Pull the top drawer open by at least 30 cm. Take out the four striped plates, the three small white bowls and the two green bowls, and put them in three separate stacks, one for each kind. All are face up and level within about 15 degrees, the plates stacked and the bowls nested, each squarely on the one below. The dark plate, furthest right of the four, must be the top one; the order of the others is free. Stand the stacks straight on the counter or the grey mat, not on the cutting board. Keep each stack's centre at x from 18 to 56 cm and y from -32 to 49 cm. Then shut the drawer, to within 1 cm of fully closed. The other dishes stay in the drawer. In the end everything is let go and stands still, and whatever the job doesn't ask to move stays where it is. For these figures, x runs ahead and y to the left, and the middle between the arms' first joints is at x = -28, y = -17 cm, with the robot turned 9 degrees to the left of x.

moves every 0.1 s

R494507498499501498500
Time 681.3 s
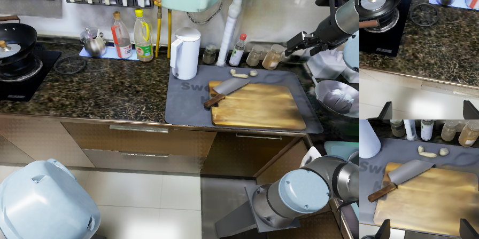C554 R604589387494588547599500511087 L362590355494588547599499515087

R487514496497503496500
R471532490494507490493
R456547485491511485493
R442561478490514478487
R433570473491516473487
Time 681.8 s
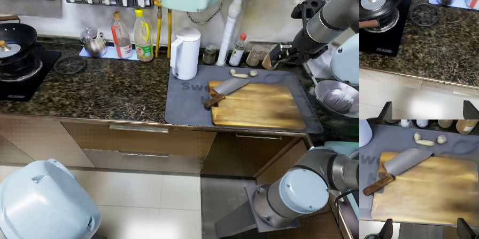C554 R594600384508592539599490504081 L362590355494588547599499515087

R428574469494516468487
R426576467497516464489
R426576465501515460488
R425576464504514457490
R425575463509512454488
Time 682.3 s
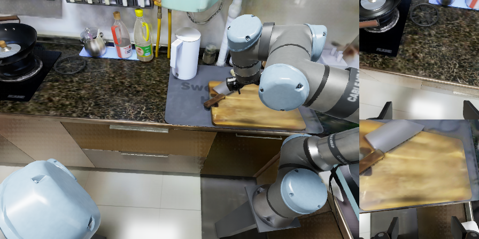C554 R574621375543585530590458490069 L362590355494588547599499515087

R425575463512510452489
R425574465516507451488
R425573466519505450489
R426572469521501450488
R427572471523498451490
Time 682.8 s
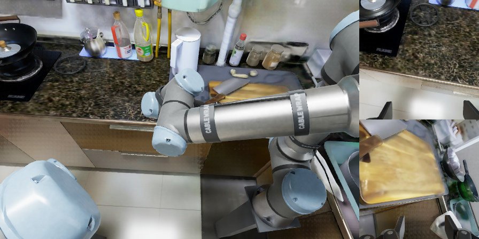C554 R551644365581549534557422474055 L362590355494588547599499515087

R428570475525494452488
R430570479526492452490
R431569484526488453480
R432568489526485454481
R433567495526481456485
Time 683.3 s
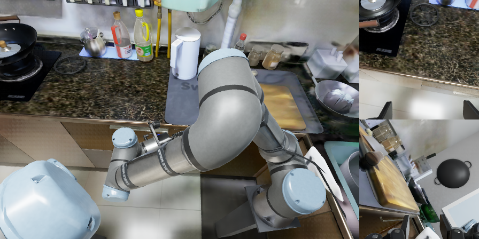C554 R527666358588488547514413452038 L362590355494588547599499515087

R433567499526478457487
R434567506525474458500
R435567511524472459500
R436566519522469460500
R436566525520467461500
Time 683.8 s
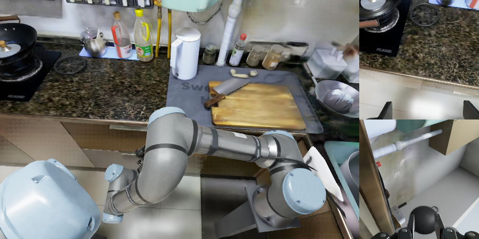C554 R507685360558441556493428431030 L362590355494588547599499515087

R440564530516467464500
R444561534513468466500
R452554533509471471500
R459547531507475475500
R469537525504480481500
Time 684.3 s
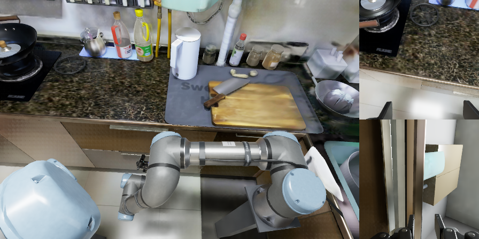C554 R492700368519421558494440420030 L362590355494588547599499515087

R477528519503485486500
R486518512502491491500
R492511507501495495500
R496506504500497497500
R499503502
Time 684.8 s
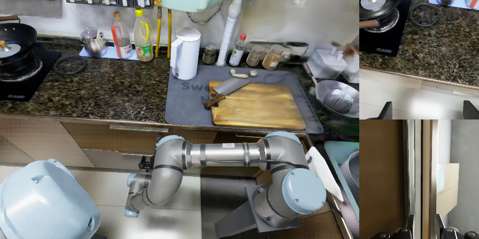C554 R487707373502418557498443418030 L362590355494588547599499515087

R500502501
R500502501
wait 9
R500499501
R500499502
R500499503
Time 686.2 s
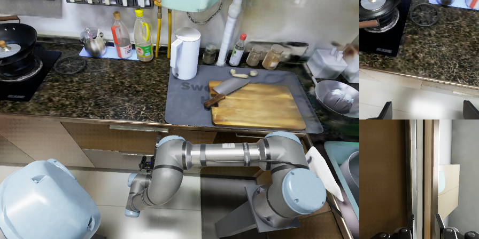C554 R487707373501418558498442418030 L362590355494588547599499515087

R500499503
R500499504
R500500504
R500500504
R500500504
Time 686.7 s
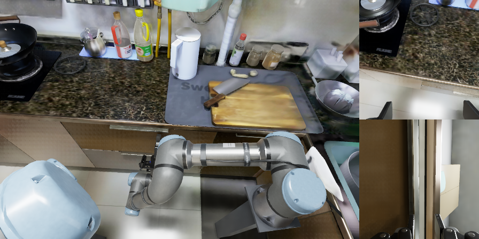C554 R487707374501418558498442418030 L362590355494588547599499515087

R500500504
R500500504
R500499504
R500499503
R500499502
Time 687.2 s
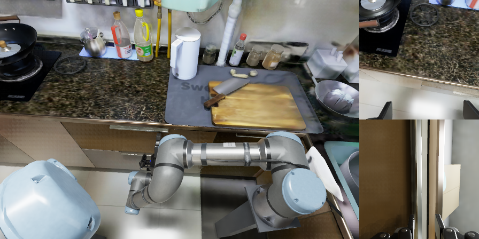C554 R487707376501418558498442418030 L362590355494588547599499515087

R500498502
R500497502
R500497502
R500496502
R499495502
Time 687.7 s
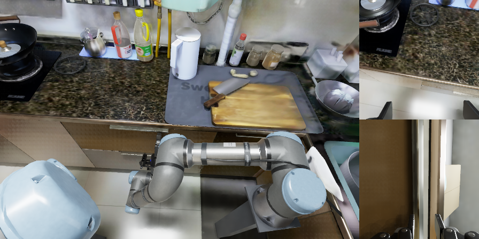C554 R487707377501418558498442418030 L362590355494588547599499515087

R499495502
R499495502
R499495502
R499495502
R499495501
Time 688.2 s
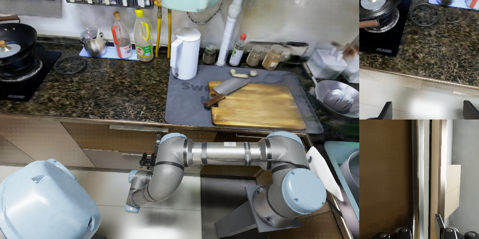C554 R487706377501418558498442418030 L362590355494588547599499515087

R499494501
R499494502
R499494502
R499494502
R499495502
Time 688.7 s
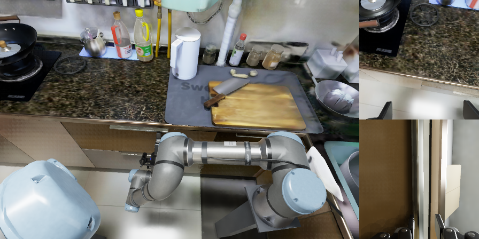C554 R487705378501418558498442418030 L362590355494588547599499515087

R499495502
R499495502
R500494502
R500494502
R500495501
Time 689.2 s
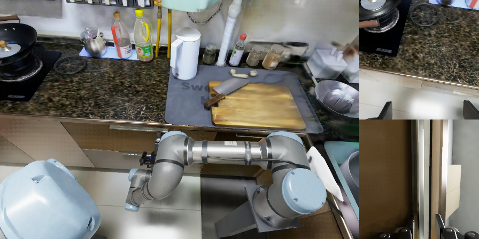C554 R487704379501418558498442418030 L362590355494588547599499515087

R499495501
R499495502
R499495502
R500500500
R500500500
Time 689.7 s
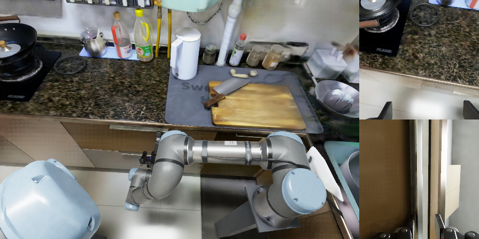C554 R487703379501418558498442418030 L362590355494588547599499515087

R500501499
R500501498
R500501497
R501501496
R500500496
R500500497
R500500498
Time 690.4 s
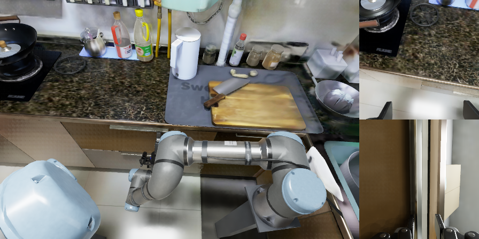C554 R487704378501418558498442418030 L362590355494588547599499515087

hold
R500500495
R500500491
R499500481
R499499471
R498498451
R497498433
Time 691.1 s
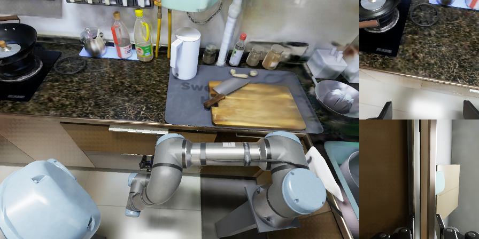C554 R487704371501419558497442419030 L362590355494588547599499515087

R496498420
R496498411
R496497407
R497497405
R497497404
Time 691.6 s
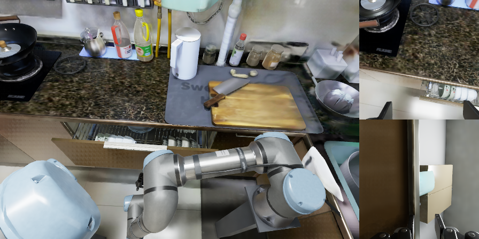C554 R486704346501418558497442419030 L362590355494588547599499515087

R497497403
R497497403
R497497402
R497498402
R498498403
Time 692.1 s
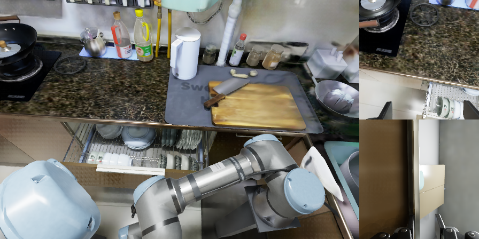C554 R485704320501418558498442418030 L362590355494588547599499515087

R498498408
R498498414
R499498426
R499498437
R499499453
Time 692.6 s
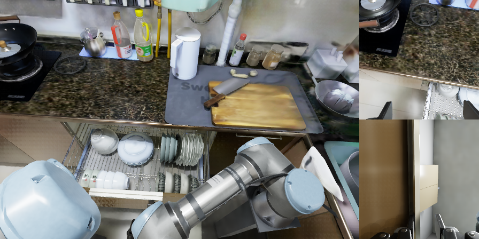C554 R485704293501418557498442418030 L362590355494588547599499515087

R499499465
R500499478
R500500487
R500500493
R500500496
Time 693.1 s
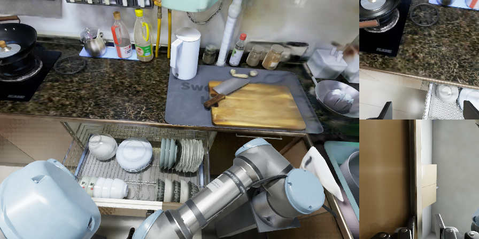C554 R484704286501418558498442418030 L362590355494588547599499515087

R500500497
hold
hold
hold
hold
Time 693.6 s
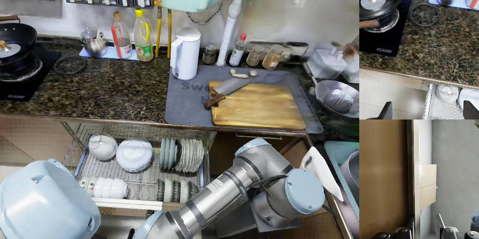C554 R484704286501418558498442418030 L362590355494588547599499515087

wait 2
L502510497498496499492
L504519495496493499492
L509545488490483497483
L513567482485475496483
L517588476480467495480
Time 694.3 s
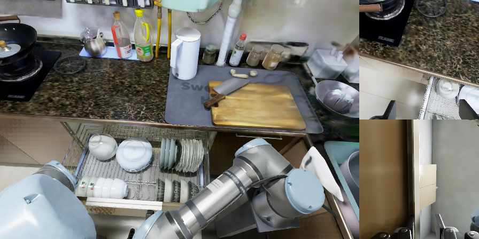C554 R484704286501418558498442418030 L364599352491592539596498527076

L520601472477461494483
L522609470476458494481
L523613468475457494484
L523614467474456494481
L524615467474456494484
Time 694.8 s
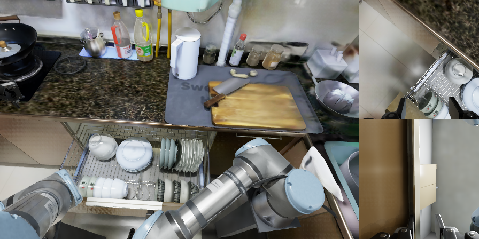C554 R484704286501418558498442418030 L370632344488599510576503565056

L524615466474456494480
L525615466474456494483
L526615466474456494480
L526615466473456494483
L526614466473456494489
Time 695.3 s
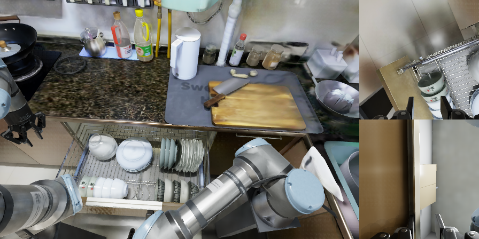C554 R484704286501418558498442418030 L377666334498598479540520589034

L527614466473456494492
L527614466473456494500
L527614466473456493500
L527613466474456493500
L528613466474456493500
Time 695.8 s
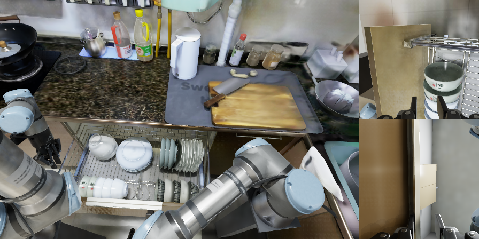C554 R484704286501418558498442418030 L384697326517589458504542591029

L526604469476459494500
L524595472478463494500
L520574478483471495500
L515556483487478496500
L510536490491486498500
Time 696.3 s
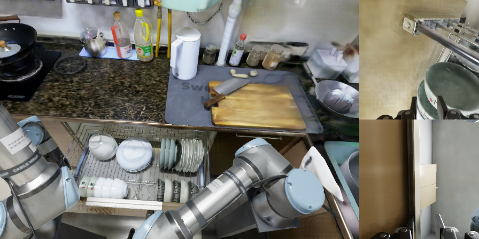C554 R484704286501418558498442418030 L391727317541576450474562574029

L506521494495492499500
L503511497497495499500
L501506499
L500503499
hold
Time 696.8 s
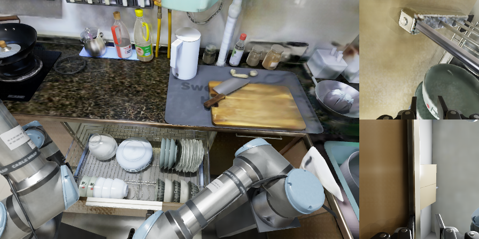C554 R484704286501418558498442418030 L392731316545574450470565570029

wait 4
L501503499
L502505497
L502507496
L503508494
L504509493
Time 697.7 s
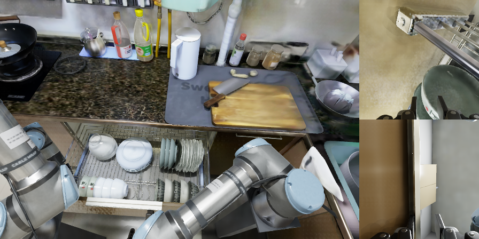C554 R484704286501418558498442418030 L392733316545574450470565570029

L504510493
L504510492
L503510492
L504510492
L505511492
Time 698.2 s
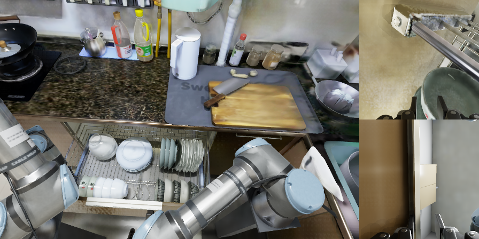C554 R484704286501418558498442418030 L393736314545574450470565570029

L506511492
L507511491
L507511491
L508511491
L508511491
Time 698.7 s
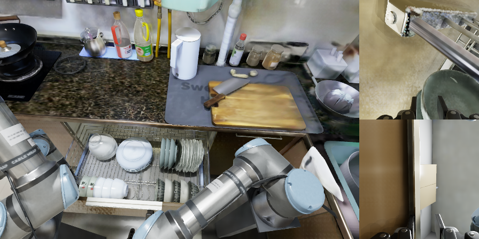C554 R484704286501418558498442418030 L395739311545574450470565570029

L508511491
L508511491
L507511491
L506509493
L505507494
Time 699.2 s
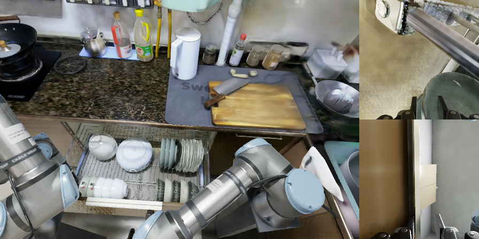C554 R484704286501418558498442418030 L397742309545574450470565570029

L504505496500501499471
L503503497500501499471
L502501498500501499471
hold
L501500499500500500481
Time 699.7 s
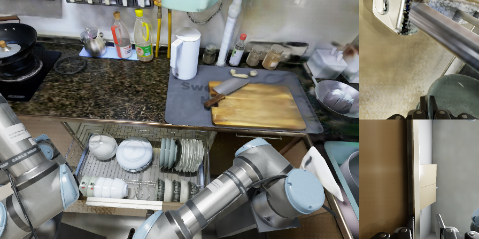C554 R484704286501418558498442418030 L398743308546573450471566569009

L499501501500500501492
L499501501500500501492
L499501501500500501492
hold
hold
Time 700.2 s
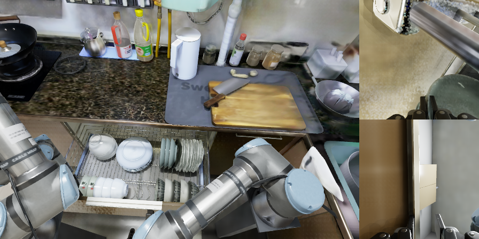C554 R484704286501418558498442418030 L398743308545573449471566569009

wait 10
L494496502
L490492502
L481484502
L474477502
L473456505501501501491
L475436508502502502490
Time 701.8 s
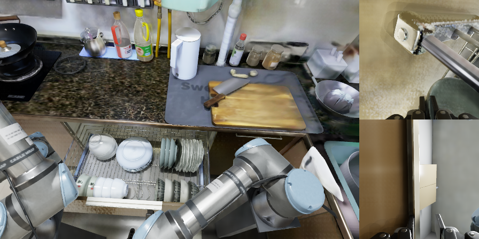C554 R484704286501418558498442418030 L394739308545573450471566569010

L477419517507507508490
L480407524511512513493
L480402533516517520493
L481400539519521524493
L481399542521523527493
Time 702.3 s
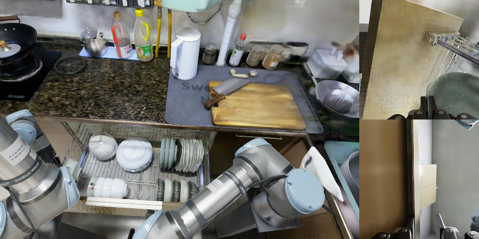C554 R484704286501418558498442418030 L386711317527585455471552580007

L481398544522524529493
L480398547523525529493
L479399549523525530493
L478406553523525530493
L476413556523525530493
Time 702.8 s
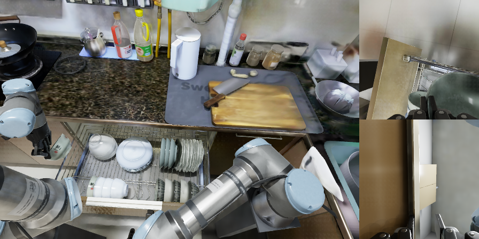C554 R484704286501418558498442418030 L379682331490596474483524595007

L472427563523525530493
L469438569524525530493
L464455577524526530493
L461468584524526531493
L457484590524526531493
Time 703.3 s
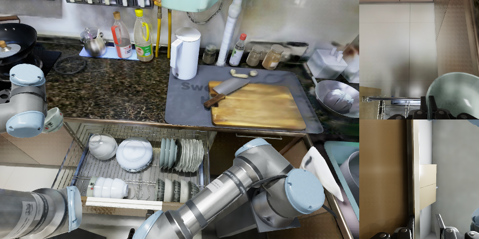C554 R484704286501418558498442418030 L370666350460591501503500600007

L455497594524526531493
L456506597523525530493
L457512598523524530493
L464516592520521527493
L471519587518519524493
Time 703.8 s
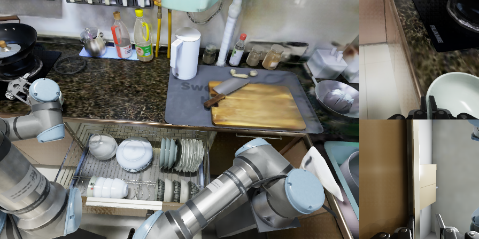C554 R484704286501418558498442418030 L356667381438570537533481592007

L479517570514514519493
L487515553510510514493
L493510533506506508493
L497506519503504505493
L499503510502502502493
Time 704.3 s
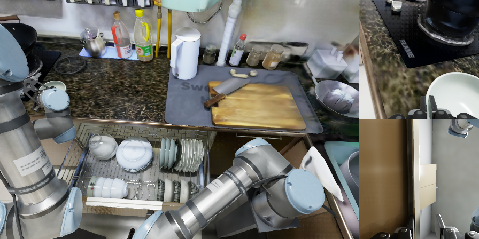C554 R484704286501418558498442418030 L352671396434557549545477586007

L501501505
L501500503
L501499502
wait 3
L501503500498500502493
L502507500496500503493
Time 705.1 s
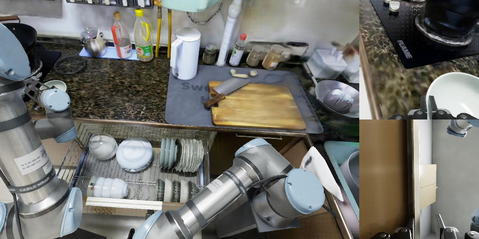C554 R484704286501418558498442418030 L352671397434556550546477586007

L502510499495500503493
L502512498495500503493
L501509499496500502493
L501506499497500502493
L500504499498500501514
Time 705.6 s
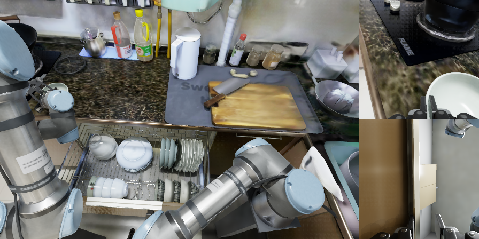C554 R484704286501418558498442418030 L352674397433556548546482587007

L500502499499500501513
L500501500499500501513
L500501500500500500513
L500500500500500500507
hold
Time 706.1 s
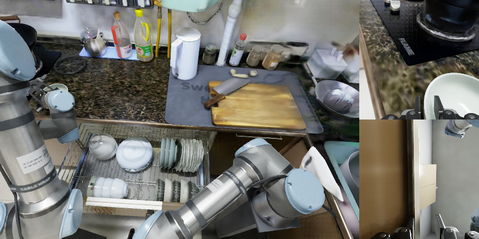C554 R484704286501418558498442418030 L352674397432556547547483587020

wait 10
L504493497
L509487494
L517478484498499498500
L525471476497497497500
L534474455492491489500
L541480436487485483500
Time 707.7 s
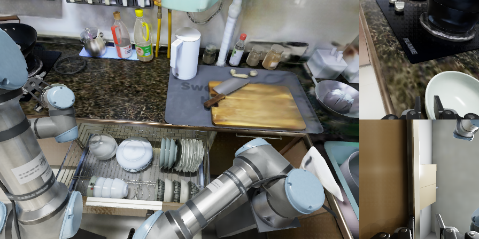C554 R484704286501418558498442418030 L356669393433559545545483588020

L547486420483479477509
L550490409480476474509
L551496404478474472509
L552500401477473471509
L552509403477472470500
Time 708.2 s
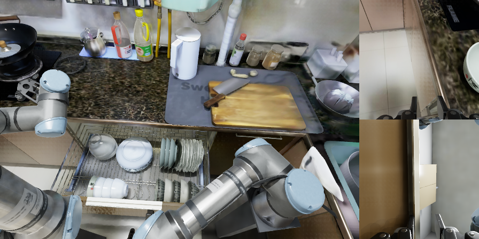C554 R484704286501418558498442418030 L371666367445582515519494598029

L551516407477472470500
L547528414478473471500
L544538422479474472500
L540550431480476473500
L537561437481476474500
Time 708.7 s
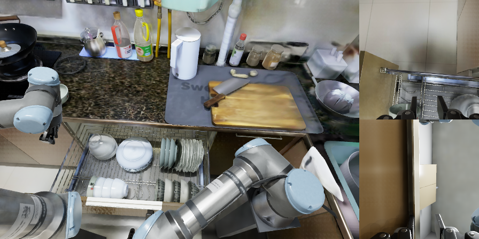C554 R484704286501418558498442418030 L385676342473595484492515599029

L534573444481477475500
L532583449482478476500
L530589453482479476500
L529593455482479477500
L528594457483479477500
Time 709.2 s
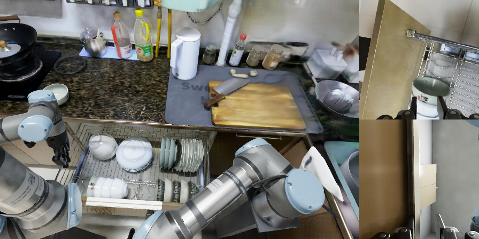C554 R484704286501418558498442418030 L394700327503593462477537590029

L528594458483479477500
L526585462485481479500
L524577465486483481500
L519560473489487485500
L514545479492490489500
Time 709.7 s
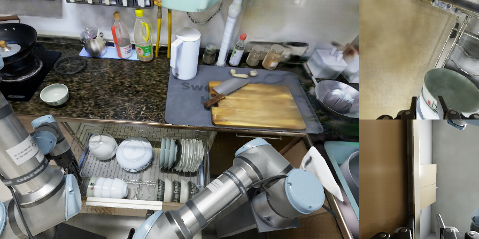C554 R484704286501418558498442418030 L401725316530582452471556578029

L509529486495494493500
L505517493497497496500
L503509497499499498500
L501505499
L500503500
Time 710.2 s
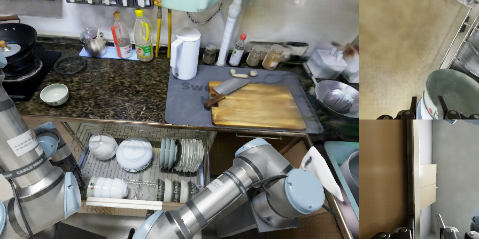C554 R484704286501418558498442418030 L403730313536579451471560575029

hold
hold
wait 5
L501503499
L502506498
L502509497500499499500
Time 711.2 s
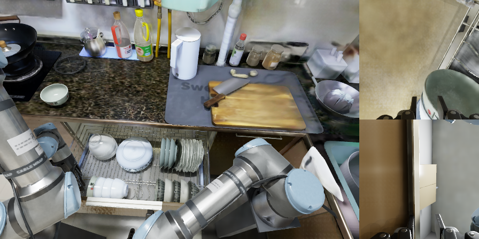C554 R484704286501418558498442418030 L403731313536579451471560575029

L503511496
L503512495
L503513494
L504513493
L505512493
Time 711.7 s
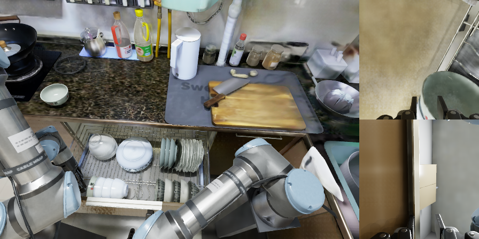C554 R484704286501418558498442418030 L404735312537579451471560575029

L506512492
L506512492
L507512491
L507512491
L507512491
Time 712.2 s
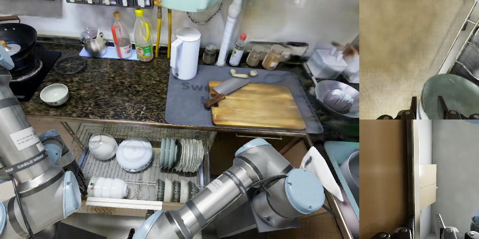C554 R484704286501418558498442418030 L405739310537579451471560575029

L507512491
L507512491
L507511491
L506509493
L505507494
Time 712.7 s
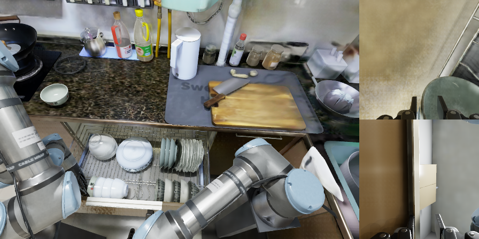C554 R484704286501418558498442418030 L407743308537579451471560575029

L504505496499500500471
L503503497499500500471
L502501498499500500471
hold
L500500499500500500481
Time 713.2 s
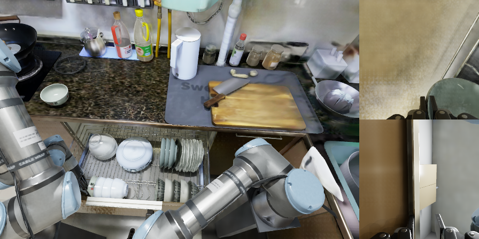C554 R484704286501418558498442418030 L408743306537578450471561574009

L499501502501500500492
L499501502501500500492
L500500500500500500492
hold
L500499500
hold
L495496500
L490493500
L481489500
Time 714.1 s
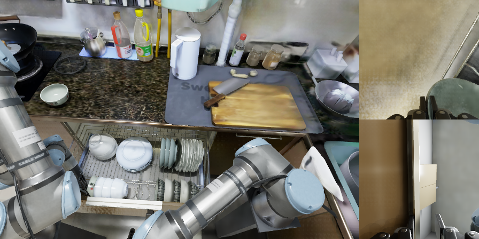C554 R484704286501418558498442418030 L407743306537578450471561574009

L474486501
L466483501
L461481501
L463462505501501501490
L468444508501501501493
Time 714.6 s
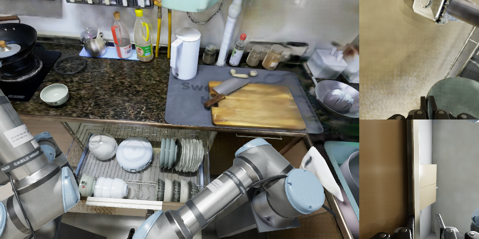C554 R484704286501418558498442418030 L399738306537578450471561574007

L474427514506507508493
L480416518510512514493
L484411522516517521493
L487409524519522526493
L488409526522524530493
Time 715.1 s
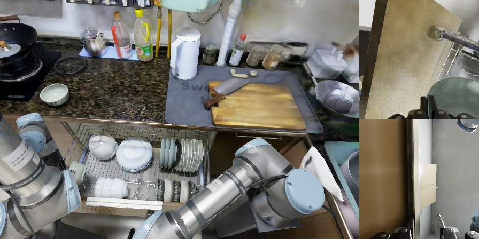C554 R484704286501418558498442418030 L390713313517588456473547584007

L489408526524526532493
L489408527524526533493
L489408528525527533493
L489410532525527533493
L488413535525527533493
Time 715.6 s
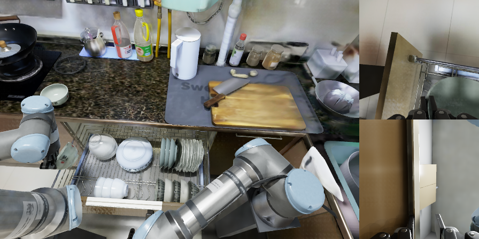C554 R484704286501418558498442418030 L386686322476595480488517598007

L485417543525527533493
L483422549525527533493
L481430559525527533493
L479437566525527533493
L476448576525527532493
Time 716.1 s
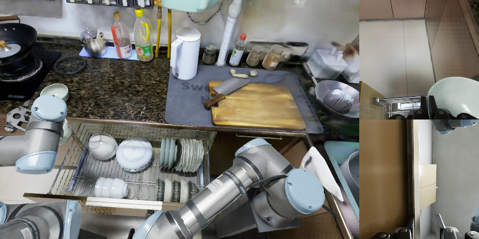C554 R484704286501418558498442418030 L381665336447584512513494599007

L474458581524526531493
L479470564518520524493
L480477559516517522493
L481480556515516521493
L484485547512513517493
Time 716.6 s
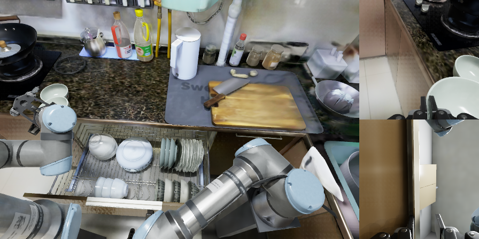C554 R484704286501418558498442418030 L374654359433559544540480589007

L486488538510510514493
L490492525507507509493
L494495515504504506493
L497497507502502503493
L499498503
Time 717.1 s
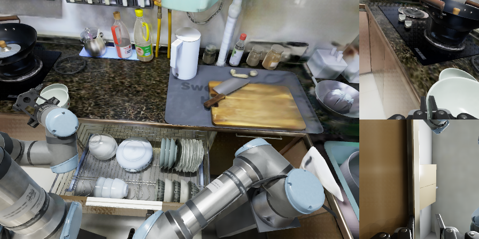C554 R484704286501418558498442418030 L371652366431550552549479585007

hold
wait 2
L495500508
L490502515
L480504530499500502493
L471506542
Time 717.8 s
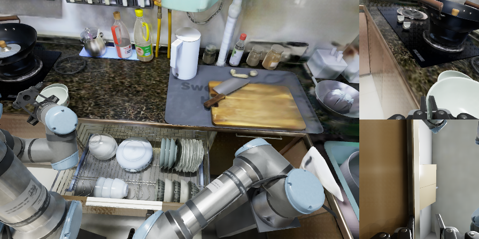C554 R484704286501418558498442418030 L369652370430549552549479585007

L465507551498500503493
L461508557497500503493
L460510558497500503493
L460512558497500503493
L464519551498500502493
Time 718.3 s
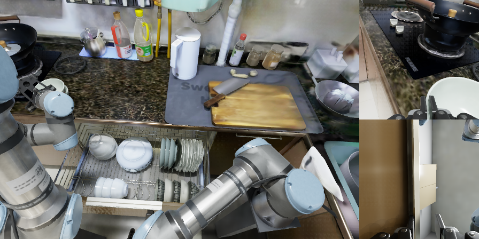C554 R484704286501418558498442418030 L358655386429548551549483585007

L469525545
L477530534
L483533525
L489530516
L494525509
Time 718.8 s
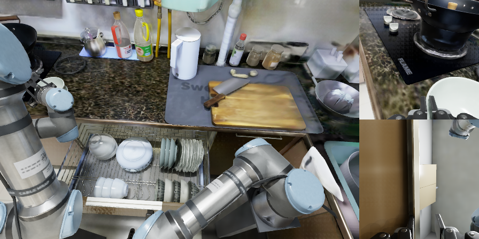C554 R484704286501418558498442418030 L351663396428548551550484585007

L497517505
L498511502
L499506501500500500514
L500503500500500500513
L500502500500500500513
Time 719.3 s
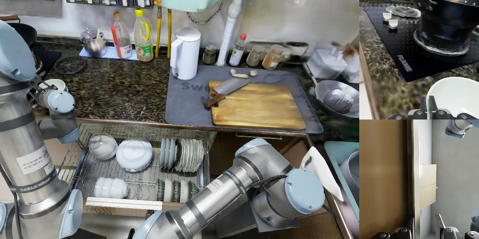C554 R484704286501418558498442418030 L350666397428548551550484585010

L500501500500500500513
L500501500500500500507
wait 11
L505493497
L510487493
L520479482498498498500
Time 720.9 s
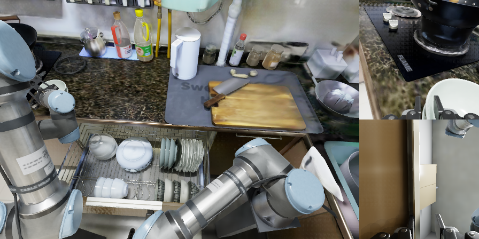C554 R484704286501418558498442418030 L351666397428548550549484585020

L529474472496496495500
L540479451491490487500
L548487435486484480500
L540493442487485481500
L544498431484482478510
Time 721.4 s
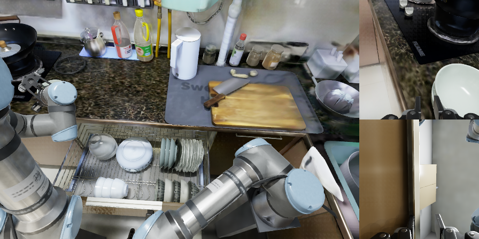C554 R484704286501418558498442418030 L362661384431562538538486591020

L548501423482479475510
L553506416480476471510
L557510410478474469510
L557517410478473468500
L557525410477473467500
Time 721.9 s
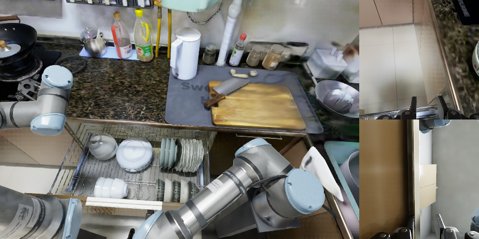C554 R484704286501418558498442418030 L377664361448585509514498599030

L554536416478473468500
L550545423478474469500
L546557432479475470500
L543567438480476471500
L540579444480477472500
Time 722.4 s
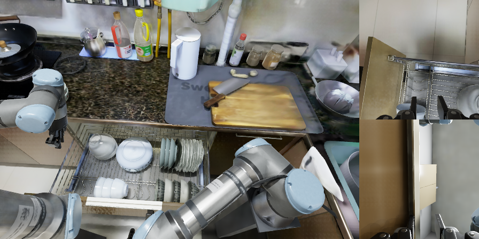C554 R484704286501418558498442418030 L391679338479595478491520597030

L537587449481477473500
L535592453481478473500
L534596456482478474500
L533597457482479474500
L533597457482479474500
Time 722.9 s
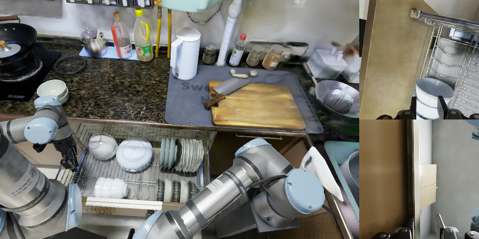C554 R484704286501418558498442418030 L402707325513590459478543587030

L530588461484481476500
L528580464486482478500
L522562472489486483500
L517546478492489487500
L511529486495493492500
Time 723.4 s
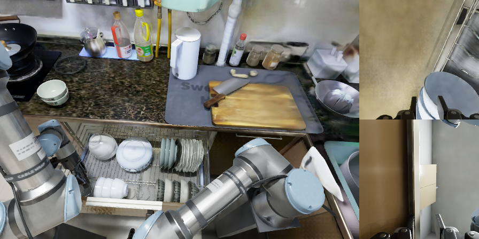C554 R484704286501418558498442418030 L409729315538578451475560576030

L507517492497496495500
L504509496498498498500
L502504499
L501502500
hold
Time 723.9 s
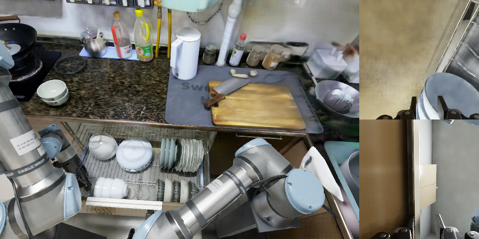C554 R484704286501418558498442418030 L410732314542576450475562574030

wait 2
L502502499
L503504498
L504506497
L505508497
L505508496
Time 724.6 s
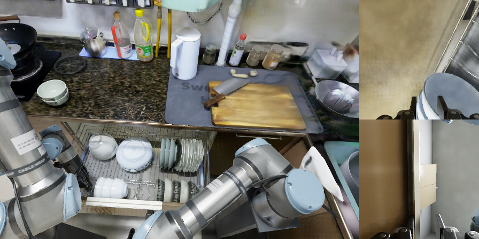C554 R484704286501418558498442418030 L411733313541576450475562574030

L506509496500499501500
L506510495
L506510494
L507511493
L507511492
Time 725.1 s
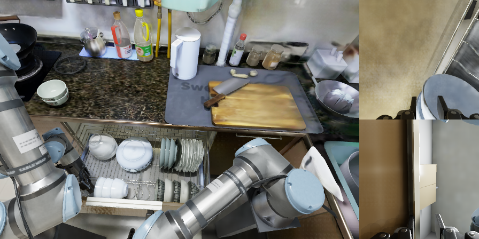C554 R484704286501418558498442418030 L412736312541577451474562574030

L507512492
L507512491
L507512491
L507512491
L507511492
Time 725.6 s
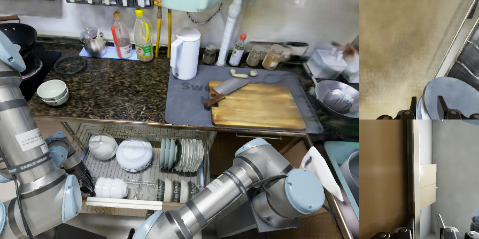C554 R484704286501418558498442418030 L414740310541577451474562574030

L507511492
L506509493
L505507494
L503505496500500500470
L502503497500500500470
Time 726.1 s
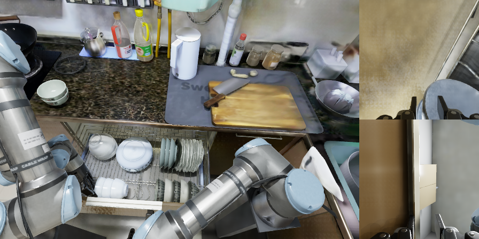C554 R484704286501418558498442418030 L416743308541577451474562574030

L501501498500500500470
hold
L501500499500500500481
L499500501501500500492
L499500501501500500492
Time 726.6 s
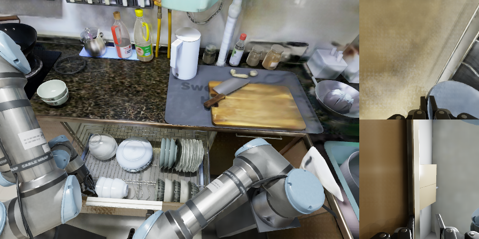C554 R484704286501418558498442418030 L416743307541576450474562574008

L499500501501500500492
hold
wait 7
L494497501
L490494501
L482489501
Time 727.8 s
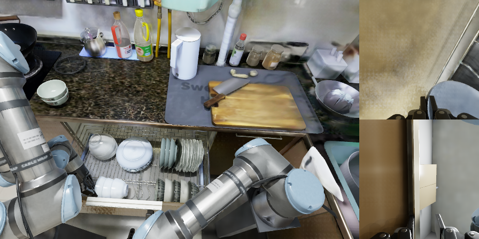C554 R484704286501418558498442418030 L415742307541577451474562574008

L475485501
L468480501500500500493
L463477501500500500493
L466458505500501501493
L470441509501501502493
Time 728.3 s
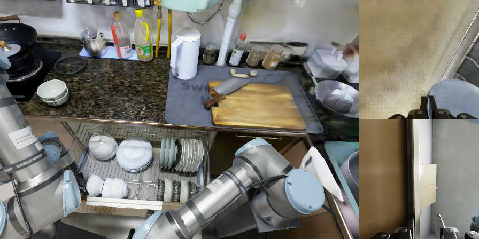C554 R484704286501418558498442418030 L406736308541577451474562574007

L477424518505506508493
L482412526510510513493
L487406534515516520493
L490403539518519524493
L492402543521522528493
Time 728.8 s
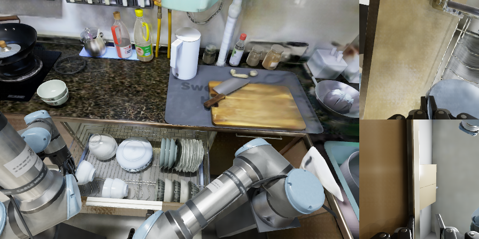C554 R484704286501418558498442418030 L400711316523586456475550583007

L492401546522523529493
L493401547523524530493
L493401548523524530493
L493407552524524531493
L493413556524524531493
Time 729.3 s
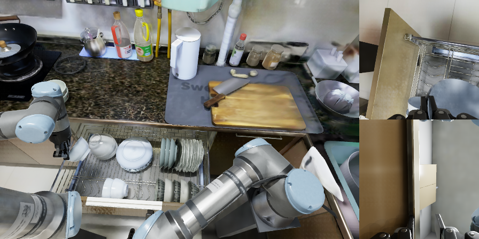C554 R484704286501418558498442418030 L398685329489596473485525596007

L492426563524524531493
L491437569524524531493
L491453578525525532493
L490467584525525532493
L490484592525526533493
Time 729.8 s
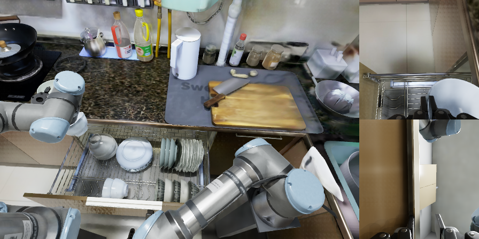C554 R484704286501418558498442418030 L394665353452587508510496599007

L489496597525526533493
L489506599524525532493
L489512599523524532493
L489516589520520527493
L490518581517517523493
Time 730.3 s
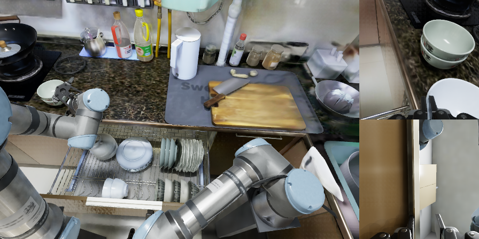C554 R484704286501418558498442418030 L391666380435565539536481591007

L491516563513512518493
L493514547509508513493
L495509529506505508493
L496505517503503504493
L497503508502501502493
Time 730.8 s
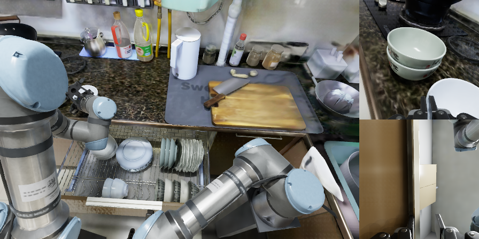C554 R484704286501418558498442418030 L390670396431550553549478584007

L498501504
L499500502
hold
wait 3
L499503500
L499507500501500498493
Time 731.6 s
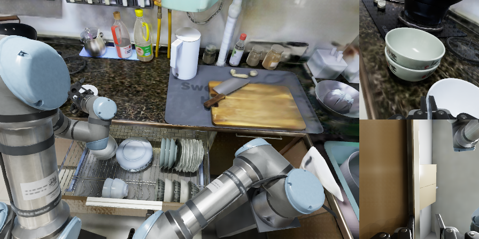C554 R484704286501418558498442418030 L389671397431549553549478584007

L499510500
L499512501502500497493
L499510500
L499507500
L499504499501500499514
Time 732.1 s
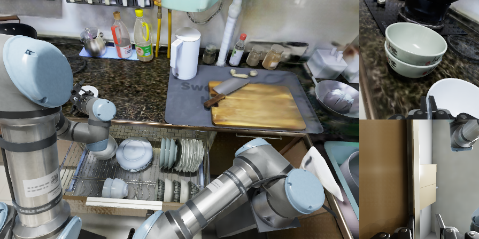C554 R484704286501418558498442418030 L389673397432550554549475584007

L500503499500500500513
L500502499500500500513
L500501499500500500513
L500500499500500500508
hold
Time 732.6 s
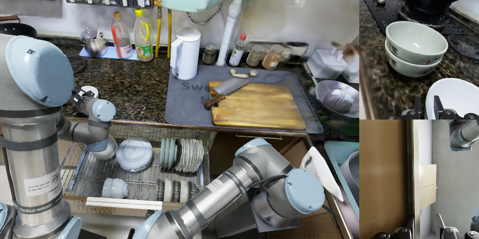C554 R484704286501418558498442418030 L389674397432550554548474584020

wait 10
L505494497
L509487493
L516479482498498497500
L522473472496497495500
L524476452490491486500
L525481435484485479500
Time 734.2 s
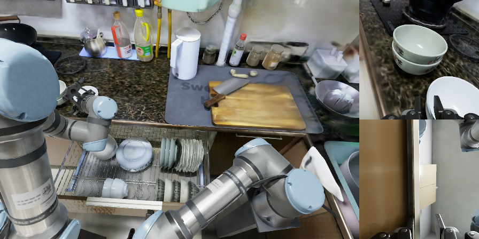C554 R484704286501418558498442418030 L394668391433555550545475586020

L525487421480481473510
L525491411477477469510
L525496405475475467510
L525500401473474465510
L525507404473473465500
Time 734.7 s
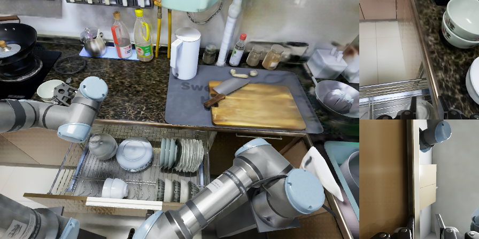C554 R484704286501418558498442418030 L401666367447582521519487597030

L525514409474474465500
L524526417475474466500
L524536424476475467500
L523550431476476468500
L522561437477477469500
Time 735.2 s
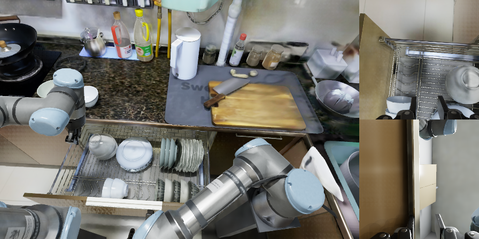C554 R484704286501418558498442418030 L408675342478597487492512599030

L521574443478478469500
L520584448478478470500
L519592452478478470500
L519596455479479471500
L518598456479479471500
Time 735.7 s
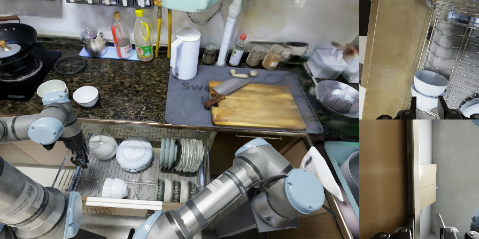C554 R484704286501418558498442418030 L413698328511593465479536591030

L518598457479479471500
L517590460481481474500
L516581464483483476500
L513563471487486481500
L510548478490490486500
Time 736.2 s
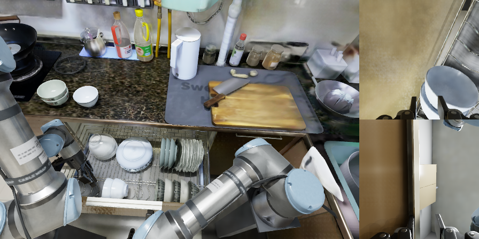C554 R484704286501418558498442418030 L418726316544576453476561576030

L507531486494493491500
L504519493496496495500
L502510496498498497500
L501505499
L500503500
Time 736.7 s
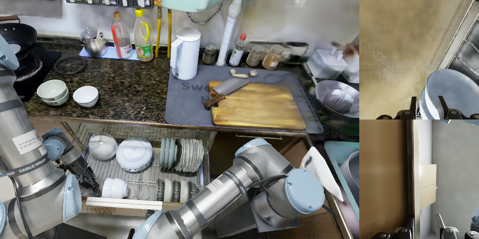C554 R484704286501418558498442418030 L419732313551571452477565572030

hold
hold
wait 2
L502503499
L503506498
L504508497
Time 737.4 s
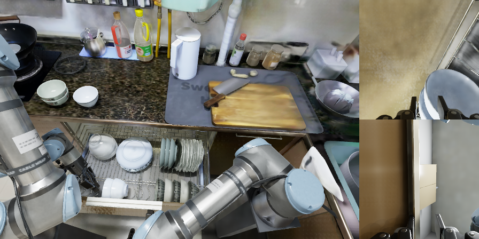C554 R484704286501418558498442418030 L419733313551571452477565572030

L505509497
L506510496
L507510496
L507511494
L508511493
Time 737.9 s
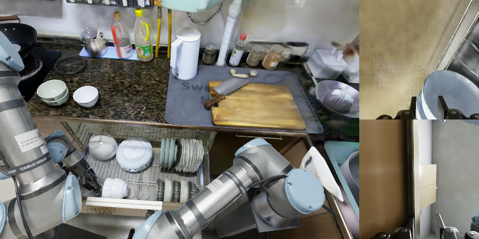C554 R484704286501418558498442418030 L421736312551571452477565572030

L508511492
L509511492
L509511492
L509511491
L509510491
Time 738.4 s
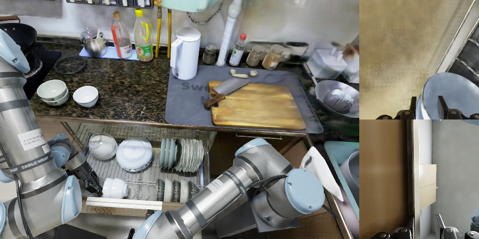C554 R484704286501418558498442418030 L423740310551571452477565572030

L509510491
L509510491
L509510492
L507509493
L506507494
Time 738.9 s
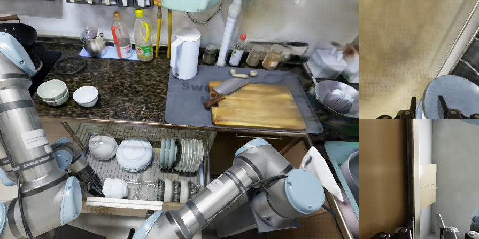C554 R484704286501418558498442418030 L425743308551571452477565572030

L504504495500499500470
L503502497500499500470
L502501498500499500470
L501500498
L501500499500500500481
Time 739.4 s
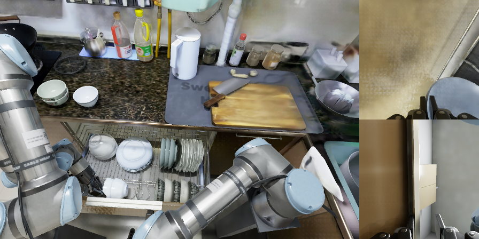C554 R484704286501418558498442418030 L426744307552571452477566572008

L500500501500500500492
L500500501500500500492
L500500501500500500492
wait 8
L495497501
L490494502
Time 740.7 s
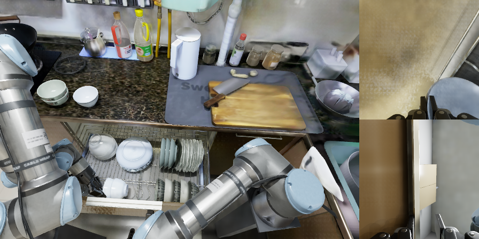C554 R484704286501418558498442418030 L426743307552571452477566572008

L481489502
L474485502
L467480501
L462476502
L465456505501501502490
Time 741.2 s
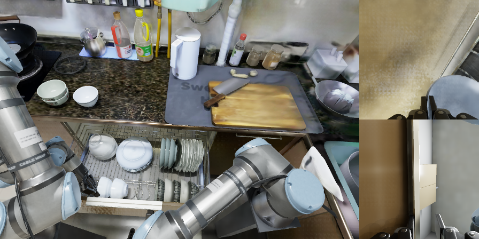C554 R484704286501418558498442418030 L418739307552571452476566572006

L470437509502502503494
L479422514508508510493
L485414518513513516493
L491411521518518523493
L495411523522522528494
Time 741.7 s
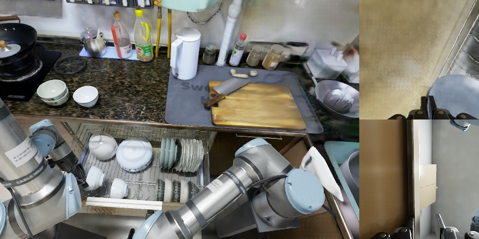C554 R484704286501418558498442418030 L411717313538581455476556580006

L498411524524524531494
L499410525525525533494
L499410526526526534494
L499410529527526534493
L499412532527526534493
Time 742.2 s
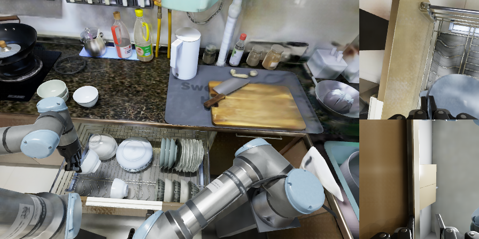C554 R484704286501418558498442418030 L410693319502595470484530594006

L499414536527526534494
L499419542528526534494
L499423548528527534494
L500431557528527534494
L500438565528527534494
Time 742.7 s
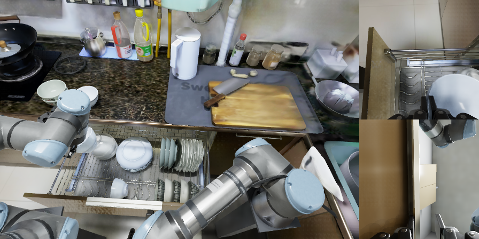C554 R484704286501418558498442418030 L409668333460591506510498599006

L501448576527526534494
L502457583527526534494
L502466581524524531494
L502472576522521528494
L502479559517516522494
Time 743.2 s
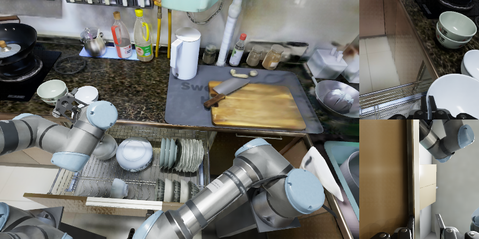C554 R484704286501418558498442418030 L409655358439568541539480590006

L501485544513512516494
L501490527508508511494
L500494515505504506494
L500497507503502503494
L500498503
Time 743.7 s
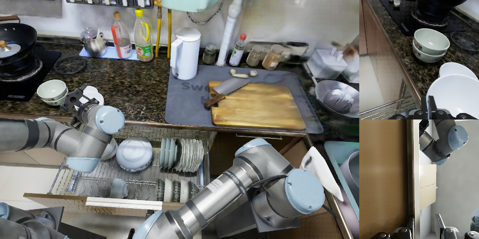C554 R484704286501418558498442418030 L409652366436556552548478585006

hold
hold
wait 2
L495501507499500501494
L490502514
L479504530498500501494
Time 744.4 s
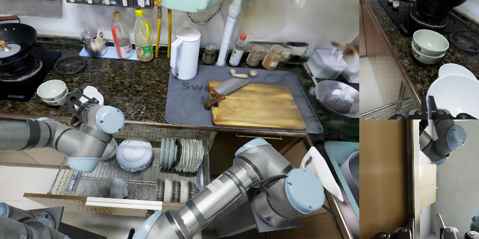C554 R484704286501418558498442418030 L408653368435556552549478584006

L471506543497500501494
L464507553496500502494
L460508559496500502494
L460511560496500502494
L461514558496500502494
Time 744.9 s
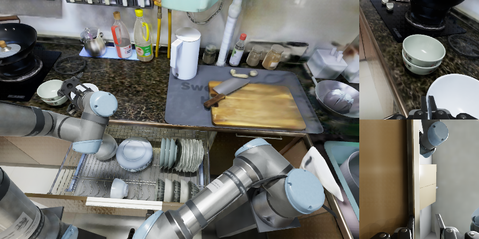C554 R484704286501418558498442418030 L400654381434557550549482585006

L466522550497500501494
L472529542
L479534531
L484537523
L490532515
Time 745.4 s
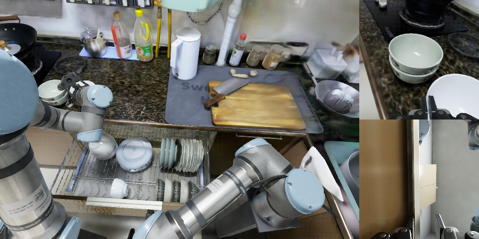C554 R484704286501418558498442418030 L391663394434557549549485586006

L494526509
L497518505
L498511503
L499506502500500500514
L499502501500500500514
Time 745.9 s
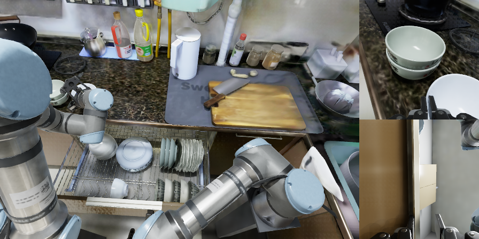C554 R484704286501418558498442418030 L390669396434557549550485586006

L499501501500500500514
L499500501500500500514
L499500501500500500508
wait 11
L505493496
L510486493
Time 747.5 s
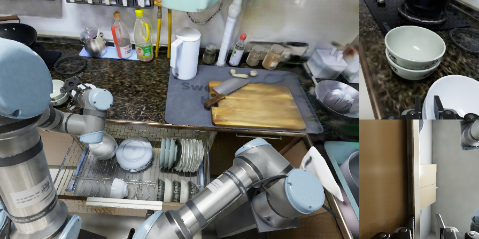C554 R484704286501418558498442418030 L389669396434557548550485586020

L517477482498498497500
L523471471497495494500
L528477451491489485500
L530485434486484477500
L532494420482479471510
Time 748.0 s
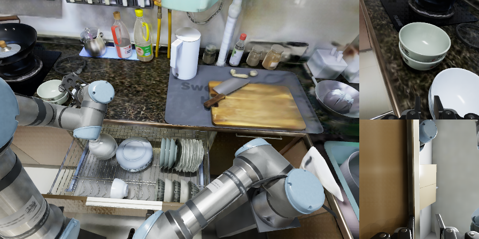C554 R484704286501418558498442418030 L396662387438567540542486590020

L533499410479476467510
L533504406478474465510
L533506406477473464510
L533514409477473464500
L533521412477473464500
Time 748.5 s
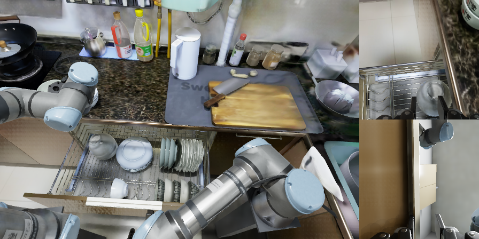C554 R484704286501418558498442418030 L405664362458590511517496599030

L532532419478473464500
L531541423478474465500
L530554430479474466500
L528563436479475466500
L527576443480476467500
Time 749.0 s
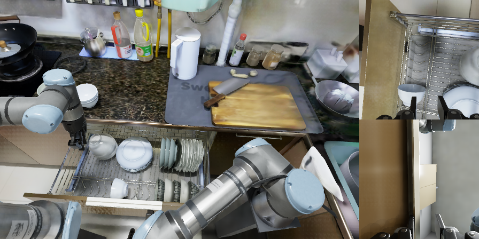C554 R484704286501418558498442418030 L415679337498598479490520597030

L525585448480476467500
L524593452481477468500
L524597454481477468500
L523599455481477468500
L523600456481477469500
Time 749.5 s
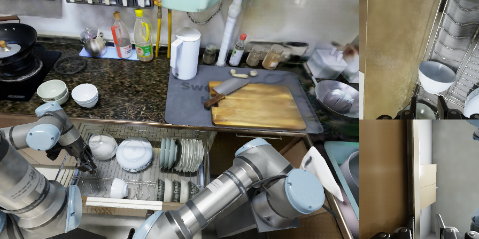C554 R484704286501418558498442418030 L421707323537586464479545586030

L522591460483479471500
L520583463484481474500
L517564471488485479500
L513548477491489484500
L509531485494493490500
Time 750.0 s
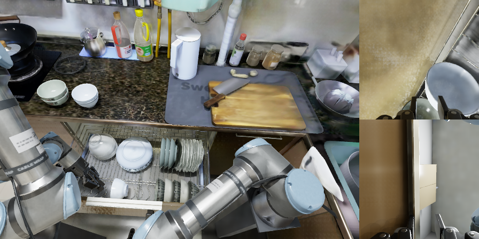C554 R484704286501418558498442418030 L427730313563567461478564574030

L505518492497496494500
L503509496498498497500
L501505498
L500502499
hold
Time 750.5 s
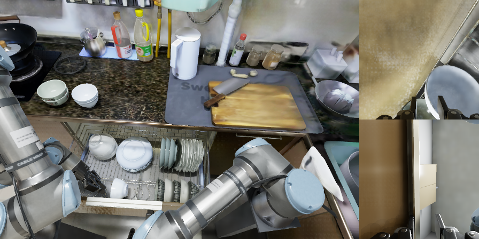C554 R484704286501418558498442418030 L428733312567564461478566572030

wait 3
L502503499
L503505499500500499500
L505507498500499498500
L506508498
L506509498500499497500
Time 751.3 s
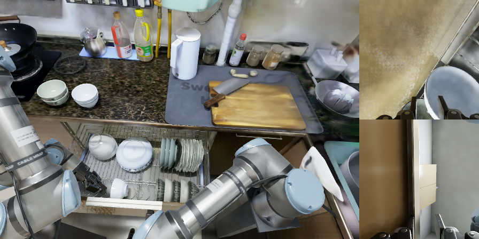C554 R484704286501418558498442418030 L428735311567563461479567572030

L506509498500499497500
L508509497
L509509496
L510509496
L511510495
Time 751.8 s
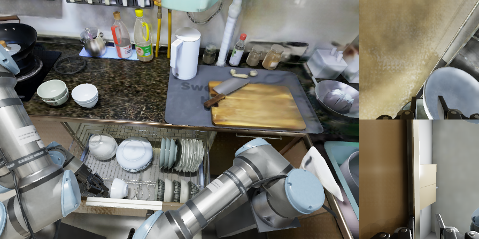C554 R484704286501418558498442418030 L430737310569561462480567571030

L511510494
L512509494
L512509493
L512509493
L512509493
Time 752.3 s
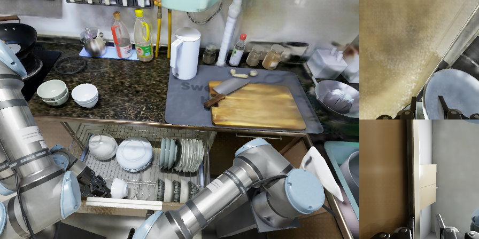C554 R484704286501418558498442418030 L434741309569561462480567572030

L512509493
L510507494
L508506495
L506503497500500500470
L504502498500500500470
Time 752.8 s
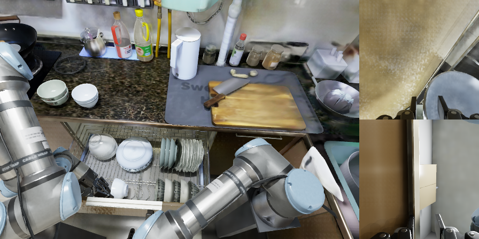C554 R484704286501418558498442418030 L436743307569561462480567572030

L503501498500500500470
L502500499
L501500499500500500481
L500500501500500500493
L500500501500500500493
L500500501500500500493
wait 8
L496496501
L492491501
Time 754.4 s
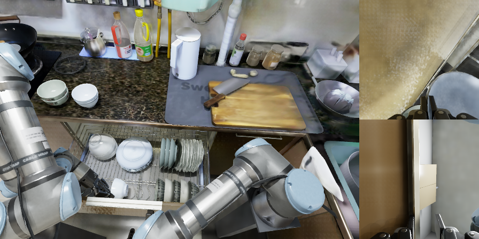C554 R484704286501418558498442418030 L436743307569561462480567571007

L485481502
L480472502
L477451507501501501493
L475433511
L478418516507506508494
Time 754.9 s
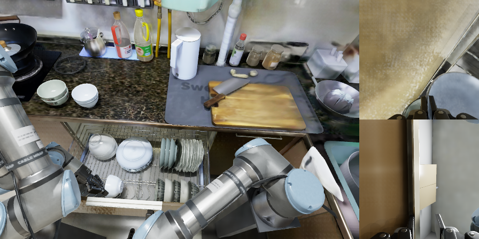C554 R484704286501418558498442418030 L431734308569562462480567572006

L481410519511511515494
L484407522517516523494
L487406523521520529494
L489405524524523533494
L490405525526524535494
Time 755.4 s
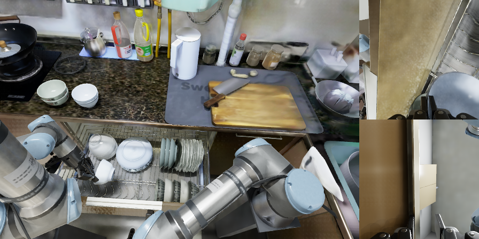C554 R484704286501418558498442418030 L425705316545582464480548585006

L490404527527525536494
L490404528528525536493
L489405531528525536493
L488407534528525536493
L486413541528525536494
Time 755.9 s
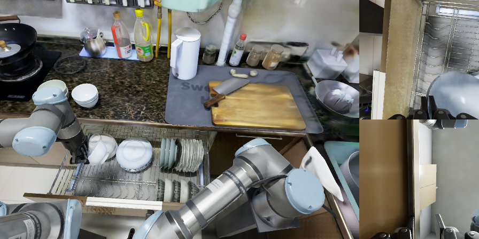C554 R484704286501418558498442418030 L421678325502599483492517598006

L484418548528525536494
L481427558528525536493
L479434567528525536493
L475445579528525536494
L473454588527525536494
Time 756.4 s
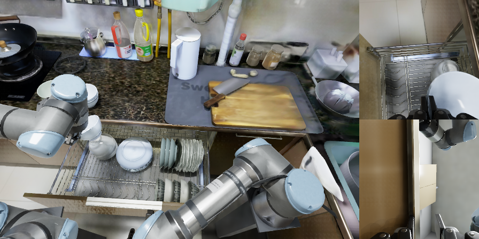C554 R484704286501418558498442418030 L414657343465592516518490598006

L474464586525523533494
L475470582523521530494
L480478564518516524494
L485485547513512518494
L490491529508507512494
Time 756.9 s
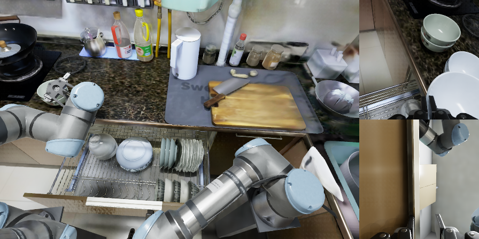C554 R484704286501418558498442418030 L407649364448574542541478589006

L495495517505504507494
L497497508503502504494
L499499504
hold
hold
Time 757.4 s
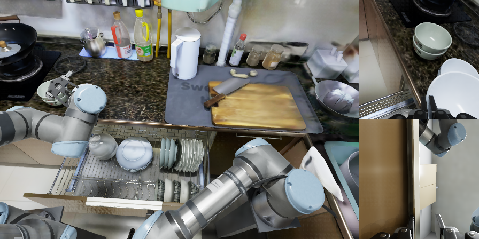C554 R484704286501418558498442418030 L406648369445569547545477586006

hold
hold
hold
L497501506
L493502513
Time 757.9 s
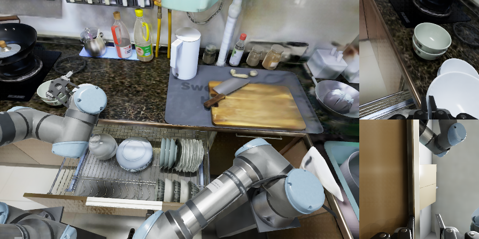C554 R484704286501418558498442418030 L406648369445568547545477586006

L484505528
L477506542500500501494
L471508552
L467509558501500502494
L467513556
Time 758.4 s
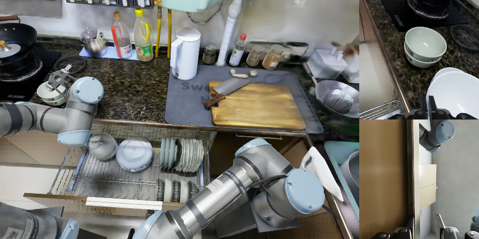C554 R484704286501418558498442418030 L399650381444568548546478586006

L469517554
L474525544
L479531536
L485534526
L489534519
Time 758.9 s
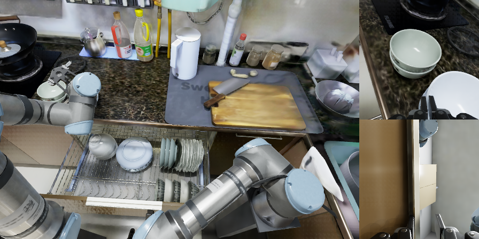C554 R484704286501418558498442418030 L392658393443567548546478586006

L493529512
L495523507
L497515504
L498509502
L499506501500500500514
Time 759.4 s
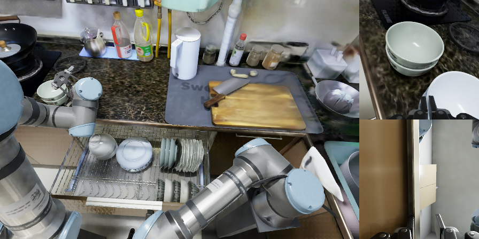C554 R484704286501418558498442418030 L391664396443567548546477586006

L499503501500500500514
L500502501500500500514
L500500500500499500514
L500500500500499500508
hold
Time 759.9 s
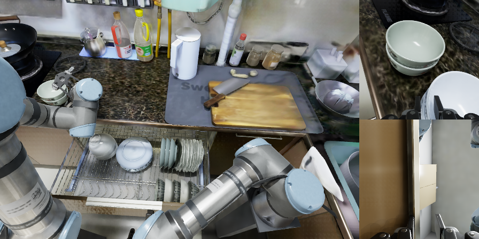C554 R484704286501418558498442418030 L391665396443567548546477586020

hold
hold
hold
hold
hold
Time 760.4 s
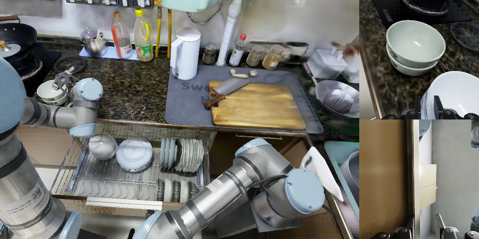C554 R484704286501418558498442418030 L391665396443567548545477586020

hold
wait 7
L503493497
L507486494
L517477486500503499500
L526470480500505498500
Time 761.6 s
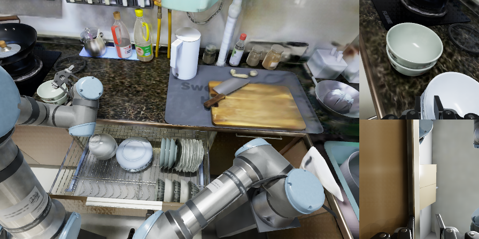C554 R484704286501418558498442418030 L392661395443567548546477586020

L545476467500514495500
L562484456500522492500
L575493447500529490505
L584500441500534489505
L589503439500537488505
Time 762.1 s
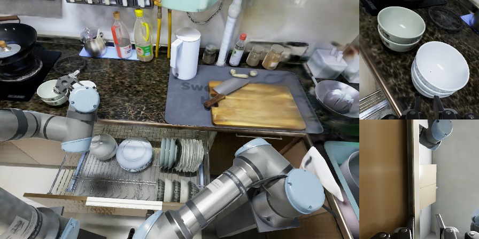C554 R484704286501418558498442418030 L408657384458570558560473576020

L591506437500539487505
L590511440500539487500
L589516442500539487500
L586525448500539487500
L583532453500539487500
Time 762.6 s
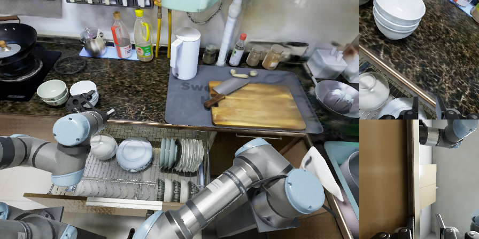C554 R484704286501418558498442418030 L438661365498573568582462543025

L578543460500539487500
L574552466500539487500
L569563474500539487500
L565571480500539487500
L561580486500539487500
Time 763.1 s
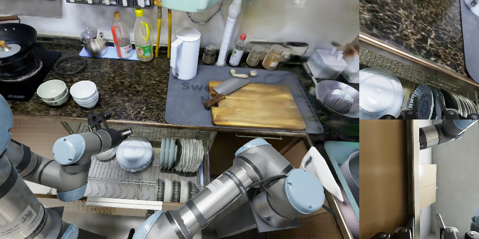C554 R484704286501418558498442418030 L460677356535571561587451508025

L558587489500539486500
L556591492500538486500
L554593494501538486500
L548586495501534487500
L543579495501531489500
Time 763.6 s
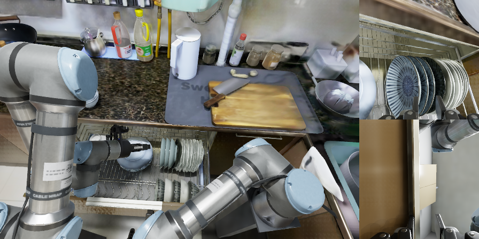C554 R484704286501418558498442418030 L477703355565564541576439475025

L533562496500524491500
L525547497500518493500
L515530497499511496500
L509518498500507497500
L504510499500503499500
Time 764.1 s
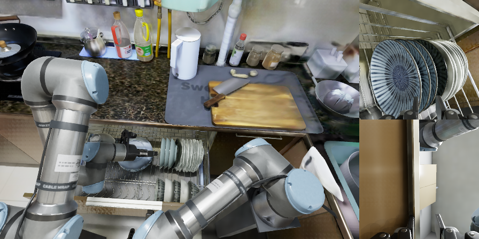C554 R484704286501418558498442418030 L484716354575559529566435462025

L502506499
L501504500
L500502500
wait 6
L501503501
L503505503
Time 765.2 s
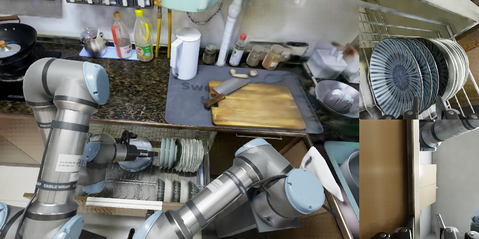C554 R484704286501418558498442418030 L485717354576559528565435462025

L505506505499500501500
L506507506
L507507507500500502500
L507507508
L508507507
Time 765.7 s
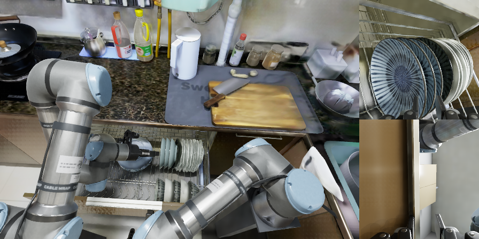C554 R484704286501418558498442418030 L486720356575560528566435462025

L509508506
L510509505
L511509505
L512509505
L512509505
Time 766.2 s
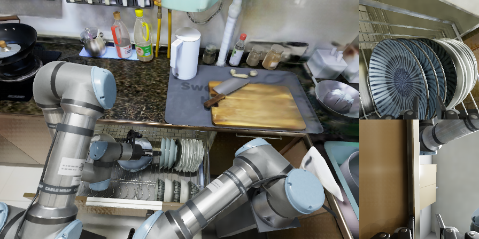C554 R484704286501418558498442418030 L489722357574561528567436462025

L512508504500500500486
L511508504500500500486
L509506503500500500486
L507505503
L505503502500500500484
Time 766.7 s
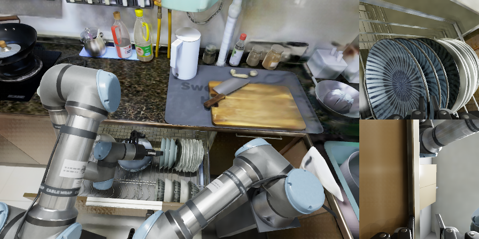C554 R484704286501418558498442418030 L492725358574561528567436462011

L503502501500500500489
L502501500500500500489
L501501500500500500489
L501500500500500500494
L501500500500500500494
L501500500500500500494
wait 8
L496497499
L491494499
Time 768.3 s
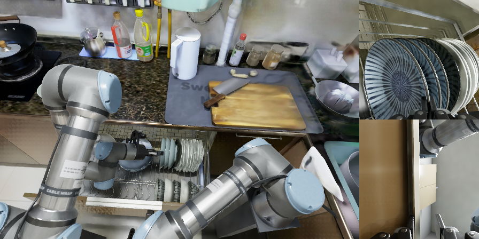C554 R484704286501418558498442418030 L493725359574561528567436462006

L483489496
L477484493
L475466485
L475451476
L478435467503502504493
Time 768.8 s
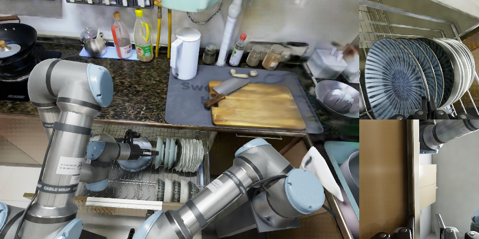C554 R484704286501418558498442418030 L486718355574561528567436462006

L481424459505504508494
L483422455510508518494
L484423453514512526494
L484426453518516532494
L483428454520518536494
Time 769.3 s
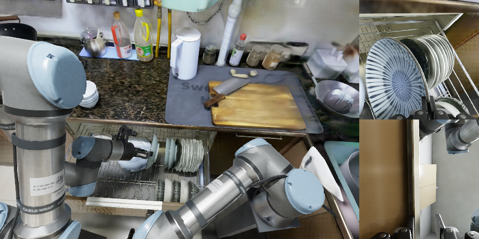C554 R484704286501418558498442418030 L481696343563572529574455450006

L481429462521519539494
L480429469522520540494
L478427482523520541494
L477425493523520541494
L475429508523520540494
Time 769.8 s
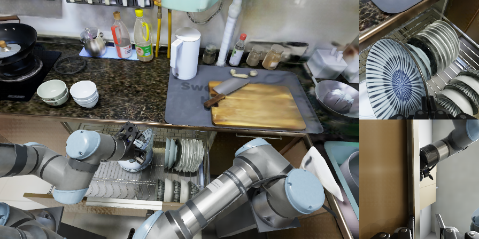C554 R484704286501418558498442418030 L475676335536586536571500430006

L474434520522520539494
L471449536520518537494
L470462549519517535494
L467482565518516532494
L465499578516515530494
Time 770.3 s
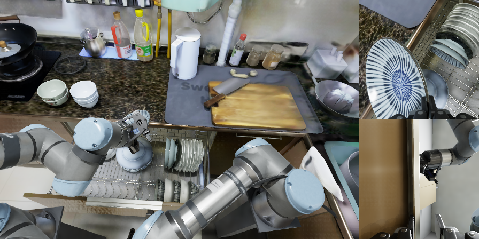C554 R484704286501418558498442418030 L468662345513586549552536422006

L463513589515514528494
L461521596515513527494
L460526599514512525494
L460529600514512525494
L466529591512510521494
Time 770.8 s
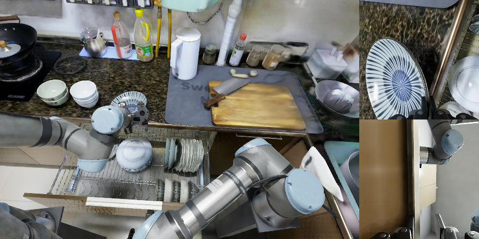C554 R484704286501418558498442418030 L455668375496578562524561425006

L473529583510508517494
L481524565507506512494
L487519549505504508494
L492512532503502505494
L496507519502501503494
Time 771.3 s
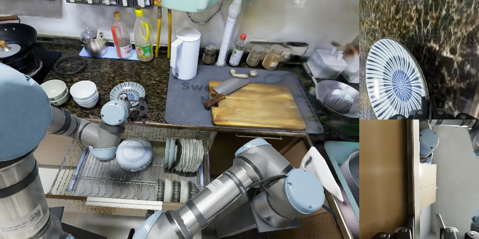C554 R484704286501418558498442418030 L450675393490573568511568428006

L498503511
L499500506
L499499503
L500498502
L500498502
L500498501
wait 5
L500502501
L499506501
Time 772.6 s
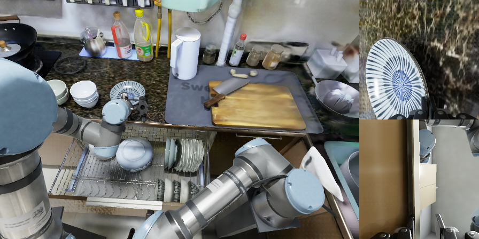C554 R484704286501418558498442418030 L449676395489572568511569428006

L499511501
L498515501499500500494
L498515500
L499515500
L499511500
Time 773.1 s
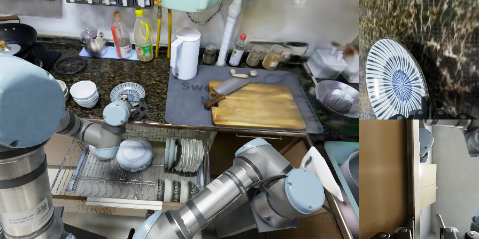C554 R484704286501418558498442418030 L449679396489572568511569428006

L499508500
L500505500499500500514
L500503499499500500511
L500502499499500500511
L500502499499500500511
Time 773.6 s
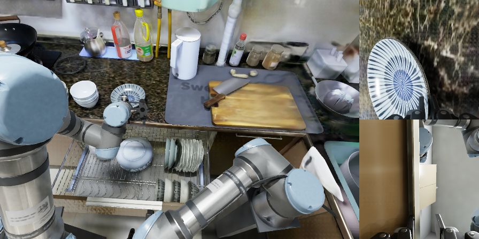C554 R484704286501418558498442418030 L449681396489573568511569428015

L500501500499500500505
hold
hold
hold
hold
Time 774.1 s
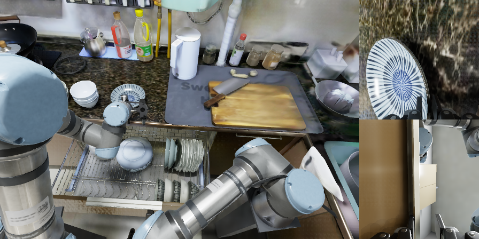C554 R484704286501418558498442418030 L449681396489573567510568428017

hold
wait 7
L501492495
L501484491
L506474480499499497500
L510466470497497494500
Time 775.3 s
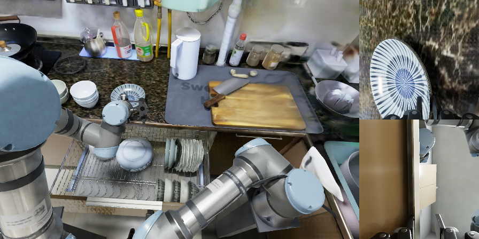C554 R484704286501418558498442418030 L449678395490573567511568428017

L521468455492493484500
L531472443487489476500
L539477433483485468508
L545481427480482463508
L547488427478481460508
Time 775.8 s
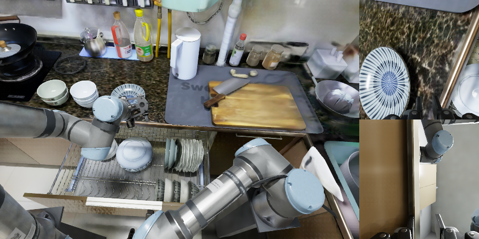C554 R484704286501418558498442418030 L457669380500581558532555423017

L548494428477480459508
L546507436477480459500
L545518443477480458500
L542534454477480458500
L540547463477480458500
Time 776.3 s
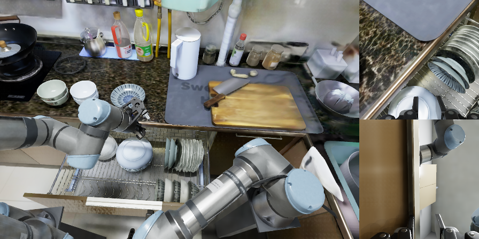C554 R484704286501418558498442418030 L473672360530586540566511426025

L538564474477480458500
L535577483477480458500
L533589490477480458500
L531597495477480458500
L527593497479482462500
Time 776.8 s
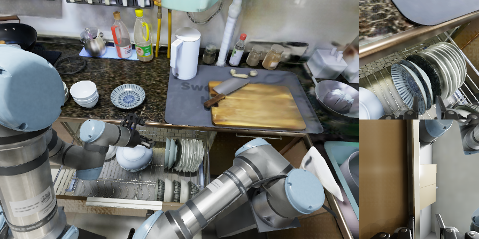C554 R484704286501418558498442418030 L484695356559574531575463445025

L524587498481484465500
L518569497485487473500
L513554497488490479500
L508535497492494487500
L505521497495497492500
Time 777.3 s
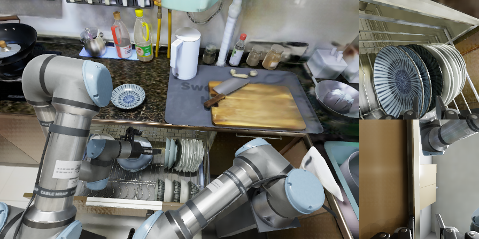C554 R484704286501418558498442418030 L489714356574561529567437461025

L503512498498498496500
L501506498
L500503499
L500502499
hold
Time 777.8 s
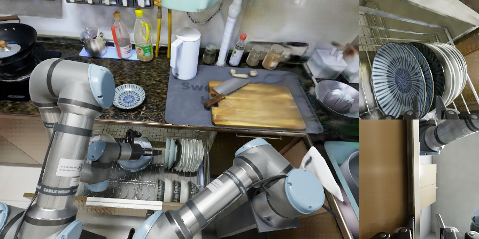C554 R484704286501418558498442418030 L490716356575559530566434463025

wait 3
L503503500
L505505501499501502500
L508507501
L509509501499501503500
L510508502
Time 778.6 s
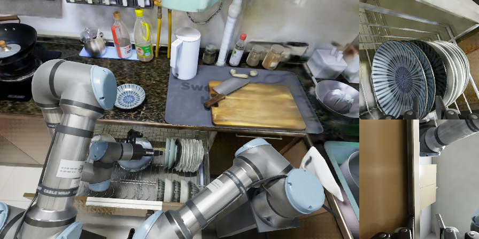C554 R484704286501418558498442418030 L491718356575560529567435463025

L511508503500500503500
L511508503
L511509504
L512509504
L512510504
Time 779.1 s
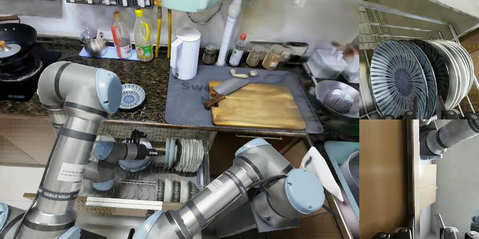C554 R484704286501418558498442418030 L494721357573562529568437463025

L512510504
L512510504
L511509504500500500486
L510509503500500500486
L508507502500500500486
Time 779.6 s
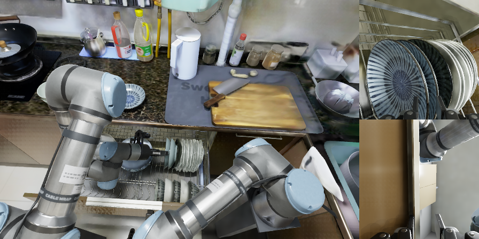C554 R484704286501418558498442418030 L498724358573562529568437463020

L507506502
L505504501500500500484
L503503501500500500489
L502501500500500500489
L501501500500500500489
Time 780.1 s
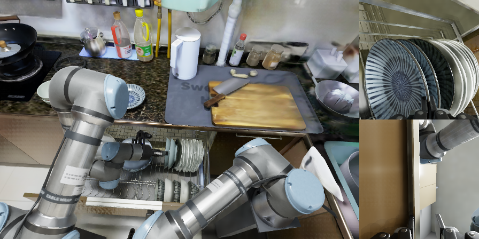C554 R484704286501418558498442418030 L499725359573562529568437463006

L500500500500500500494
L500500500500500500494
L500500500500500500494
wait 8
L496497499
L491494499
L484489496
L477484493
L475467485
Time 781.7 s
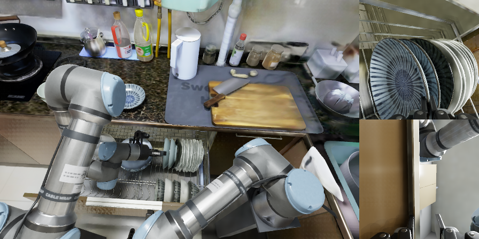C554 R484704286501418558498442418030 L496723358573562529568436464007

L475452476
L478436467503502504493
L481425459505505508494
L483423454510509518494
L483424452514513525494
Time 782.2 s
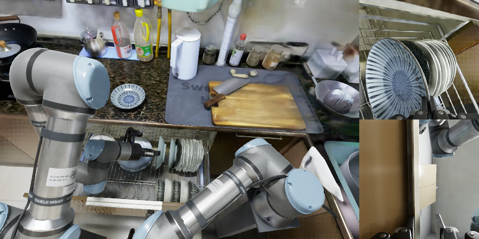C554 R484704286501418558498442418030 L489705348570565529571443459006

L483427452518516532494
L481428454520519536494
L478428461522520539494
L475426468522521540494
L472422481522521541494
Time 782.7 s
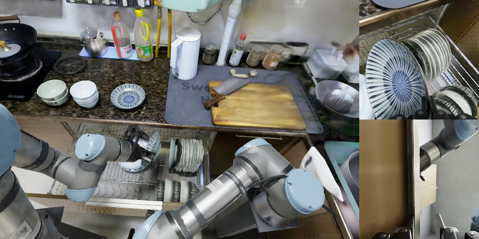C554 R484704286501418558498442418030 L484683337548581533575481437006

L469419492523521541494
L466421507522521540494
L464424519522520539494
L461438535521519537494
L460450548519518535494
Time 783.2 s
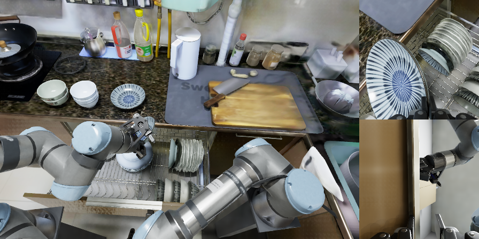C554 R484704286501418558498442418030 L474662340521587545559526423006

L458470564518516532494
L456486577516515530494
L454500589515514528494
L453508596515513527494
L454514599514513526494
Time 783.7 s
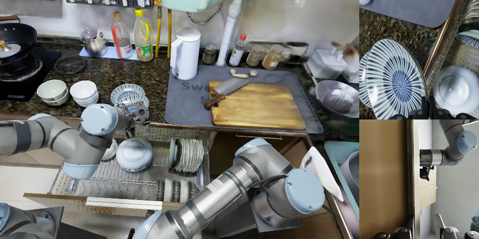C554 R484704286501418558498442418030 L461658363503581558534554423006

L454517600514513525494
L462520592512511521494
L469523583510509518494
L479520565507506513494
L486517549505504509494
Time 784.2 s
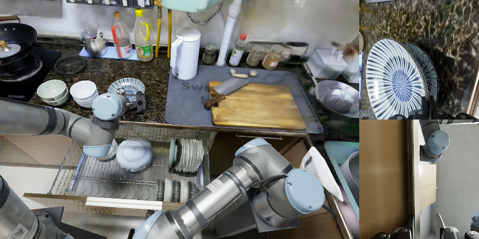C554 R484704286501418558498442418030 L451664389493574567513568427006

L492512531503502505494
L495507518501501503494
L497503510
L498501505
L499500503
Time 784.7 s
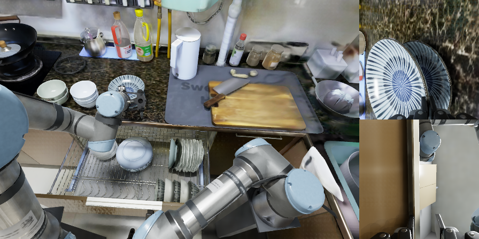C554 R484704286501418558498442418030 L449666395492572568509569428006

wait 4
L499507501
L498515501
L497525502499500499494
L497533501
L498531500
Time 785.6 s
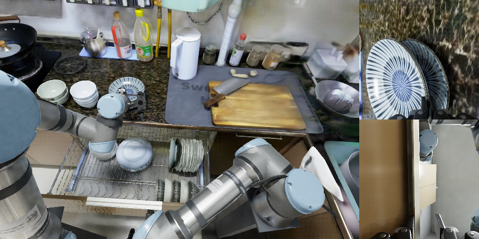C554 R484704286501418558498442418030 L449671396491573568510569428006

L499527500
L499517500499500499514
L500509500499500499509
L500501498500500500509
L500495496500500500509
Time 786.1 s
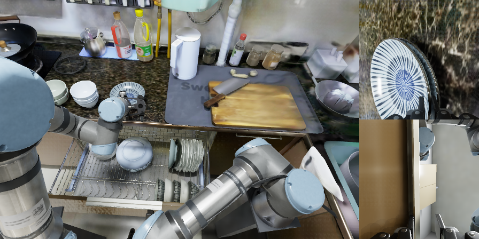C554 R484704286501418558498442418030 L448676396492573567510568427012

L501489491
L501484486
L502486488
L502490490
L501494493
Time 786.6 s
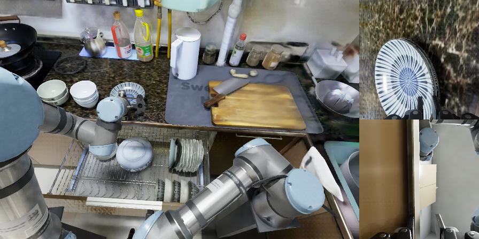C554 R484704286501418558498442418030 L449672394492573568510568427015

L501497496
L501499497
L501499498
L501500498
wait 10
L500492496
L501484492
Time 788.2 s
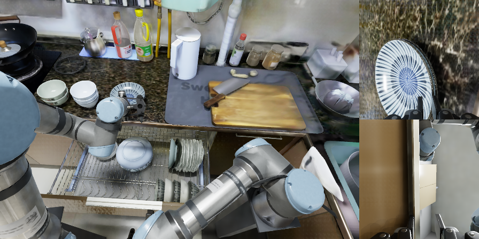C554 R484704286501418558498442418030 L449671393492573568510568427015

L505474481498499497500
L510467472497497494500
L523473458491493485500
L535481447486489476500
L545490438482485468510
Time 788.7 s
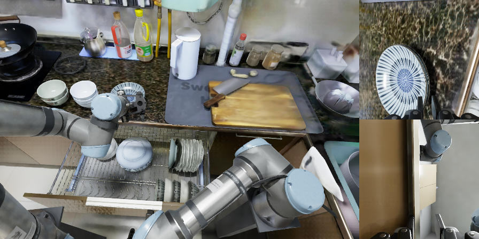C554 R484704286501418558498442418030 L454664383497578563521562424015

L552496433479482464510
L554504433477481461510
L555510435476480460510
L554522442476480459500
L552531448476480459500
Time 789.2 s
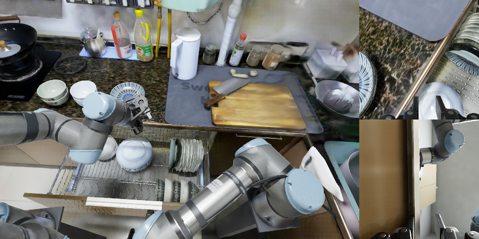C554 R484704286501418558498442418030 L470666364521587545555528421025

L549545458476480459500
L546556467476480459500
L543571478476480459500
L540582486476480459500
L537591493476480459500
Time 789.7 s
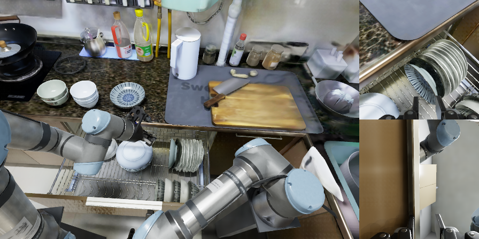C554 R484704286501418558498442418030 L484684355550581532572481434025

L535598497476481460500
L530593499478483463500
L527587500480484466500
L520569499485488474500
L515554499488490480500
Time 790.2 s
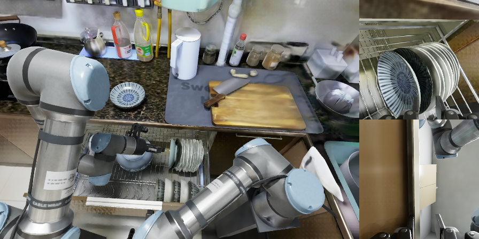C554 R484704286501418558498442418030 L494710356572564526568442455025

L509535498492494487500
L505521499495496493500
L502512500498498496500
L500506500
L500503501
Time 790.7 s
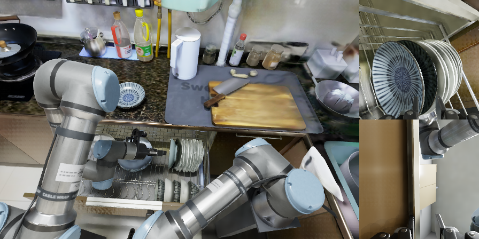C554 R484704286501418558498442418030 L495716355576559526565435461025

L499502501
hold
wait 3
L502503501
L504505502
L507507502500500501500
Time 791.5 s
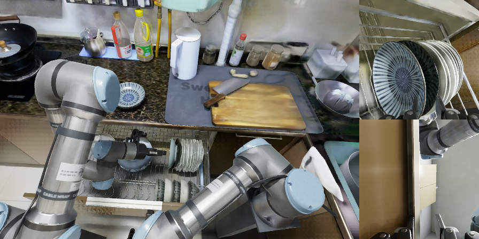C554 R484704286501418558498442418030 L495717355576559527564434461025

L508508502
L509508502
L509509502
L510509503
L511510503
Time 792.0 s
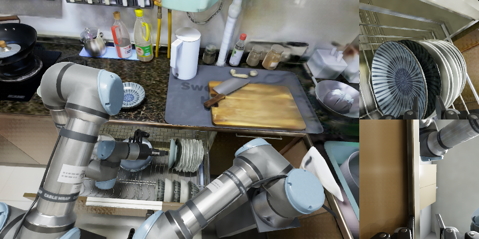C554 R484704286501418558498442418030 L498720356576559527565435461025

L511510503
L512510503
L512510503
L512510503
L512509503500501501486
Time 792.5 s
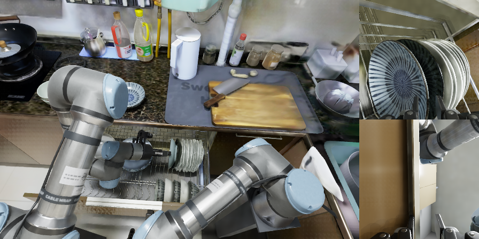C554 R484704286501418558498442418030 L501722358576559527565435461025

L511509503500501501486
L509507502500501501486
L507506502
L505504501499500500485
L503503500499500500489
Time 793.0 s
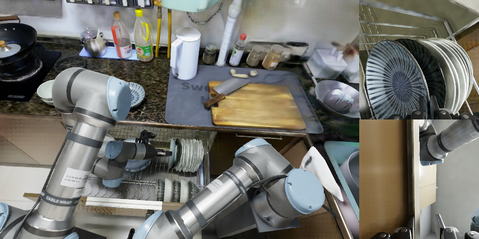C554 R484704286501418558498442418030 L504724358576560526565435460011

L502502500499500500489
L502501499500500500489
L501501499500500500494
L501501499500500500494
L501501499500500500494
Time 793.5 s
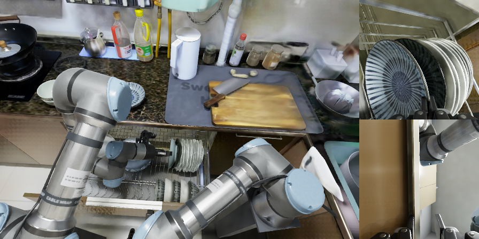C554 R484704286501418558498442418030 L504725359576560526565435460006

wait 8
L496498499
L491495498
L483489495
L477484493
L475466484
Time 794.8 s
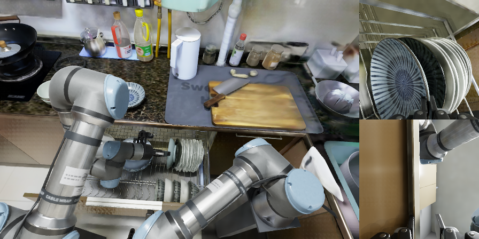C554 R484704286501418558498442418030 L502723358576560526565435461006

L475450476
L478435466503502505493
L481424458505504509494
L483422454511509518494
L484423451515513526494
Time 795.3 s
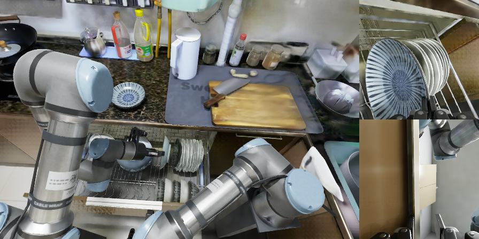C554 R484704286501418558498442418030 L495706349573563526567439458006

L483425452519516532494
L481427454521518537494
L477425462523519539494
L473423469523520540494
L467418482524520541494
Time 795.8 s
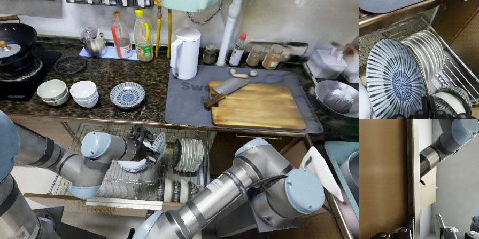C554 R484704286501418558498442418030 L489682336549581531573480434006

L462413493524520541494
L458415509523520540494
L454418520523519539494
L452434537521518537494
L451448550520517535494
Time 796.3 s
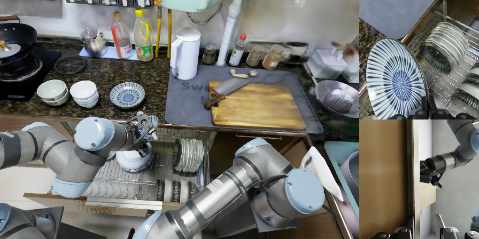C554 R484704286501418558498442418030 L477659340522587544557526422006

L451469566518516532494
L450486579517515529494
L450500589516513527494
L449509595515513526494
L450514598515512525494
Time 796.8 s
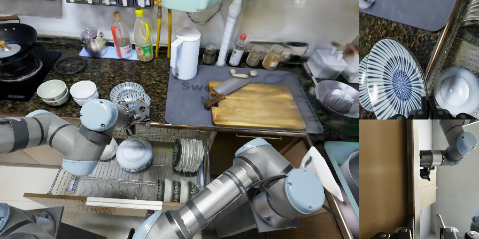C554 R484704286501418558498442418030 L462655364504582557532553422006

L450517599514512525494
L459520592512510521494
L467522584510508518494
L477520565507505513494
L485517550505503509494
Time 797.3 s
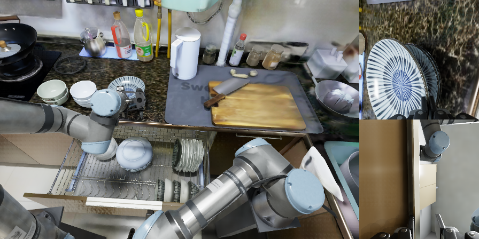C554 R484704286501418558498442418030 L451661390493574567512567427006

L491511532503502505494
L495507519502501503494
L498503510
L499501505
L499499502
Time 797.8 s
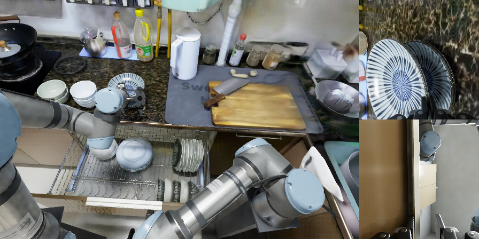C554 R484704286501418558498442418030 L449663396492573568509569428006

L500499501
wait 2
L499507501
L498514501500500499494
L497524500
L496533499499500498494
L497531499
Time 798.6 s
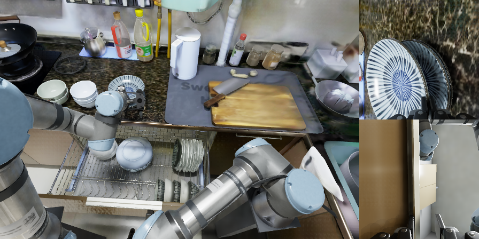C554 R484704286501418558498442418030 L448668396492573568509569428006

L498527499
L498517500500500499514
L499509500500500500509
L499500498500500500509
L500494496500500500509
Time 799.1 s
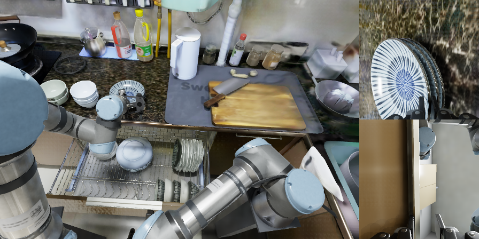C554 R484704286501418558498442418030 L448673396493573568510568428014

L500489491
L501484486
L501486488
L501490490
L501494493
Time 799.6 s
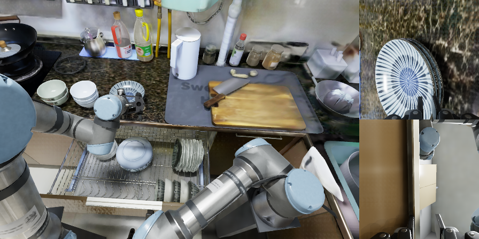C554 R484704286501418558498442418030 L448670394493573568510568428015

L501497496
L500498497
L500499498
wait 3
L501492494
L501484490
L506475481498499498500
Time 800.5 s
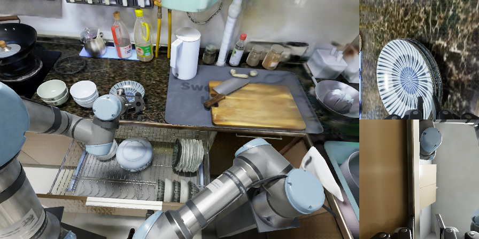C554 R484704286501418558498442418030 L448668392493573568510568428015

L511468472497498496500
L528475458492493486500
L544484445487488478500
L558494435483483470510
L567501429480480466510
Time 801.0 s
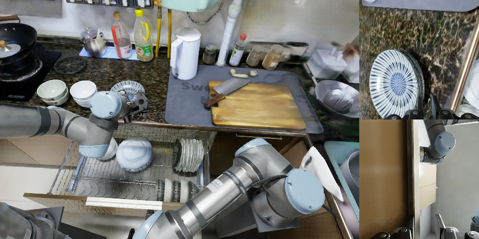C554 R484704286501418558498442418030 L456661382498578562523561424015

L570509430478479463510
L571515433477478462510
L568526441477478462500
L565537448477479462500
L561550458477479463500
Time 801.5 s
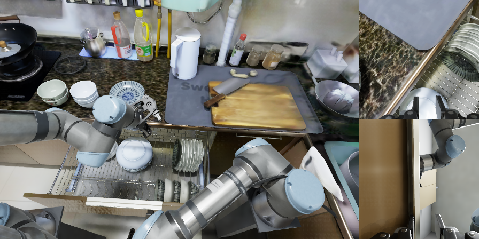C554 R484704286501418558498442418030 L478667361522587543561523424025

L557561467477479463500
L553574477478479463500
L549583485478479463500
L544591492478480464500
L541596497478480464500
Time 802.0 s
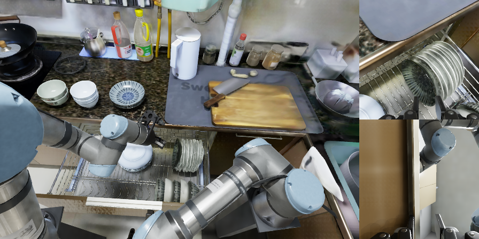C554 R484704286501418558498442418030 L495690355547582531576479439025

L536590499480482467500
L532583500482484470500
L525566500487487477500
L518550500490490483500
L511533499494494489500
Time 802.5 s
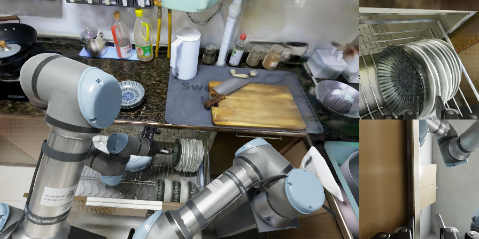C554 R484704286501418558498442418030 L504712355565571527574449457025

L506520500496497494500
L503511500498498497500
L502505500
L501503500
hold
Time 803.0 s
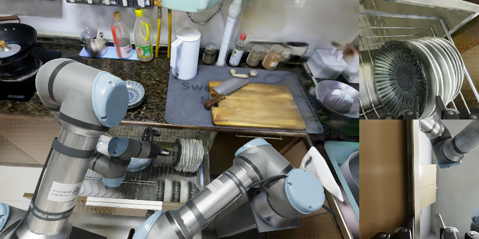C554 R484704286501418558498442418030 L505716355567569527573445460025

hold
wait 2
L502502501
L504504502500502501500
L505506503
L506508503500503503500
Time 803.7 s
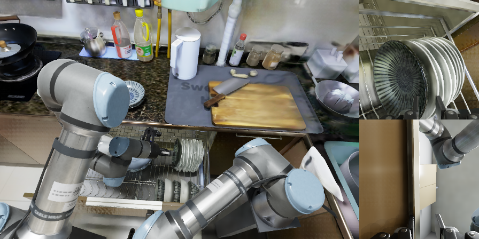C554 R484704286501418558498442418030 L506716355567569527573445460025

L507509503500503503500
L507509503500503503500
L508509503500503503500
L508509503500503503500
L508510503500502503500
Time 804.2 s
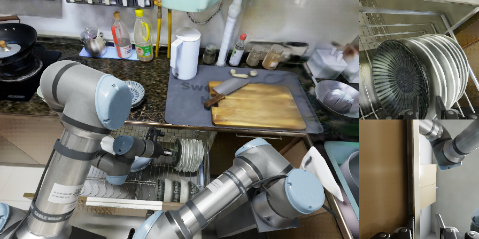C554 R484704286501418558498442418030 L508719356565571525574447458025

L509510503
L509511503
L510511503
L510511504
L510511504
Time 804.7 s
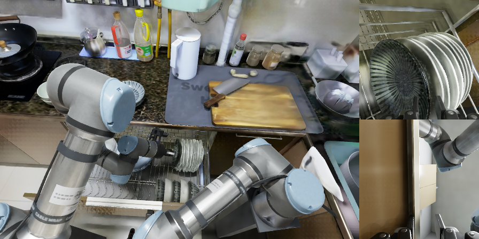C554 R484704286501418558498442418030 L511722357564572524574449457025

L509511504500500500486
L509510503500500500486
L507509503500500500486
L506507502
L504504501500500500485
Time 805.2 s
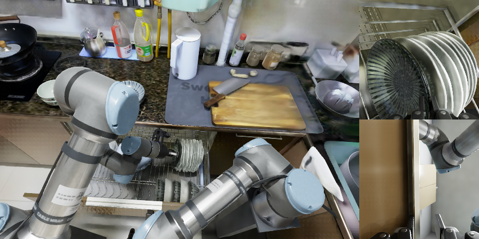C554 R484704286501418558498442418030 L513725358564572524574449457011

L502503501500500500489
L501501500500500500489
L500501500500500500489
L500501500500500500494
L500501501500500500494
L499501501500500500494
L499501501
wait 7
L494497500
L490494499
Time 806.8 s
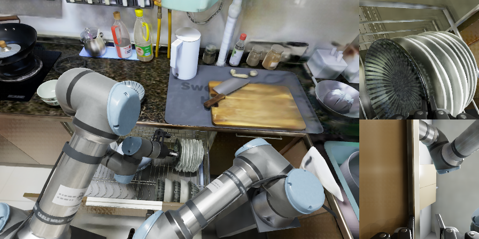C554 R484704286501418558498442418030 L514726358565572524574448457006

L482489496
L476484494
L474465485
L475449476
L477433466503502504492
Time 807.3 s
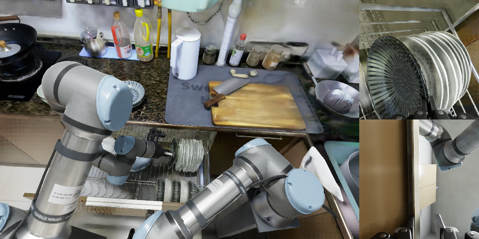C554 R484704286501418558498442418030 L508719355564573524574449457006

L479423457505505508494
L479419451511510517494
L478419447515514525494
L475420449519518531494
L472420452521520535494
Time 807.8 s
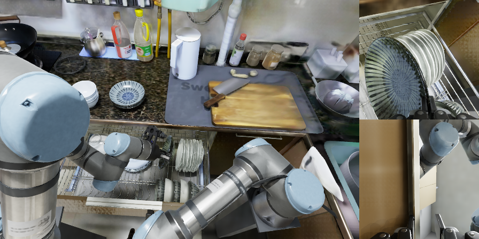C554 R484704286501418558498442418030 L502695341553581527577469444006

L466418462522521536494
L461415472522521537494
L453411487522521536494
L448407500522520535494
L444412515521520534494
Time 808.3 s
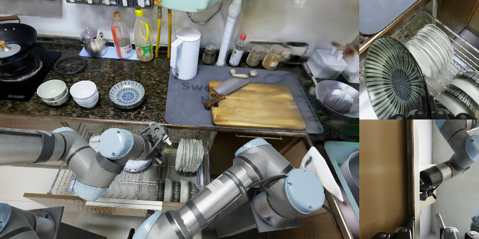C554 R484704286501418558498442418030 L490670335527589538566511426006

L442418526520519532494
L442435541518517530494
L442451553517516528494
L442472569516514526494
L442488581515513524494
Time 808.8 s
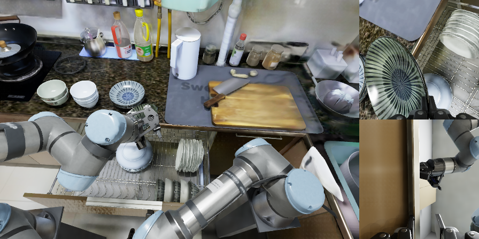C554 R484704286501418558498442418030 L473653348508585552544544421006

L443501590514513523494
L443509595513512523494
L444514597513512522494
L445516598513512521494
L454519591511510518494
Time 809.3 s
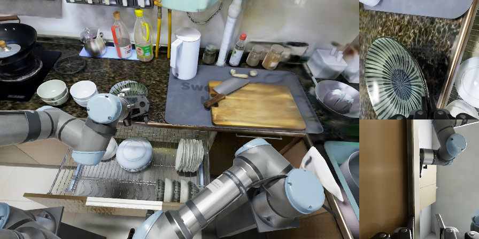C554 R484704286501418558498442418030 L456655376497578563521562424006

L463522583509508515494
L474519565506506511494
L483517550504504508494
L489511532503502505494
L494507519502501502494
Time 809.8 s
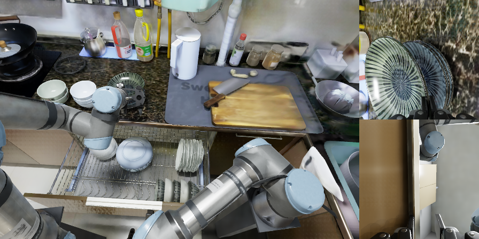C554 R484704286501418558498442418030 L449661394492573568509568428006

L497503510
L498501505
L499500503
L499499502
L499499501
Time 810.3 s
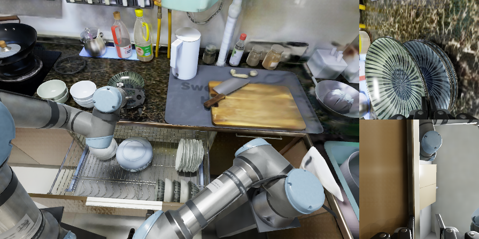C554 R484704286501418558498442418030 L448661396492572569509569428006

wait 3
L499507501499500501494
L497515501499500502494
L496525501498500503494
L495533501498500504494
L496531501498500503494
L497527500
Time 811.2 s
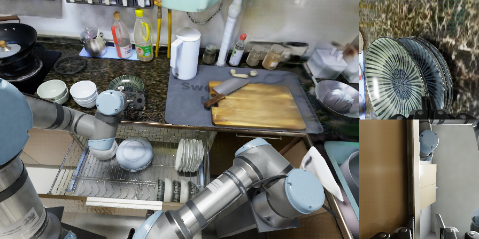C554 R484704286501418558498442418030 L448667397490573568507568427006

L498518500499500501514
L499509500500500501509
L499501498500500501509
L500494496500500500509
L501489491
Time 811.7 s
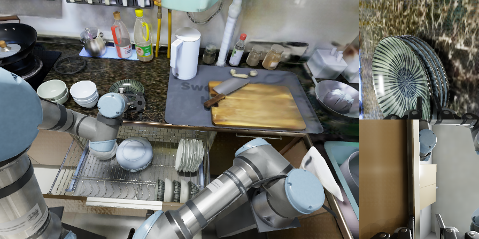C554 R484704286501418558498442418030 L447671397489573567506568427016

L502485486
L502477480
L502471475
L498457468
L493445462
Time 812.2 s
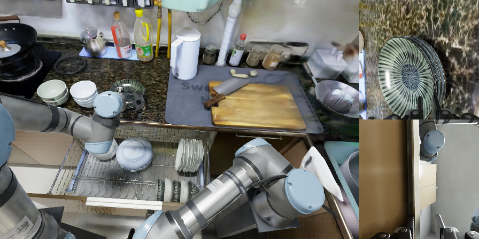C554 R484704286501418558498442418030 L447663391490573567507568427015

L490442461500500500524
L489442462500500500524
L490453469500500501540
L492464476499500501540
L495477484499500501536
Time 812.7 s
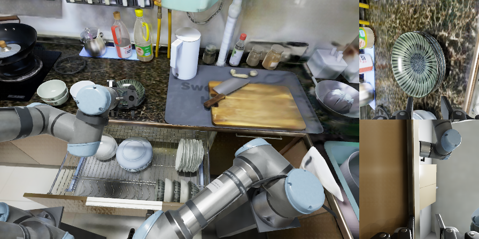C554 R484704286501418558498442418030 L445647381490573567506568427044

L497487490499500500523
L499494494500500500513
L499497496500500500507
L500499497
L500500498
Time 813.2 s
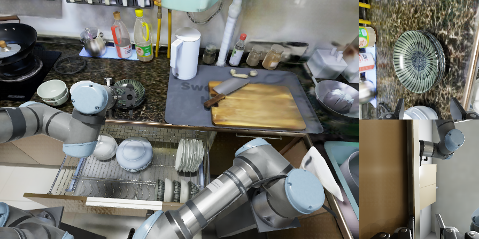C554 R484704286501418558498442418030 L444645380489573567506568427061

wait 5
R500506500
R500512500
R500515503501500500500
R501515507
R501511517
R501507526
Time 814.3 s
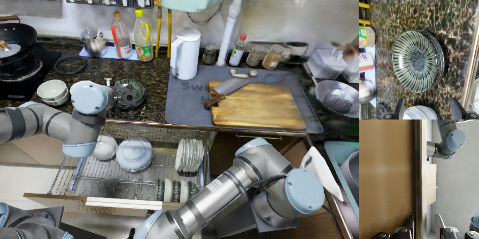C554 R485707287502418557498443418030 L444645379489573567506568427062

R501504540
R502503554
R502503570
R503502583
R503501592
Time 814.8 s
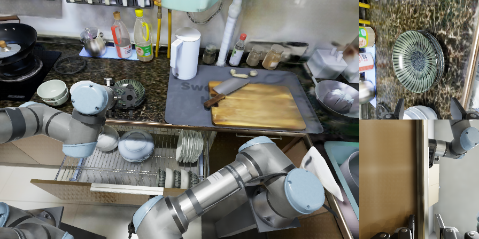C554 R485707303502418557498443418030 L444645379489573567506568427062

R503501598
R504501600
R504501601
R505501601
R505501602
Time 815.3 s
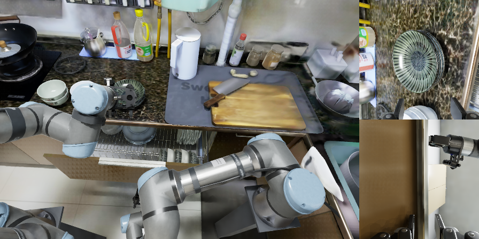C554 R485707333501418557498443418030 L444645379489573567506568427062

R505501602
R505501602
R505501593
R504502585
R504502572
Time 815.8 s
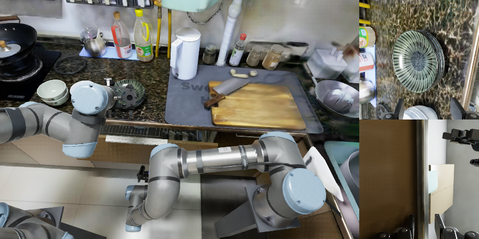C554 R486707361501418557498443418030 L444645379489573567506568427062

R503501562
R503501548
R503501537
R502501528
R502501521
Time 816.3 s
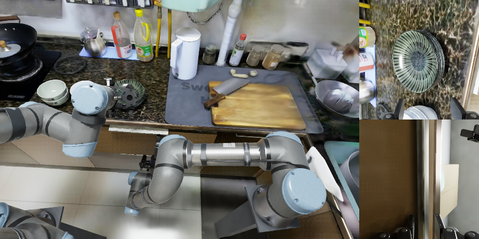C554 R487707375501418557498443418030 L444645379489573567506568427062

R501501514
R501501509
R501501505
R501501503
R501501502
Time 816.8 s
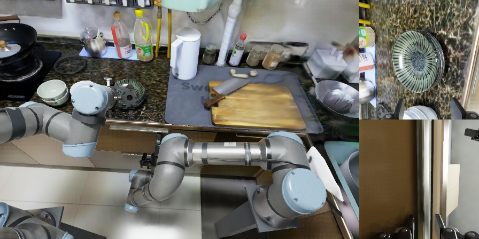C554 R487707378501418557498443418030 L444645379489573567506568427062

R501501502
R501502502
R501502501
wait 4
R500503492
R499506484
R499512467
R498518453
R498520448
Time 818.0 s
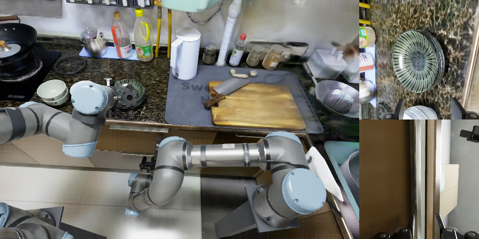C554 R487710372501418557498443418030 L444645379489573567506568427062

R499520447
R499516456500500500522
R500513466500500500522
R500508477500500500522
R500505486500500500522
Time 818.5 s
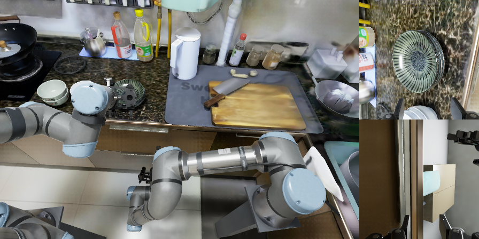C554 R487714360501418557498443418042 L444645379489573567506568427062

R500503492500500500510
R500501496
R500500498
hold
hold
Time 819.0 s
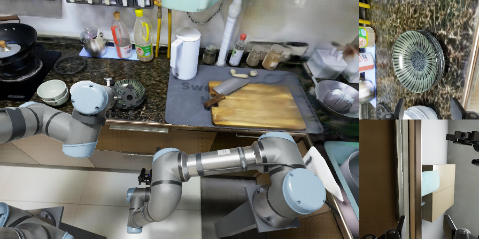C554 R487715359501418557498443418052 L444645379489573567506568427062

hold
hold
hold
hold
hold
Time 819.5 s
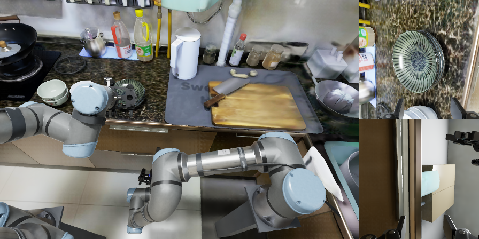C554 R487715358501418557498443418052 L444645379489573567506568427062

hold
hold
hold
hold
hold
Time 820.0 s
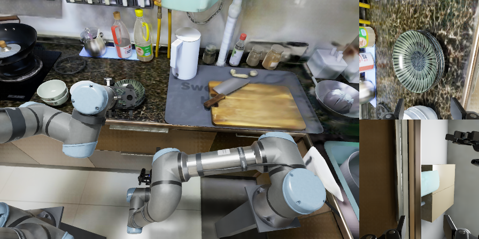C554 R487715358501418557498443418052 L444645379489573567506568427062

done
